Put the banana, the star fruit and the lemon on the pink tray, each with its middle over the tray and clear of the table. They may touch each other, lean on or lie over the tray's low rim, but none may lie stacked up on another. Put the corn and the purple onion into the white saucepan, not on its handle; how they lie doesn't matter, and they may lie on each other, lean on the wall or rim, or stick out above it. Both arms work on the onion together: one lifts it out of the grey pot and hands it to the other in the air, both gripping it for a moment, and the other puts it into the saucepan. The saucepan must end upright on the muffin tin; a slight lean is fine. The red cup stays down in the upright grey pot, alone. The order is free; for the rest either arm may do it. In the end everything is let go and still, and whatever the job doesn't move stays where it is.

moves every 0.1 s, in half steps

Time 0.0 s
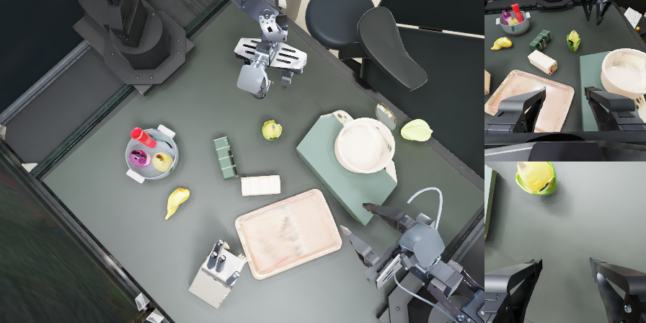C580 R517674328512597478591481464055 L553652251444557560425495434055

R478494488501510499500 L488506517490500493500
R457486475504520496500 L475512535481502485500
R423472452507540490500 L453512564472504480500
R398462434507556485500 L443514585468504475500
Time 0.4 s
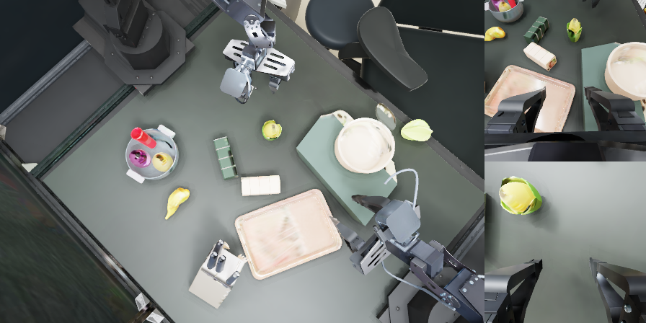C580 R509672324512597479585479451055 L548656257451570551424494435055

R379458425507568482500 L431518602467504471500
R372458424506576480500 L424520611465504470500
R373458425503580477500 L422520616470504471500
R373460428502582476500 L424516614474504473500
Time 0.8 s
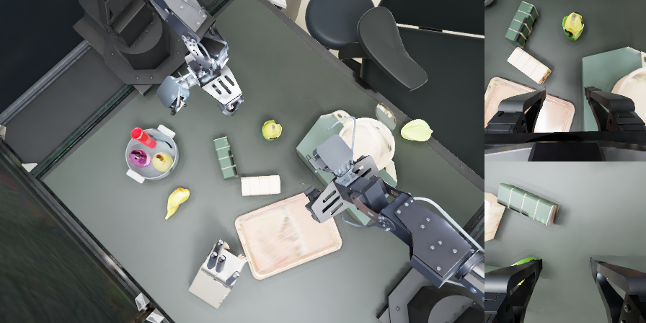C580 R487665310514596477552472419055 L534663274467589533422495438055

R376462431501584477500 L435510600484506477500
R377464429501584477500 L446504585489506483500
R380472432502584479500 L459494564495504489500
R380476429503584480500 L468488547499502493500
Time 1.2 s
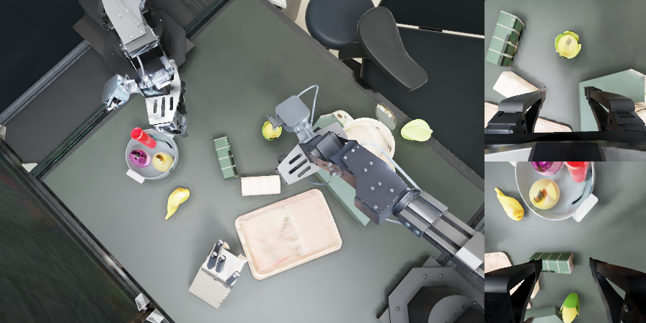C580 R465659298513594470502469405055 L527668287480595525420498441055

R394496433512578483500 L479480531
R407510431519572485500 L485474517
R440530446524552488500 L488472511507500504500
R468542461527534491500 L490470510507500504500
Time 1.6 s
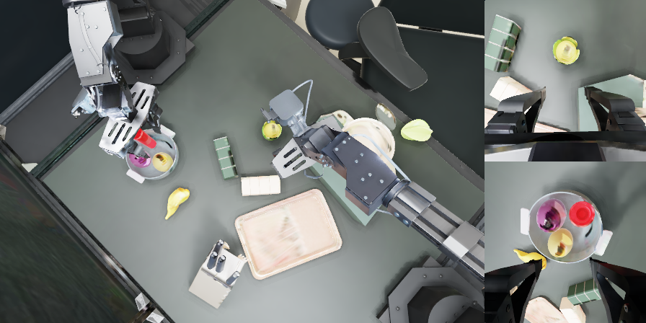C580 R450663288510597478464482408055 L526669289482595524419500441055

R492528477517516495500 L488470508507500504500
R496508484506508497500 L488470508506500506500
R497496489 L490476504504500504500
R496496490 L494480503
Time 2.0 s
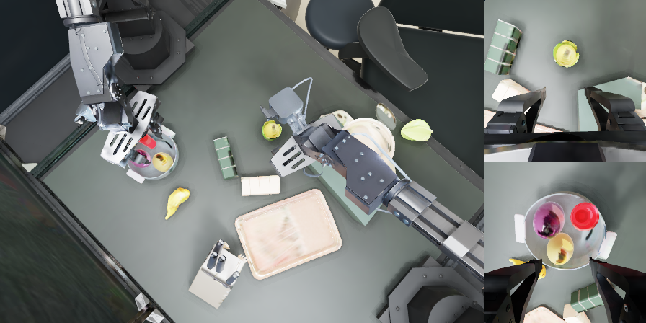C580 R450666287511598483461488409055 L525667289481595525419500441055

R496494490 L496482501
R495494491 L496486501
R496496493 L499492501
R499498496 L501496501
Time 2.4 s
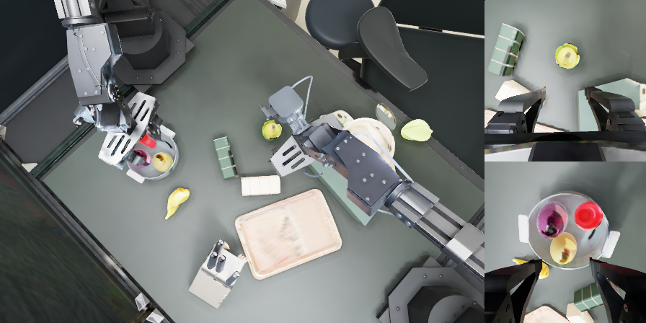C580 R450665286511598482460488409055 L524666290480594526419499441055

L500498500
hold
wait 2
R502522496 L490502518
R502544490499502499500 L479504536
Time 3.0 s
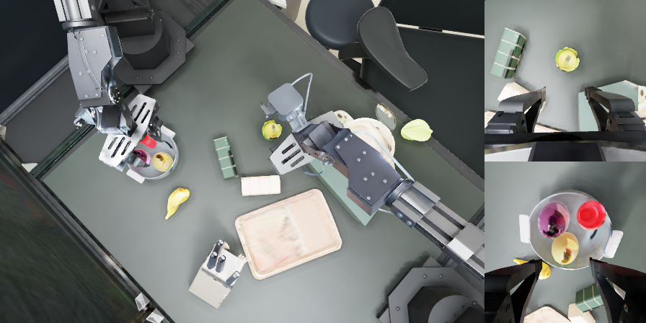C580 R450667285511598481459487410055 L523664291479594527419499441055

R503556492 L472524546
R503558497 L475542549
R503552500 L484558541
R504548502 L491564531
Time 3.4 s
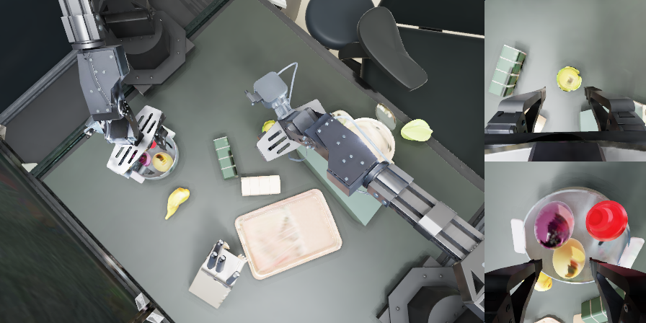C580 R450675282511597480457487411055 L517668298479594527420499440055

R503532506 L497564523
R503518509 L499558523
R503510511 L501550518
R503508511 L502546517
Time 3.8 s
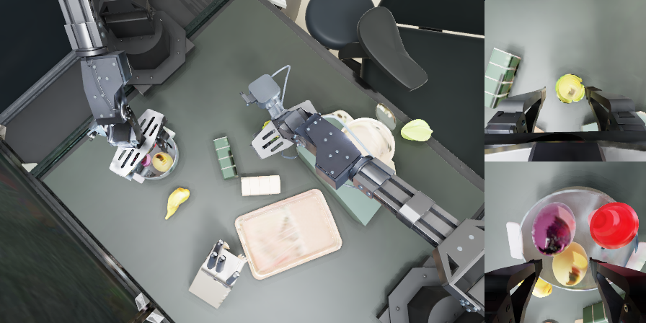C580 R450677282511597480457487411055 L515675300479594527420499440055

R501506510 L505534511
R503506511 L508524509
R503504509 L510518507
R503504506 L511516509
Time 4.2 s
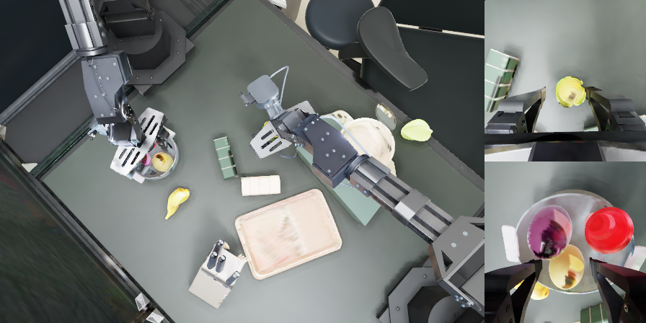C580 R450678283511598481457487410055 L515677301479594527420499440055

R503502503 L511516509
L508512506
L504506504
L501504501
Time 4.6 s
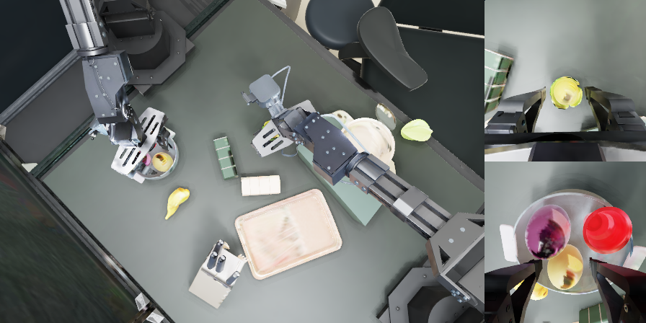C580 R450678283511598481458487410055 L516679301480594526419499441055

hold
hold
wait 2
R500502500500500500460 L500500500500502500460
R500504500500500500460 L500502500500502500460
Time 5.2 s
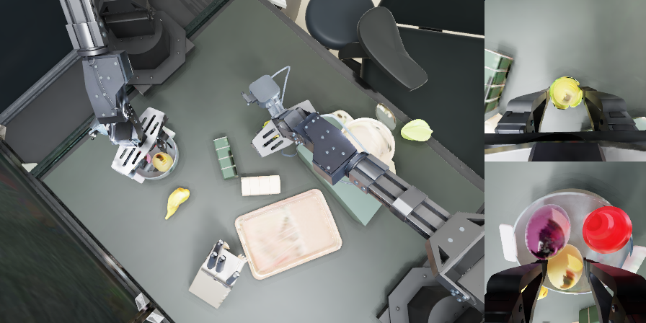C580 R451679283511598481458487410037 L516679301480594526419499441037

R500504500500500500460 L499502501500500500460
R500504500501500501468 L499504501500500500469
R500504500501500501468 L499502501500500500470
R500502500501500501468 L500500500500500500470
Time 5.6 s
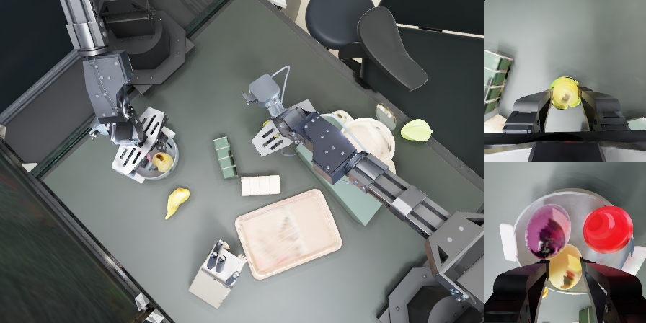C580 R451679283511597481458487410033 L516679302480594526419499441032

R499480501 L500500500
R496456501 L500498500
R496428498497500500490 L501476499501500501490
R496410493493502498490 L501456499
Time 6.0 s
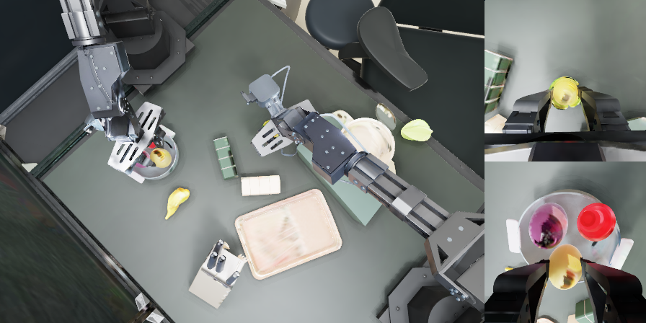C580 R451672285511598482459488410033 L516679301481595526419499441031

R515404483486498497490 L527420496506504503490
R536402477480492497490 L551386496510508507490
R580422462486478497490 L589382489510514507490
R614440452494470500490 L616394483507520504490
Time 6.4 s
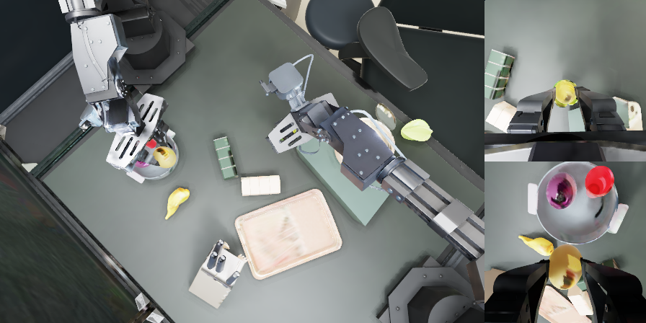C580 R459658281514596477466483408033 L526663301479593531416499445015

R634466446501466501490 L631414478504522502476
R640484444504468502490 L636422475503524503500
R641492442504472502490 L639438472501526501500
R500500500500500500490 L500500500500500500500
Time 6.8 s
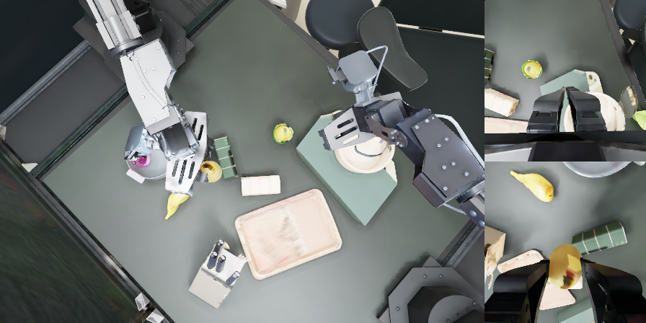C580 R482657275517597484484486402033 L547650300483592536409499458000

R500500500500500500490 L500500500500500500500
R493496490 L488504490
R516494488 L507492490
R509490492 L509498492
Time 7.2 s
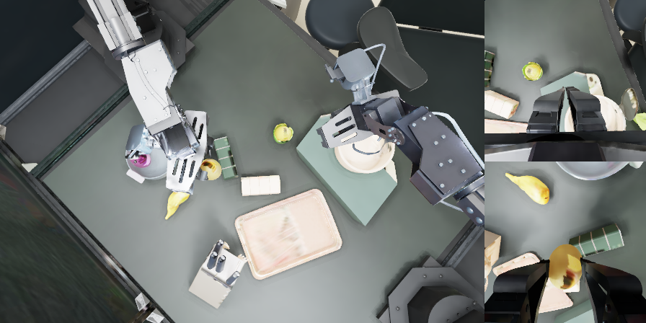C580 R481658275517597484484487402033 L546651300482592536410499456000

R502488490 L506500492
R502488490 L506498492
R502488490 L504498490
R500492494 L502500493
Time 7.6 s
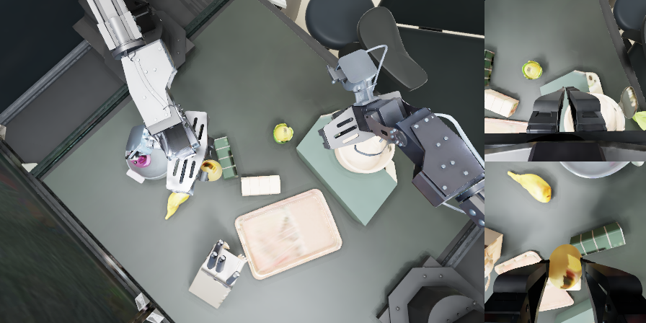C580 R481657274517597484484486402033 L546651299482592536410499457000

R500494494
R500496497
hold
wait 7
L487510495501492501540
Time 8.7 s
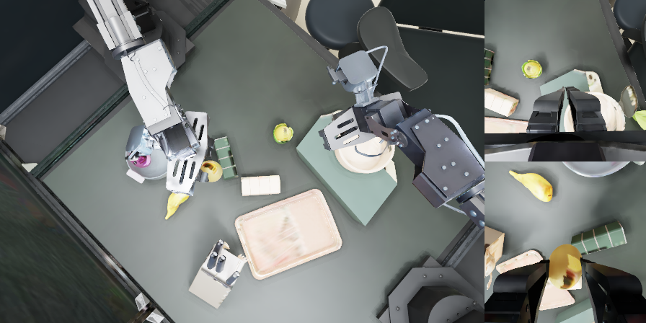C580 R481657274517597483484486402033 L546651299482592536410499456005

L472516491503484503540
L454532486504474504540
L435544482506468506524
L421560478507464507511
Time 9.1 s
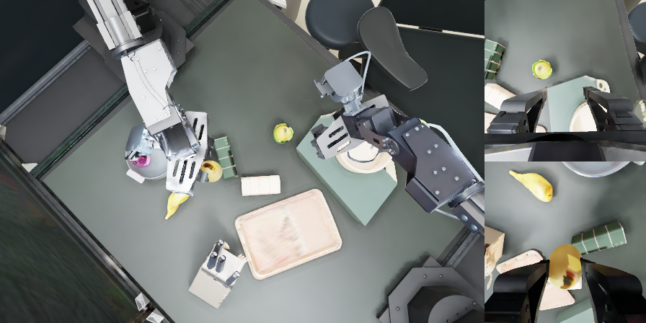C580 R481657274517597483483486402033 L539654297474589536418499443053

L418572478507462507500
L432570484506470506500
L448562492504478504500
L469544496501488501500
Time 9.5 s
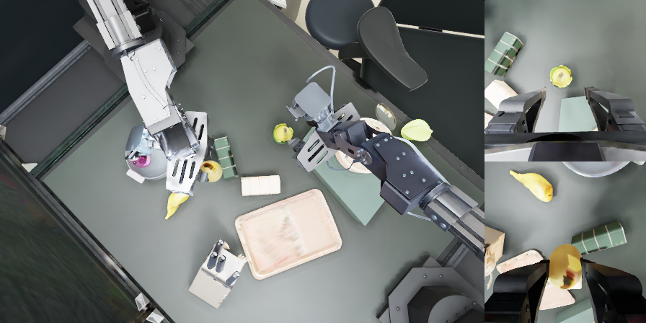C580 R481657274517597483483486402033 L529663296464586536429500430054

L485530495
L492520494
L493518496
L492518494
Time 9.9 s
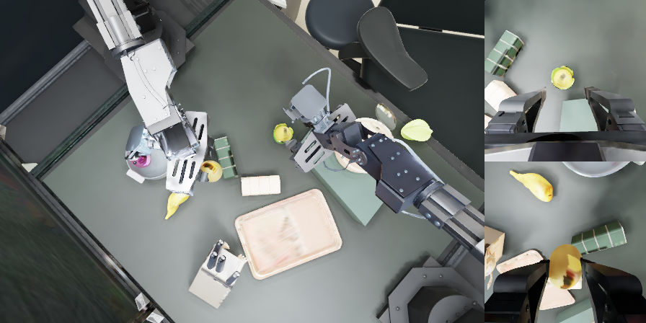C580 R481657274517597483483486402033 L529665296464586535430500429054

L493512496
L496506498
hold
hold
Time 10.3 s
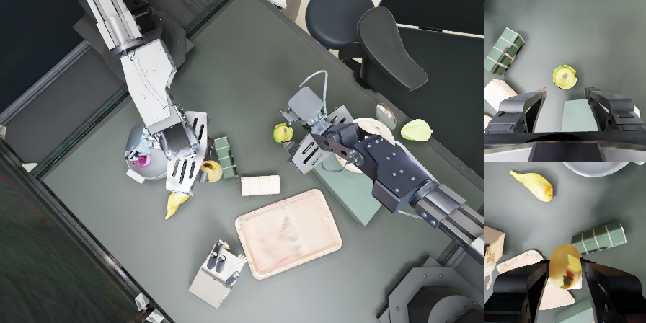C580 R481657274517597483483486402033 L528666295464587534430499428054

hold
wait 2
L494512506
L487528512
L481538518
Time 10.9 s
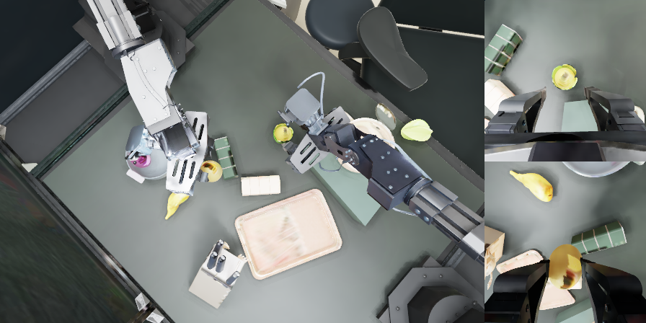C580 R481657274517597483483486402033 L527670296465587534430499429054

L477536519501498499500
L478528521
L478522518
L481516518
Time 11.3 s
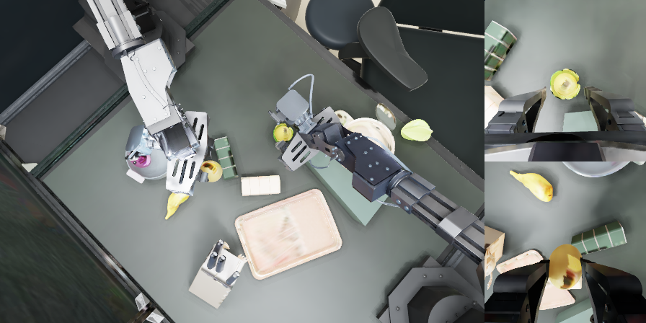C580 R481657274517597483483486402033 L525677298465588533431500428054

L484516515
L488506514
L493496510
L493490507
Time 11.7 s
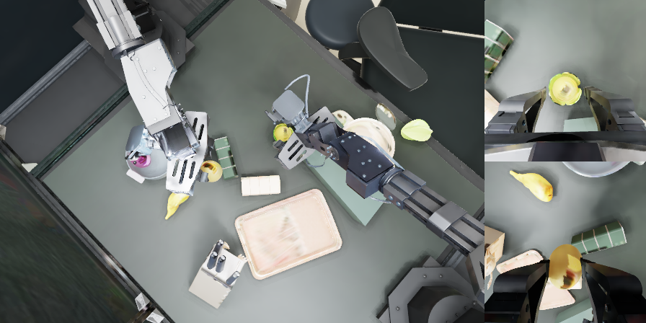C580 R481657274517597483483486402033 L523679299465588533431500428054

L494490506
L494490506
L494490506
L497492506
L498494504
L497494503
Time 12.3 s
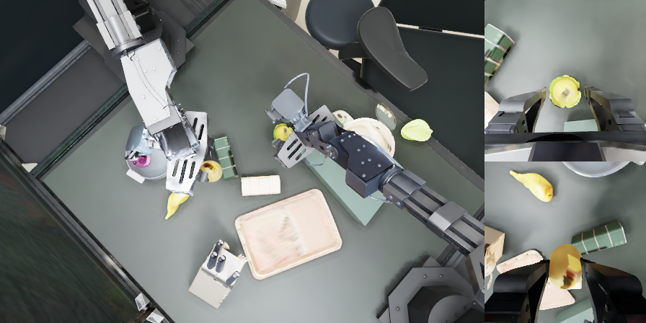C580 R481657274517597483483486402033 L523679300465587534431500428054

hold
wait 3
L500500500499500501460
L499502501499500501460
L500504503500500500460
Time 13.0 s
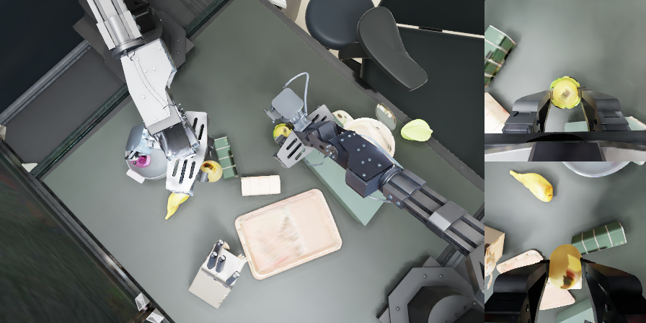C580 R481657274517597483483486402033 L522678300464587534431500428032

L501506501500500500470
L501506501500500500470
L501502501500500500471
hold
L503502500
L503478500
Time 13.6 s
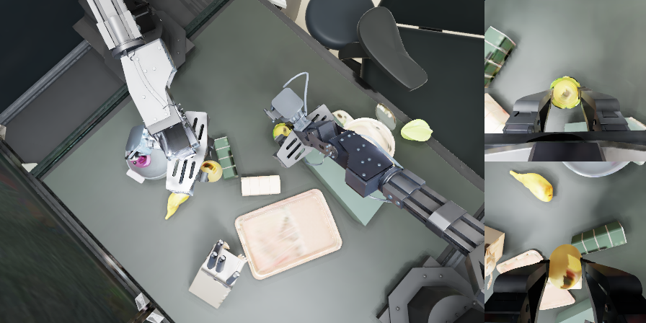C580 R481657274517597483483486402033 L522678300464587534431500428031

L503456500
R519486491499496499490 L523414501504510504490
R540476484496494498490 L544384500508518506490
R580478471496488498490 L582376496510528507490
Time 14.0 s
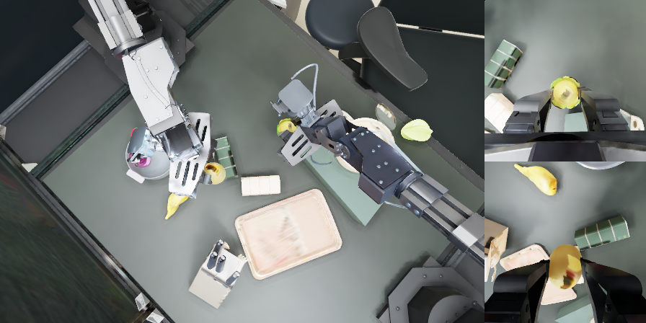C580 R485654272518597482485485402033 L525664299464586537427499432031

R610490461500482500490 L618392490507536504490
R631502455500480500490 L643408491504542504490
R636510451500482500490 L647416489504544502490
R638514451500484500490 L645438486501546501490
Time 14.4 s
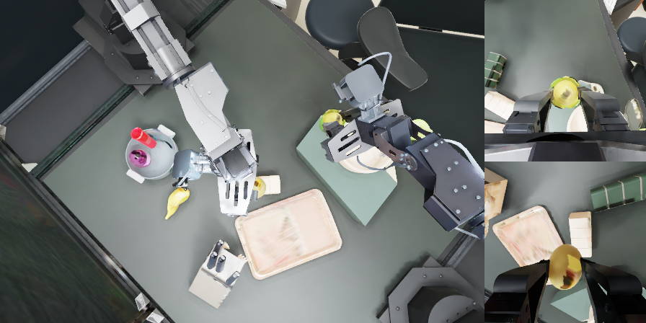C580 R506654264520597484495485401033 L546647298472583548412499452031

R638518451499484499490 L640454482499546499490
R637528452497486500490 L611504486492540494490
R633536454497490500490 L579544488483532491490
R608556463501494501490 L544584491486518491490
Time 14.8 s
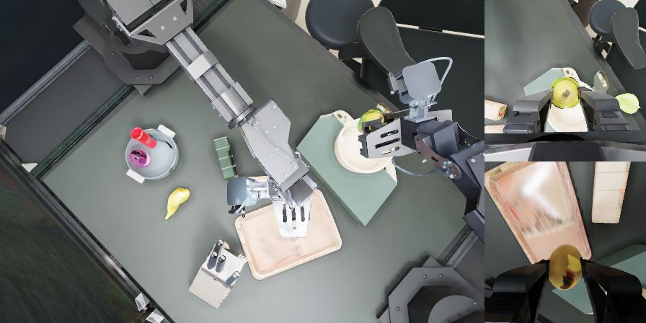C580 R529661256521597486502485401033 L563646296485585550404499472031

R586574471504496504490 L526606495492508494490
R550570483504498504490 L516610496494504497490
R524560491 L511602497
R511542497 L513584496
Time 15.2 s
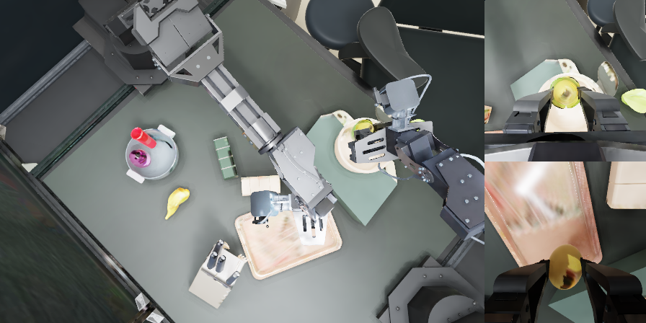C580 R537674253518598489504488401033 L563660296486586549403499474031

R507532499 L513568496
R504520502 L513546493
R503508503 L513532493
R503500503 L513522493
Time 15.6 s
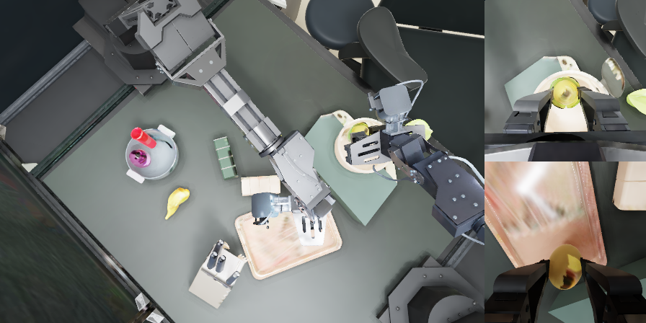C580 R538677252519597488503488401033 L563665296486586550403499474031

R503498503 L513520493
R501500504 L512520492
R503498503 L513520493
R503496503 L510516496
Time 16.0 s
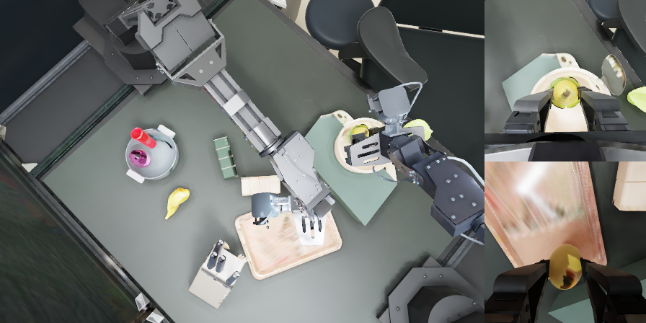C580 R537678252519598488503488401033 L564666296487587548403500475031

R504496504 L510508499
R501498504 L506504497
hold
R500496500
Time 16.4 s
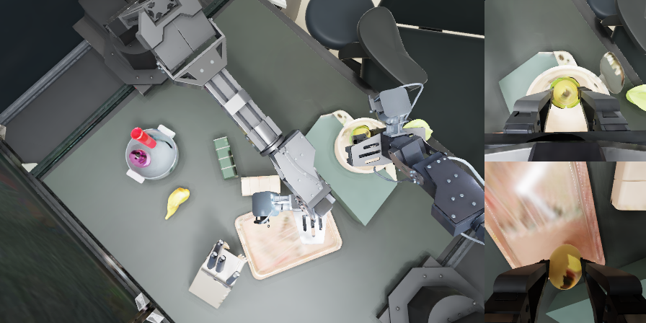C580 R538678253519598489504488401033 L565667295488587548403500475031

R500494497
R500494497
R501498499500500500523 L500502500500498500526
R503504500500500500523 L500500503500498500526
R501502499500500500518 L500500500500500500521
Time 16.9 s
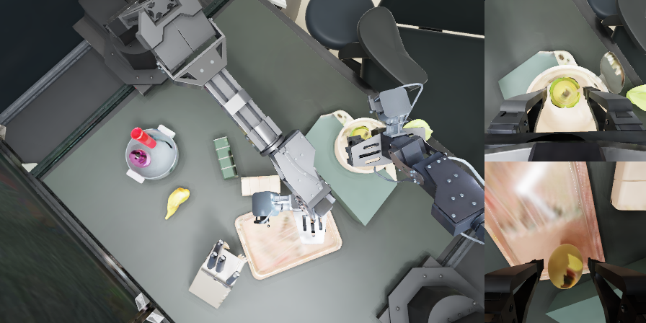C580 R538678253519598489504488401052 L565668295487587548403500475052

R500500500
R496476501 L502476487
R491452505 L506454475
R484416510497494500500 L512426463499492496500
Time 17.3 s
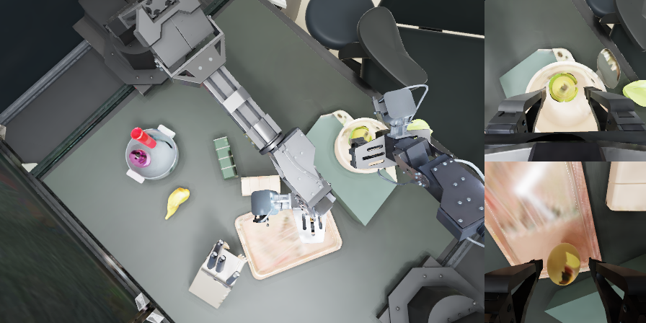C580 R537675254518598489504489401054 L567664293488588547403500475054

R477392508494490497500 L515412458496484490500
R439394517493480501500 L540430481479474481500
R403408523494472506500 L565446510464466474500
R371436527500474508500 L592474542450464479500
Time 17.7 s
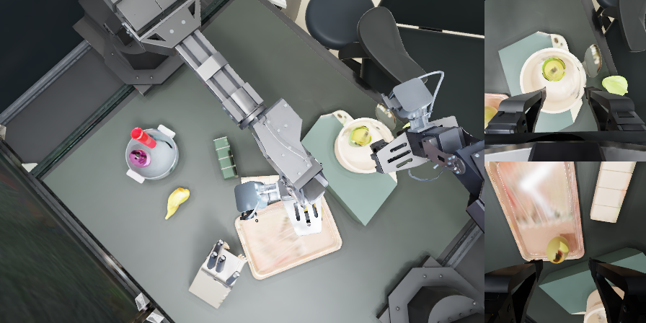C580 R527658259518598489519485403054 L575655290493595530411508455054

R354458526503478511500 L605496558441464487500
R349480531507482510500 L610512566439460503500
R351490532508484512500 L612518573442458514500
R351496535510488510500 L603524570450454529500
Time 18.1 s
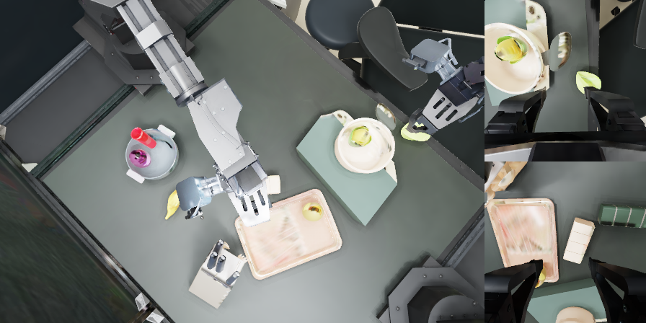C580 R501653264513599493533489406054 L595659301490599491427486433054

R351498535510490507500 L595524564460450539500
R351500535508494506500 L575524550469446546500
R351502535508496506500 L561524541475444549500
R351502538508498503500 L539524524480446549500
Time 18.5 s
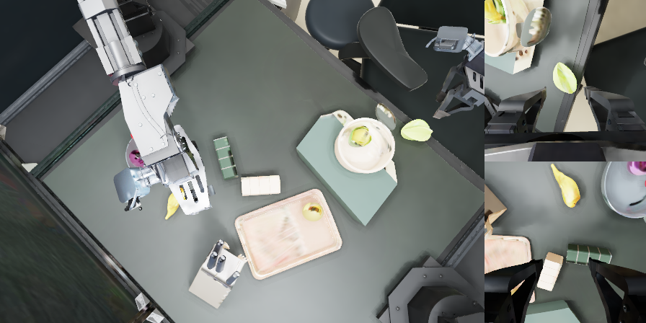C580 R475651270509600497538493408054 L609666310472589464461455420054

R353504538508500503500 L522522512485448548500
R355512539510502502500 L503516500489458541500
R356518541511502500500 L493510493491466534500
R372538542518498499500 L492496497497480520500
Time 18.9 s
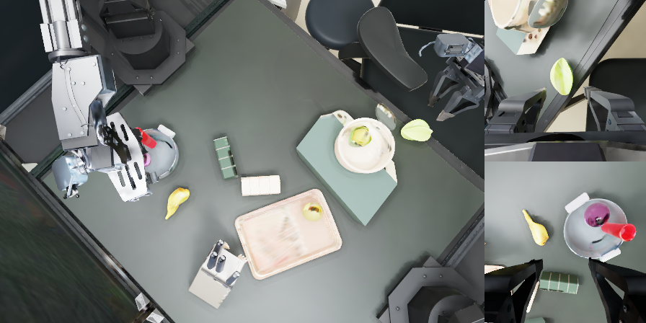C580 R450652276508600501539498408054 L611673310463577448492442419054

R389556543524494496500 L494488500500490508500
R433566534527490496500 L496480504504496504500
R464570526528488495500 L494480503504496502500
R490552518521490496500 L494480503504496502500
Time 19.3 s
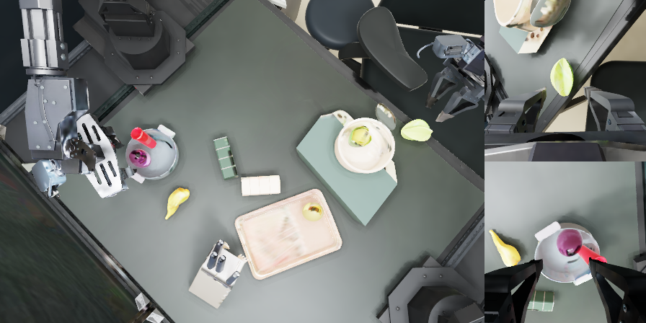C580 R438660281509599513545508411054 L611673309463576447495441420054

R496532510514496497500 L496480504504496502500
R497520506509500497500 L497480503
R496516504507500499500 L496486501
R494514503 L496488501
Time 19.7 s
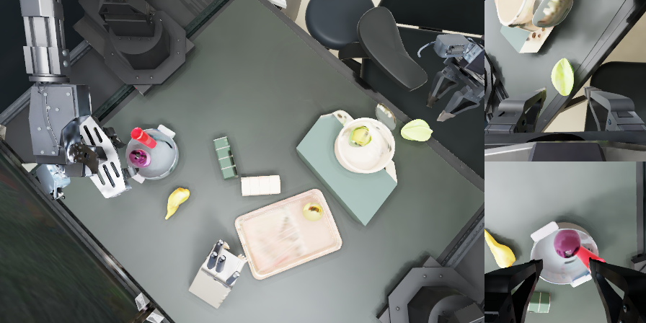C580 R439662282509598516546510412054 L611672310463576447496441419054

R494514503 L499490501
R496510501 L499490501
R499506501 L499492501
L499492501
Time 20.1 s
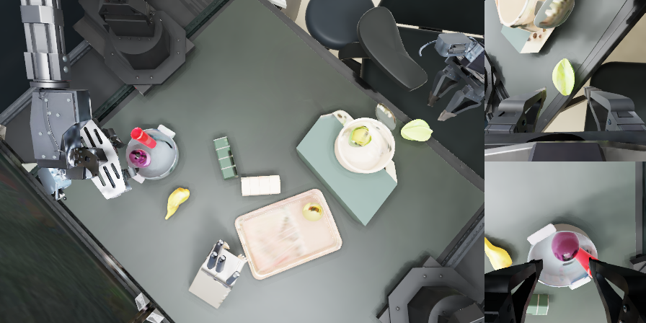C580 R438663282509598518546512412054 L611671310463576447496442419054

hold
hold
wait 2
R503520503499500499495 L490516490
R504542507499502499495 L485532481500502500500
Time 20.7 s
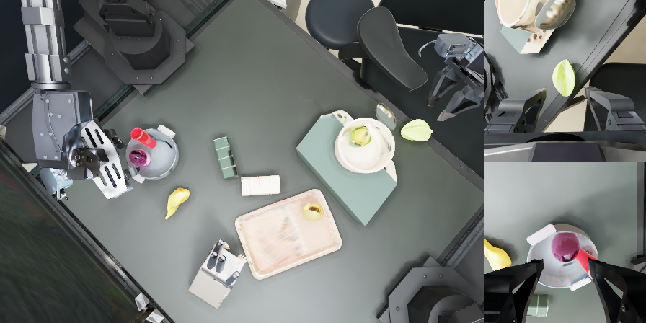C580 R438665283510598518546511412051 L610672309462577448496443418054

R505552511 L481540474
R505550511 L482542473
R504544510 L484538474
R504540510 L489534477
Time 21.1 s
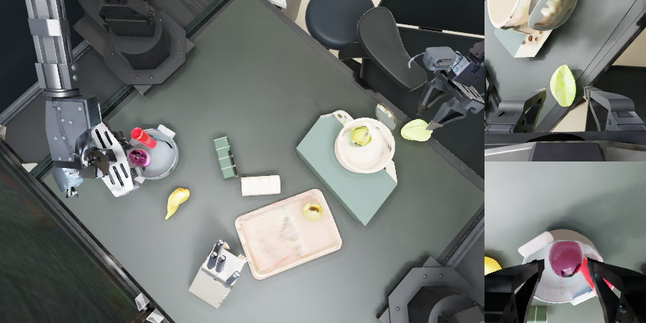C580 R439673284510598518545511411049 L607678305462577449496443418054

R504526507 L493522484
R503512506 L499514490
R503506503 L500508492
R503504503 L502508493
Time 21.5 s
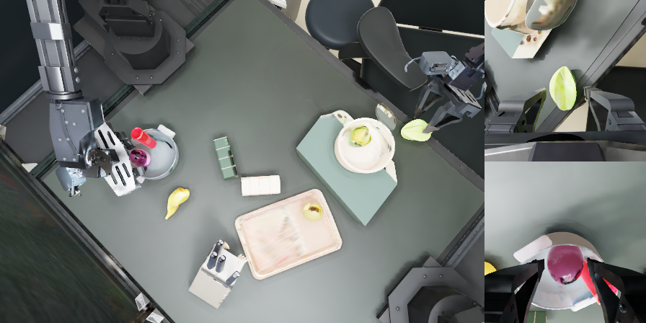C580 R439675284511598518545511411049 L606679304462577449495443418054

R503502503 L500506494
R503502503 L500506494
R503502503 L502506496
L500504497
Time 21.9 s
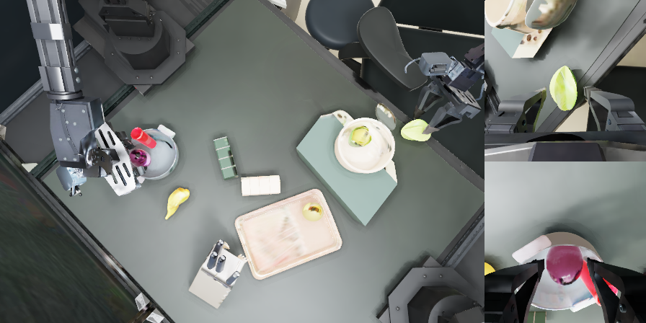C580 R439676285511598518545511411049 L606679304462577448495443418054

L500504497
L500504497
hold
hold
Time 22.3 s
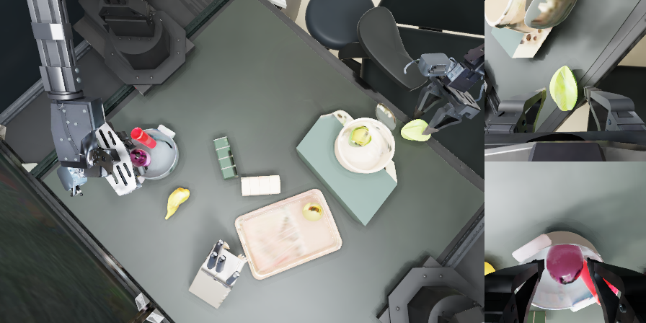C580 R439676285510598518545511412049 L606680304462577448495442418054

hold
hold
R500502500499500501460 L500502500500500500460
R500504500499500501460 L499500499500500500460
R500504500500500500465 L499504499500500500460
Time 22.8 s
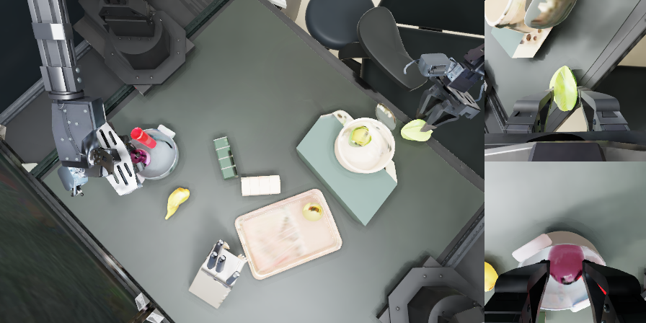C580 R439676285510598518546511412031 L606680304462577448495442418030

R499504501500500500469 L497504497500500500471
R499502501500500500469 L499502499500500500472
R500502500500500500469 L499500499500500500472
R501480501
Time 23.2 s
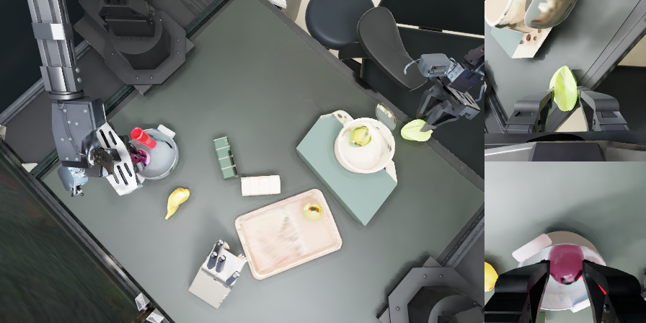C580 R439676285510598518546511412031 L606680304462577448495443418030

R506458503 L499498499
R507430502493500501490 L499474499
R510414493484500501490 L499450499
R523408486460492502490 L494412500511510500490
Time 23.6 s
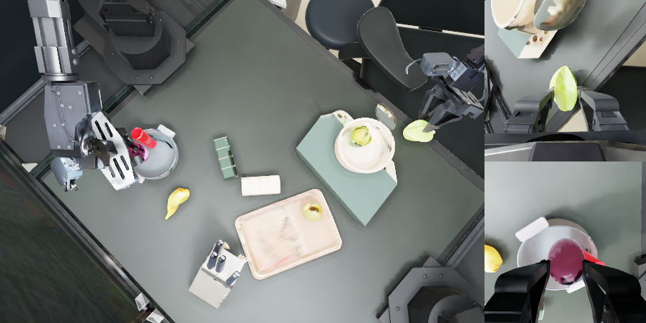C580 R441666286510599513546507412031 L606676303462576448495442419030

R537406481442486503490 L491386503521520499490
R567412477431476500490 L472374482528538501490
R585420476431470497490 L456374459531552504490
R607426470434464494490 L431404433522556506490
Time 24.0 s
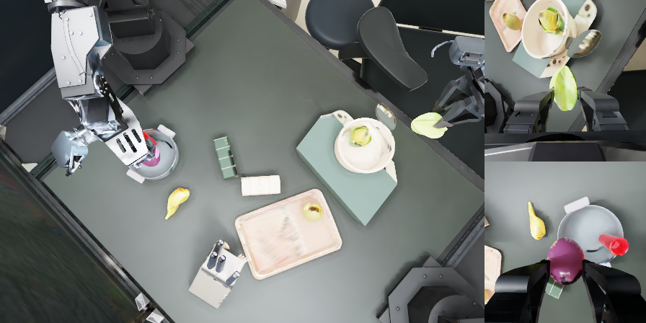C580 R453651282512596476559474424031 L599654298453583470476456414030

R620432466438460490490 L410436414512552510490
R628440466445460489490 L395478404503542511490
R632444465449462488490 L383500398497534511490
R632446465455466485490 L378512395496526510490
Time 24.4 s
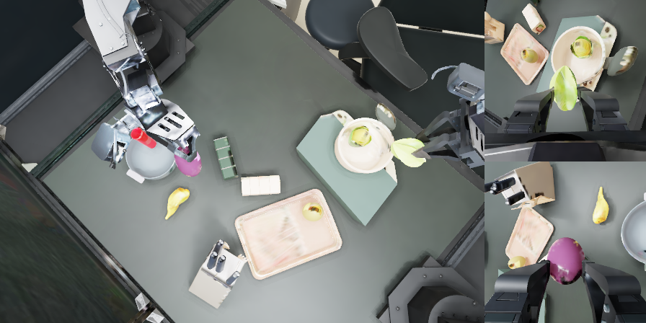C580 R476641277528583451571448453031 L581648281443581487457457421030

R630446465458468482490 L381516395496522510490
R614450466465474484490 L384518396498518510490
R598450467469480485490 L385518397498516510490
R571460473476486490490 L385520397497512508490
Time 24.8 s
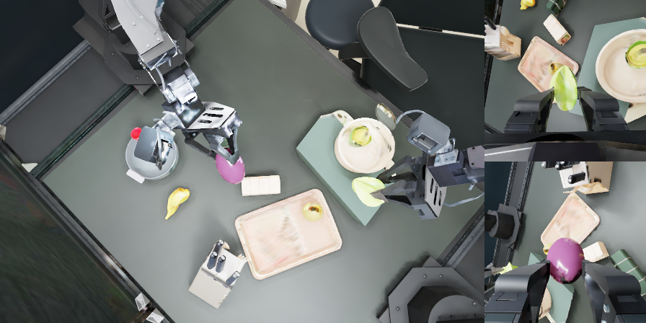C580 R495635274543570442572435475031 L560649261438578493451455425030

R553466477480490491490 L386524396496508510490
R530476482489496494490 L391544400487508507490
R516480485493498496490 L393560403479512504490
R507484487 L421590429469520496490
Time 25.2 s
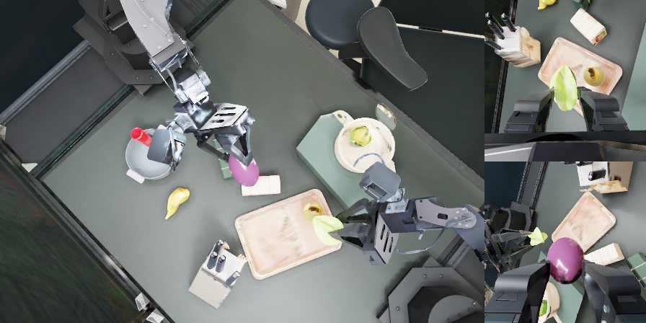C580 R500633273546566441570432479031 L541655243435575492450449431030

R506482489 L447612454463526491490
R504482490 L479616481472520491490
R504482490 L494606494483512494490
R503488492 L500586497492506494490
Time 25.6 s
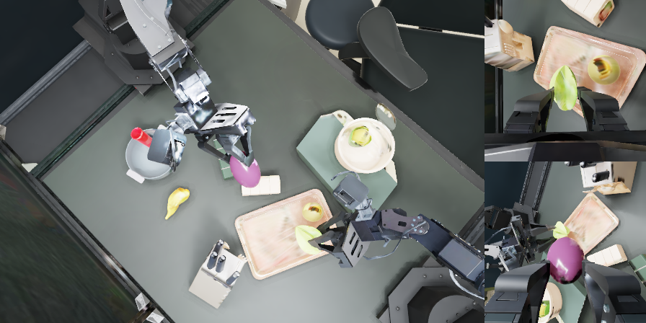C580 R500632272547565440570431480031 L537671240435576490443443441029

R500492494 L501568499492504494490
R499496496 L502546496493502496490
L503532494493502496490
L503524494493502496490
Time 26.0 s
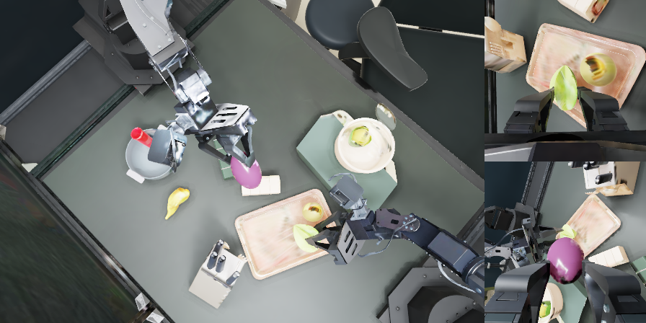C580 R500631272547564440570431481031 L536675240435576491442443442029

L503522494493500496490
L504520493493500496490
L504520493493500496490
L503514494
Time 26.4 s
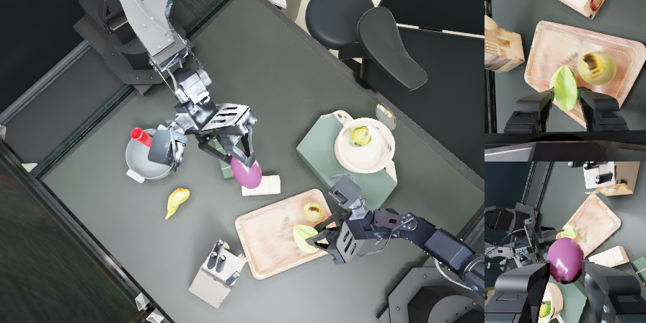C580 R501631272547564440570431481031 L537677240436576489441443443029

L503510497
L501506499
hold
hold
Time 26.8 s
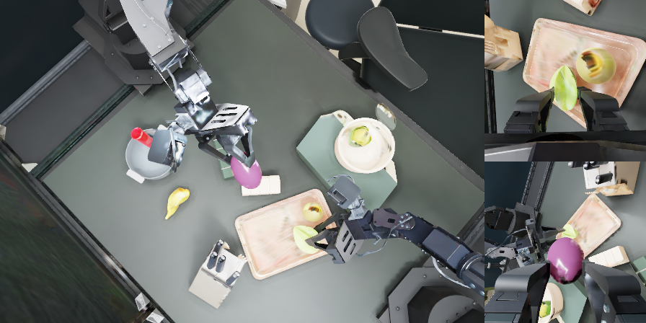C580 R500631271547564440570431481031 L537678239437577488441442444029

hold
L499502499500500500527
L497502500500500500527
L500500500500500500522
L500498500500500500505
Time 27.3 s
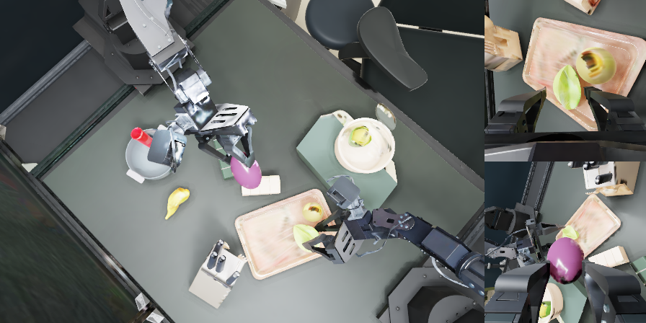C580 R500631271547564440570431481031 L537678239437577488440442444054

L515480505504502499500
L528464506509504497500
L532442516533512496500
L532432525554522496500
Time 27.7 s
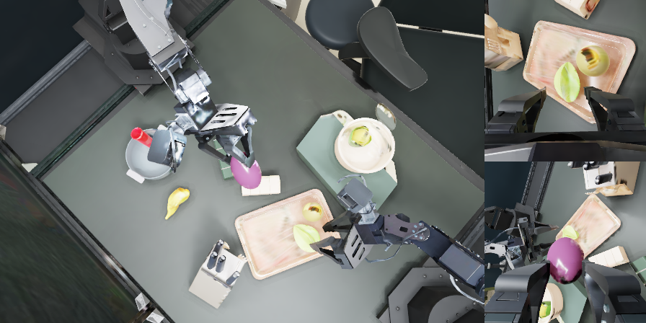C580 R500631271547564440570431481031 L541672240439579499436450441054

L509416530569526503500
L489406529575524509500
L460394536573524524500
L437382541570522536500
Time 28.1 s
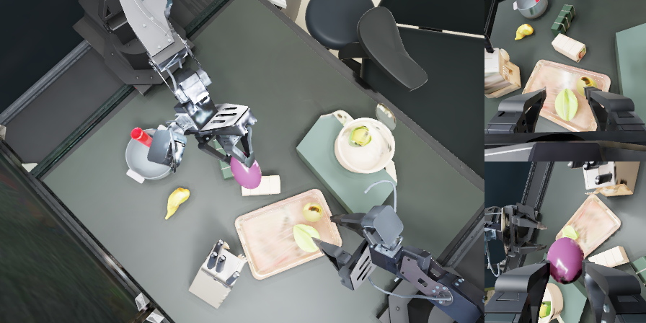C580 R500631271547564440570431481031 L538656245436565540430472435054

L431392547556524541500
L444422534536516535500
L430416537536512540500
L408412554537512553500
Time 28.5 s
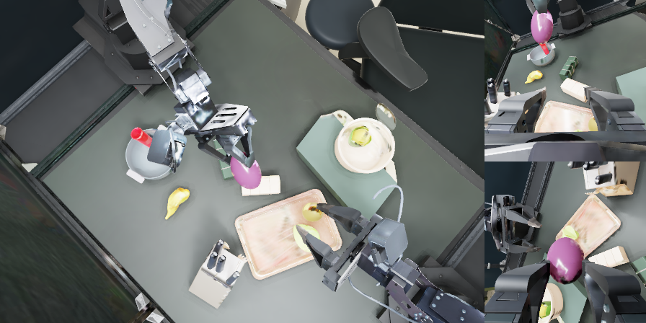C580 R500631271547564440570431481031 L527643252430538561428469438054

L388404565538512566500
L394428571528506556500
L401450570520502544500
L419470566514500526500
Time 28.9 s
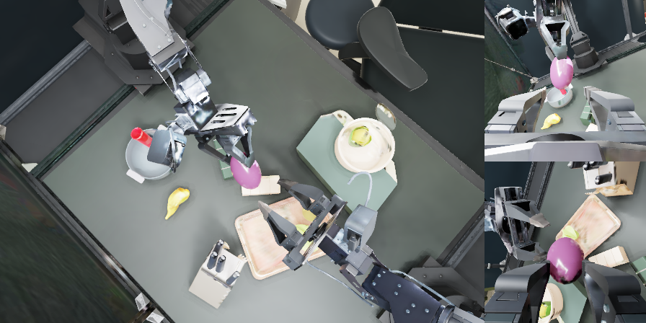C580 R500631271547564440570431481031 L509634263426508567437457435054

L435478565508502512500
L454480553506502506500
L464480543503502506500
L480480528503500506500
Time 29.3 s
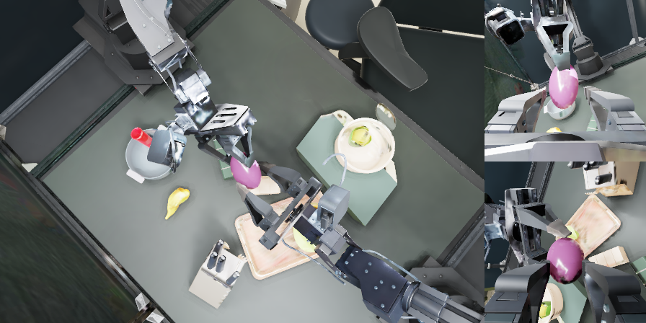C580 R500631271547564440570431481031 L501634270426505567437457435054

L491480520503500506500
L500480514504502504500
L500480511504502504500
L500480511504502504500
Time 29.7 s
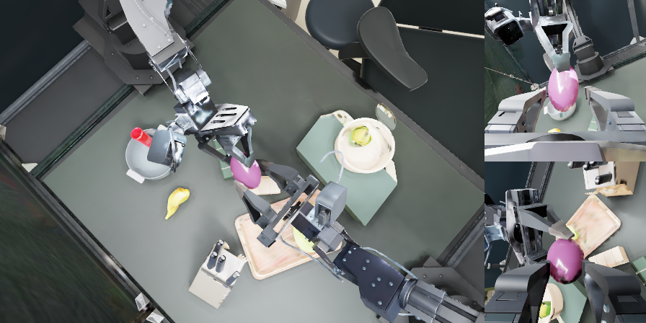C580 R500631271547564440570431481031 L501634270426505567438457435054

L498480510504502504500
L500484508
L500490506
L501492504
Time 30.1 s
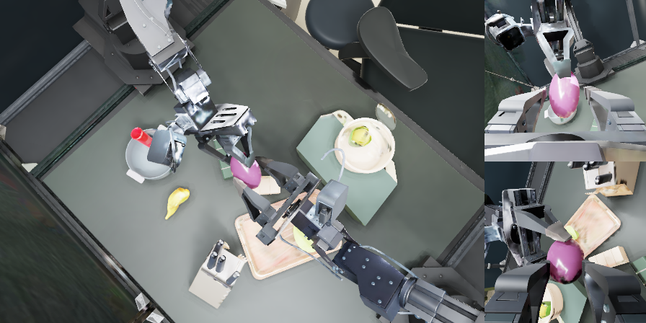C580 R500631271547564440570431481031 L500632272427503568438456435054

L500496503
hold
hold
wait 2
L497500500500500500460
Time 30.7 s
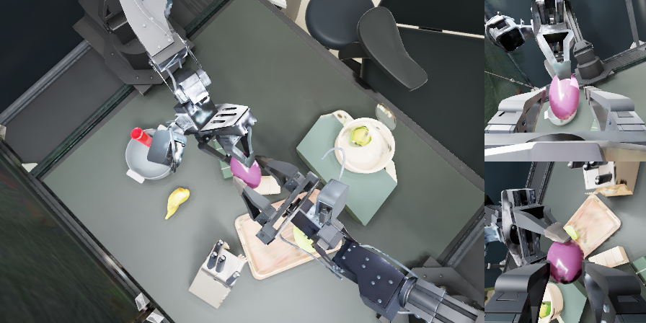C580 R500631271547564440570431481031 L500632272427503568438457435048

L497500500500500500460
L497502503500500500460
L498504504500500500468
L498504504500500500468
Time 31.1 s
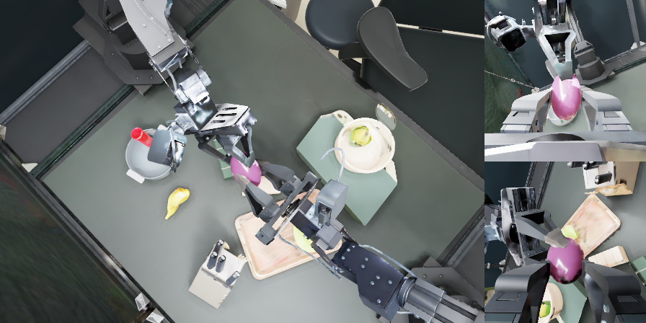C580 R500631271547565440570431481031 L500632272426502568438457434034

L498502504499500501468
L498502504
L498502504
L500502506
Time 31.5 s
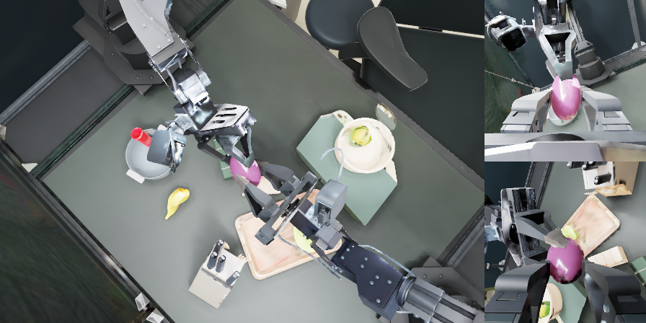C580 R500631271547565440570431481031 L500632272426502567438457434034

L500502506
L500502503
L501500504
R504498502 L501500504
L501500504
L501500504
L501502504
L501502504
R501500499500500500524 L500502503
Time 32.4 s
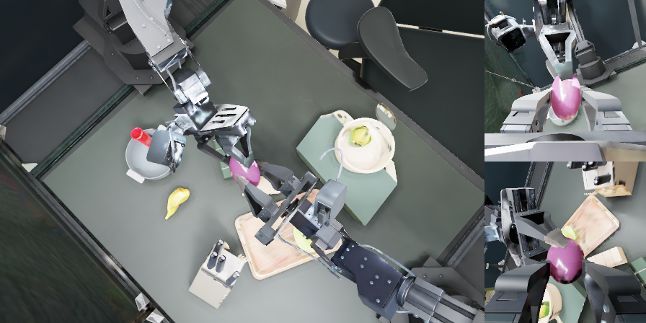C580 R500631271547565440570432481033 L499632272426502567439457434033

R501502499500500500524 L501500501
R501502499500500500520
R500502503 L499500496
R488488520 L497500494
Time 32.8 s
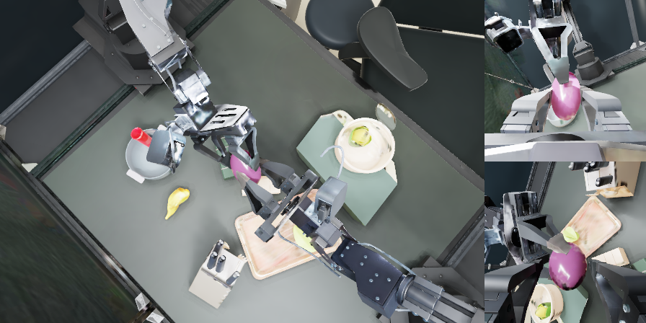C580 R500631271547564439570431482054 L500632273427502568438456435033

R475470535 L499500493
R458470546504508504500 L517502478497498494490
R444484548510516510500 L535502461496496490490
R436536531521526525500 L567504458485494473490
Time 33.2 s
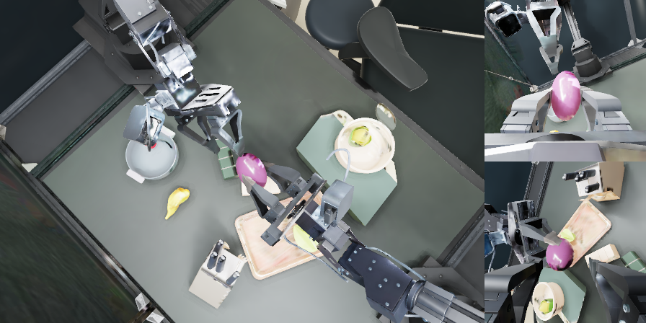C580 R493625277541566437569432474054 L504632270427508567437457436033

R433580514529534536500 L589506460475492460490
R434620497534538547500 L607514478470496451490
R432638484534542556500 L617524498470502448490
R433642476530542563500 L619530514467506446490
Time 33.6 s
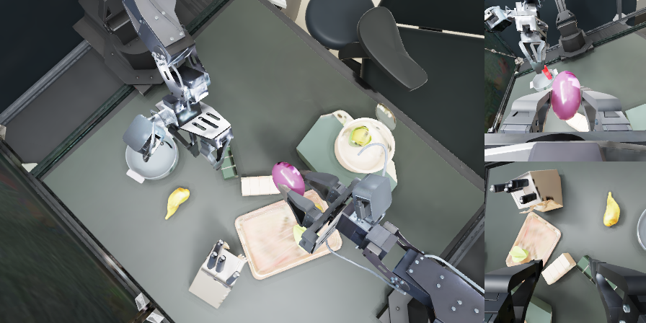C580 R481645275506584446572459444054 L521634267432539562427466441033

R436636470524540566500 L618532522463508444490
R437622466515536565500 L619524535459512442490
R436612467508534564500 L618518542455514444490
R447586473503526552500 L615518542449514446490
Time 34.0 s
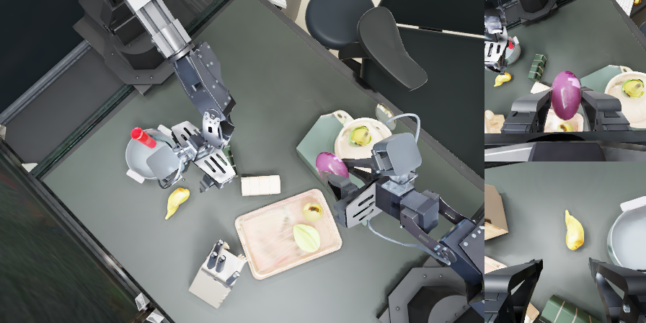C580 R471667268464583458565490425054 L542639274456574550414479454033

R457562478499518542500 L611524541443512446490
R473530489498510527500 L600530535438508449490
R486508497500504514500 L590532530435506452490
R493498501500502508500 L579536524433504456490
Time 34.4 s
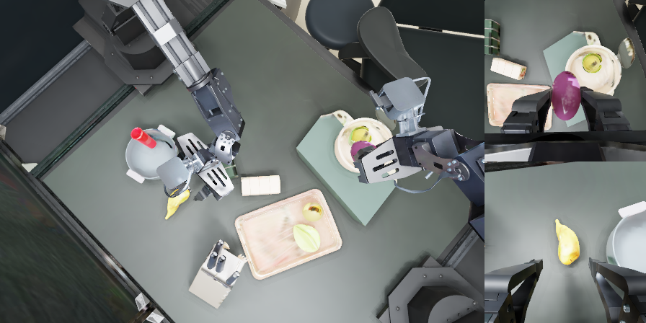C580 R467674266452578460562498421054 L559644280484597519407492464034

R496496504 L567538521430502459490
R494496506 L556542515429498460490
R496494507 L546544511429496463490
R497496506 L528552503438494470490
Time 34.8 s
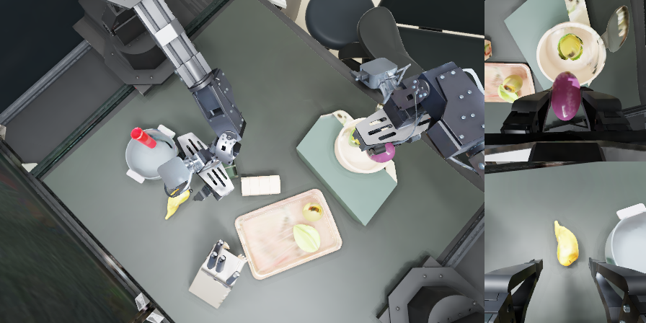C580 R467673266450577460561499421054 L568652283508597476406499465034

R497498503 L517558500450494479490
L507562499472496488490
L503564497487498495490
L501550499
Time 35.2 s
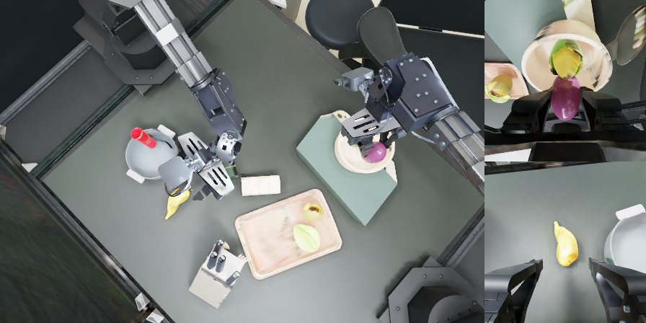C580 R467673266449576460561499421054 L569664284515591461407500463034

L503542494
L503524492
L504510490
L504502490
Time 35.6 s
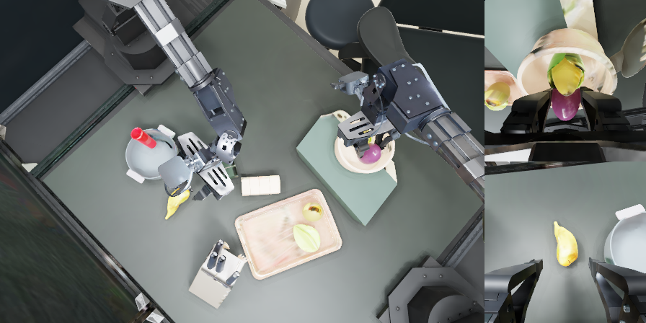C580 R467673266449576460561499421054 L569668284515591461407500463034

L504500490
L504498493
L503498494
L501496499
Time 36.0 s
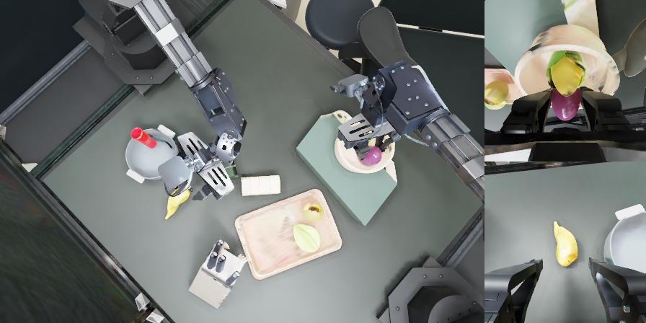C580 R467673266449576460561500421054 L569669283516590460407500463034

hold
hold
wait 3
R489516491 L500500500501500499523
R479532484499498499500 L500502500503500500523
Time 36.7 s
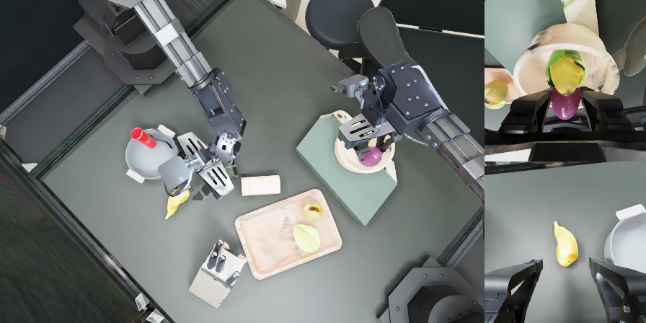C580 R466674266450576459562499421054 L570669283516590460407500463044

R472544480 L500502500501500501519
R469548479 L499498501
R471544484 L497476508
R475538485 L493456518
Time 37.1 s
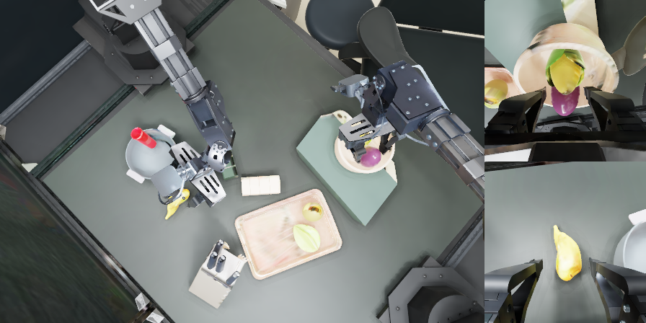C580 R462680262451577459562498422054 L570667284516590460407500463054

R483526491 L487434529511500503500
R490516498 L485422534521500508500
R494510500 L487420529532500511500
R496508501 L490422524539500515500
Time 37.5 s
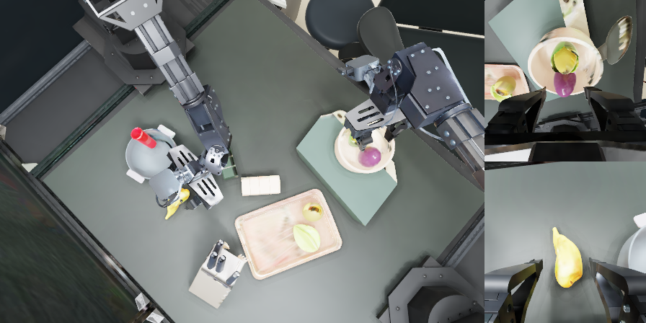C580 R461682261451577458562498422054 L568655288512595471407500462054

R496508501 L493450515528500512500
R497508500 L496478504513500505500
R497506500
R496504501
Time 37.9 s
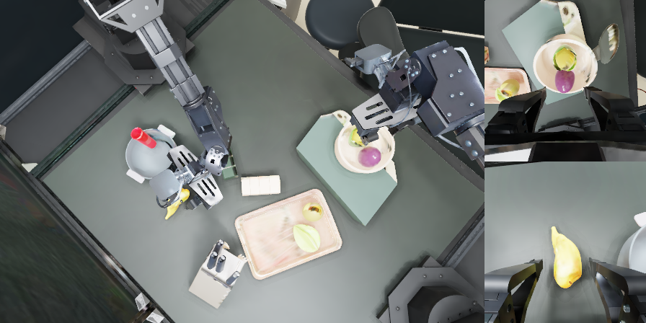C580 R461683261450577459562499422054 L567651289509597479407500462054

hold
hold
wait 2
R500502500501500499460
R499502499501500499460
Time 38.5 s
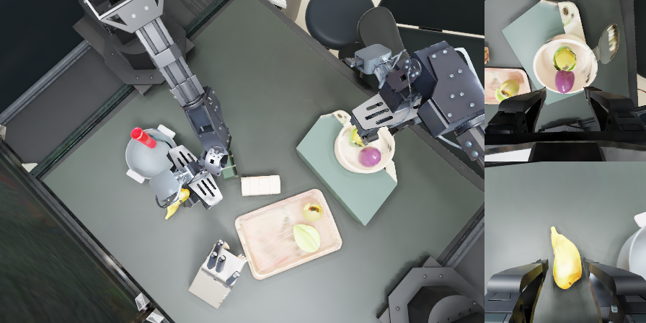C580 R461683261451577459562498422035 L567651290509597479407500462054

R497502497500500500460
R497502497500502500471
R497502497501500501471
R497500497501500501471
R497498497
R497498497
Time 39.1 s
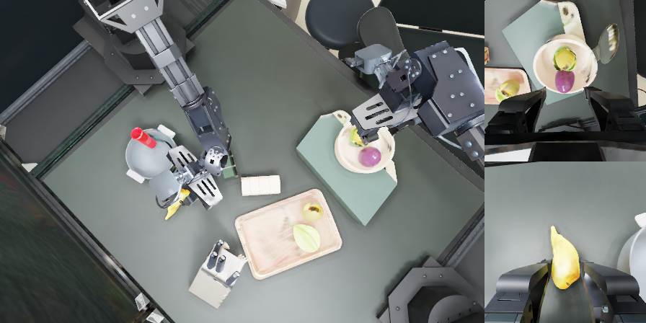C580 R461683261451577459562499422030 L567651289509597479407500463054

R497474497
R496452498
R503412494493498493490
R510384490485496487490
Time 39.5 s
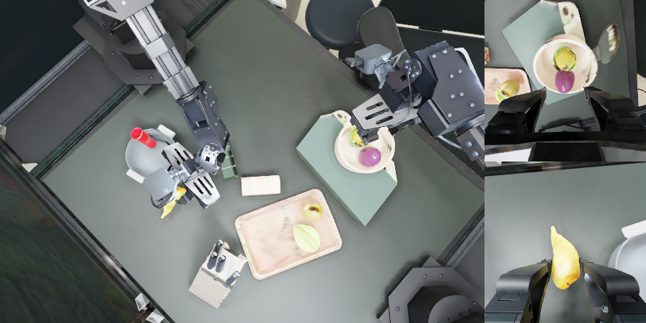C580 R460675262451577459563499422030 L567651290509597479407500463054

R527360485476488481490
R540348484471484478490
R567350477468476478490
R591356471469472479490
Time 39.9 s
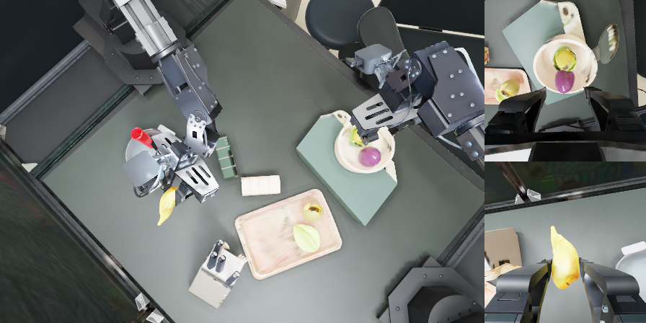C580 R465651259464574444568480430030 L567651290509597479407500463054

R617374466474466481490
R631384463476466484490
R642396461478466485490
R648406458479466487490
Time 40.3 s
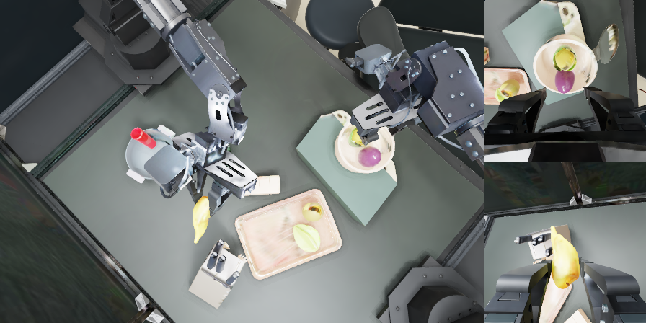C580 R486633252481568429577466447030 L567651290509597479407500463054

R654428458485466493490
R657440458487464495490
R638490465496466504490
R619532472501468513490
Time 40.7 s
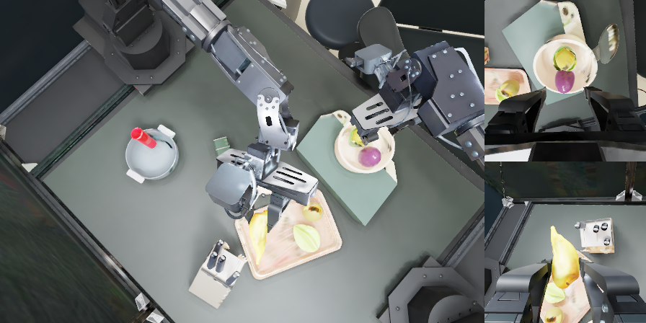C580 R508629245494565424586465463030 L567651290509597479407500463054

R582586482509474521490
R555614491516478526490
R531630498519482529490
R521634502521484527490
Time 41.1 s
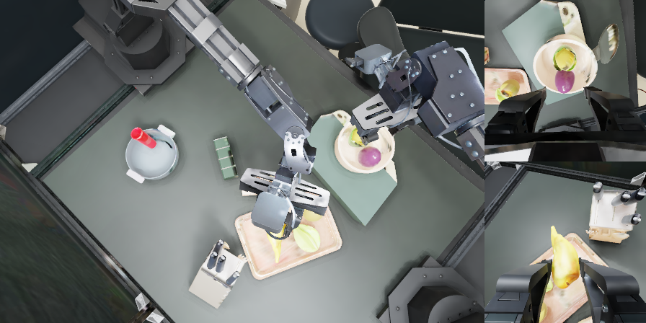C580 R515652243489572432594486470030 L567651290509597479407500463054

R520628503519484523490
R518620502517486520490
R517594500508490512490
R516572499501494501490
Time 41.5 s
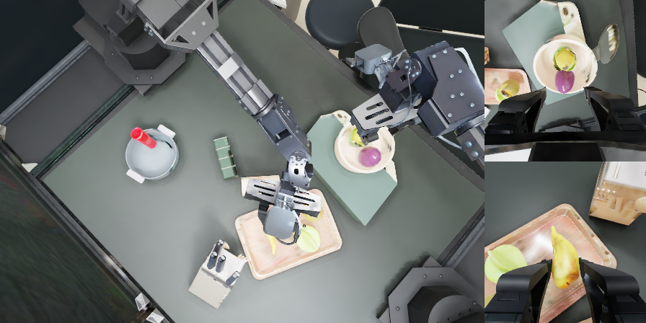C580 R515675244484577439597501475030 L567651290509597479407500463054

R517546498
R513536499
R511516500
R510502502
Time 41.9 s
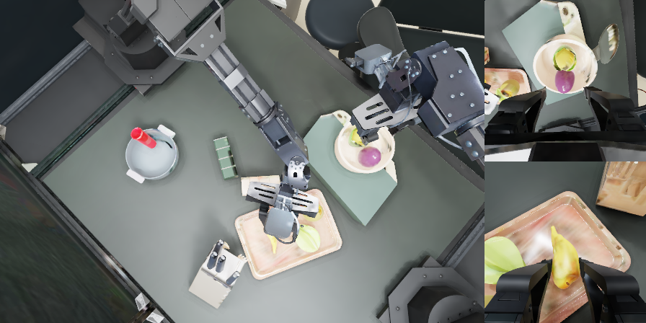C580 R516682244485577438597500476030 L567651290509597479407500463054

R508492500
R510492502
R510492502
R510490502
R510492502
R507492502
R507492502
R506492500
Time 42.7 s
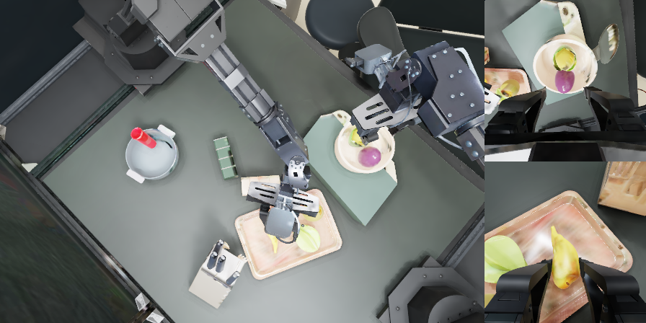C580 R517682244485577438597500477030 L567651290509597479407500463054

R506492500
R501492499
R501492499
R501494499
R501494499
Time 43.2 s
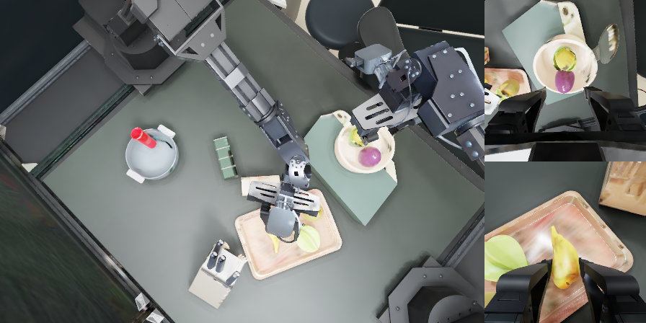C580 R517682244486577438597499477030 L567651290509597479407500463054

R501496499
hold
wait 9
R500500500500500500526
R500500497500500500526
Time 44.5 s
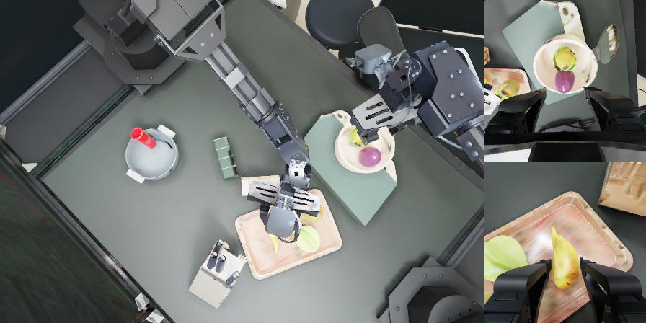C580 R517681244486577438597499477042 L567651290509597479407500463054

R500500500500500500521
hold
R504486510
R507474521
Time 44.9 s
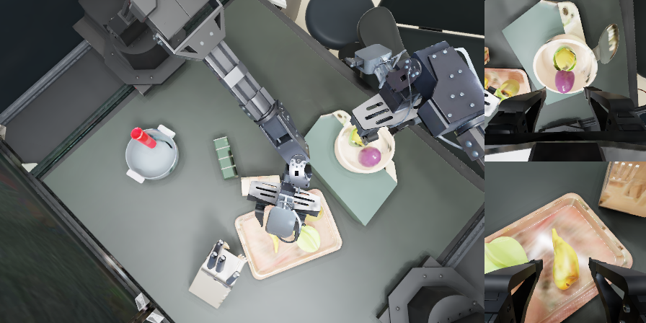C580 R517680244486577437597498477054 L567651290509597479407500463054

R508456534499498499500
R509448544499494499500
R505448537496492496500
R501454527496492496500
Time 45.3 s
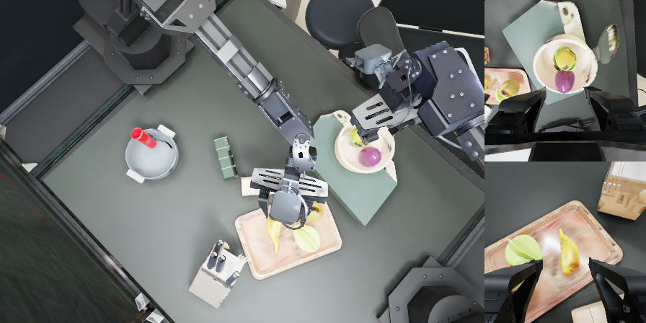C580 R520669249491575435598494480054 L567651290509597479407500463054

R495476515497494497500
R496498510
R496510507
R494512506
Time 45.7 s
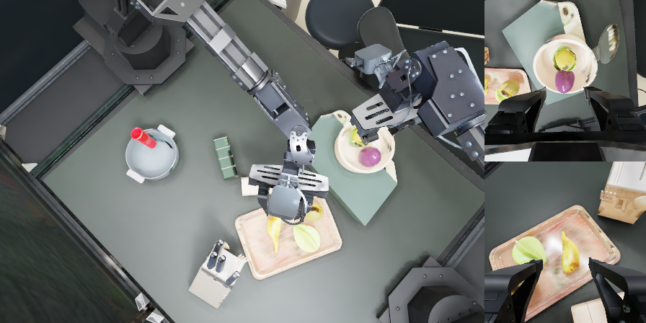C580 R520666250493574433598492482054 L567651290509597479407500463054

R496512507
R496510504
R497508503
R497506503
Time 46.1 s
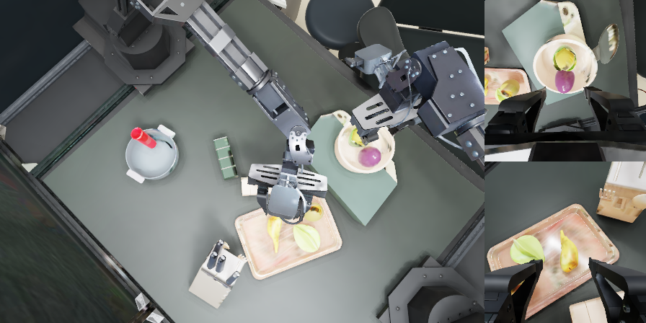C580 R519667251493574434598493482054 L567651290509597479407500463054

R499506501
R499504501
R501504501
hold
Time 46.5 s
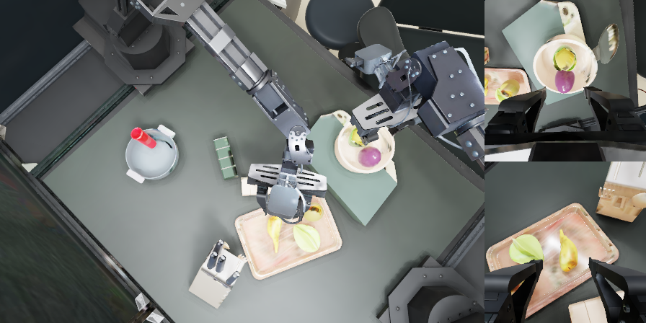C580 R519667251493575434598493482054 L567651290509597479407501463054

hold
hold
hold
hold
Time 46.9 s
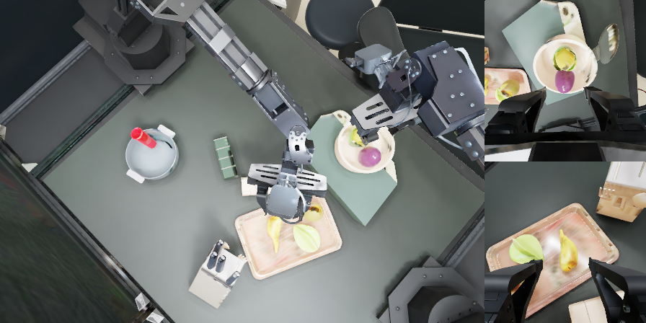C580 R519667251493575434598493482054 L567651290509597479407501463054

hold
hold
hold
hold
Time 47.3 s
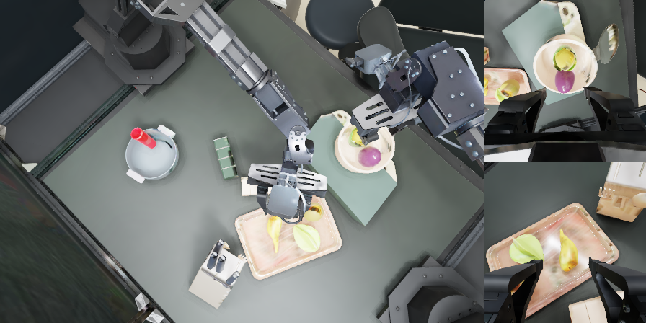C580 R519667251493575434598493482054 L567651290509597479407501463054

done
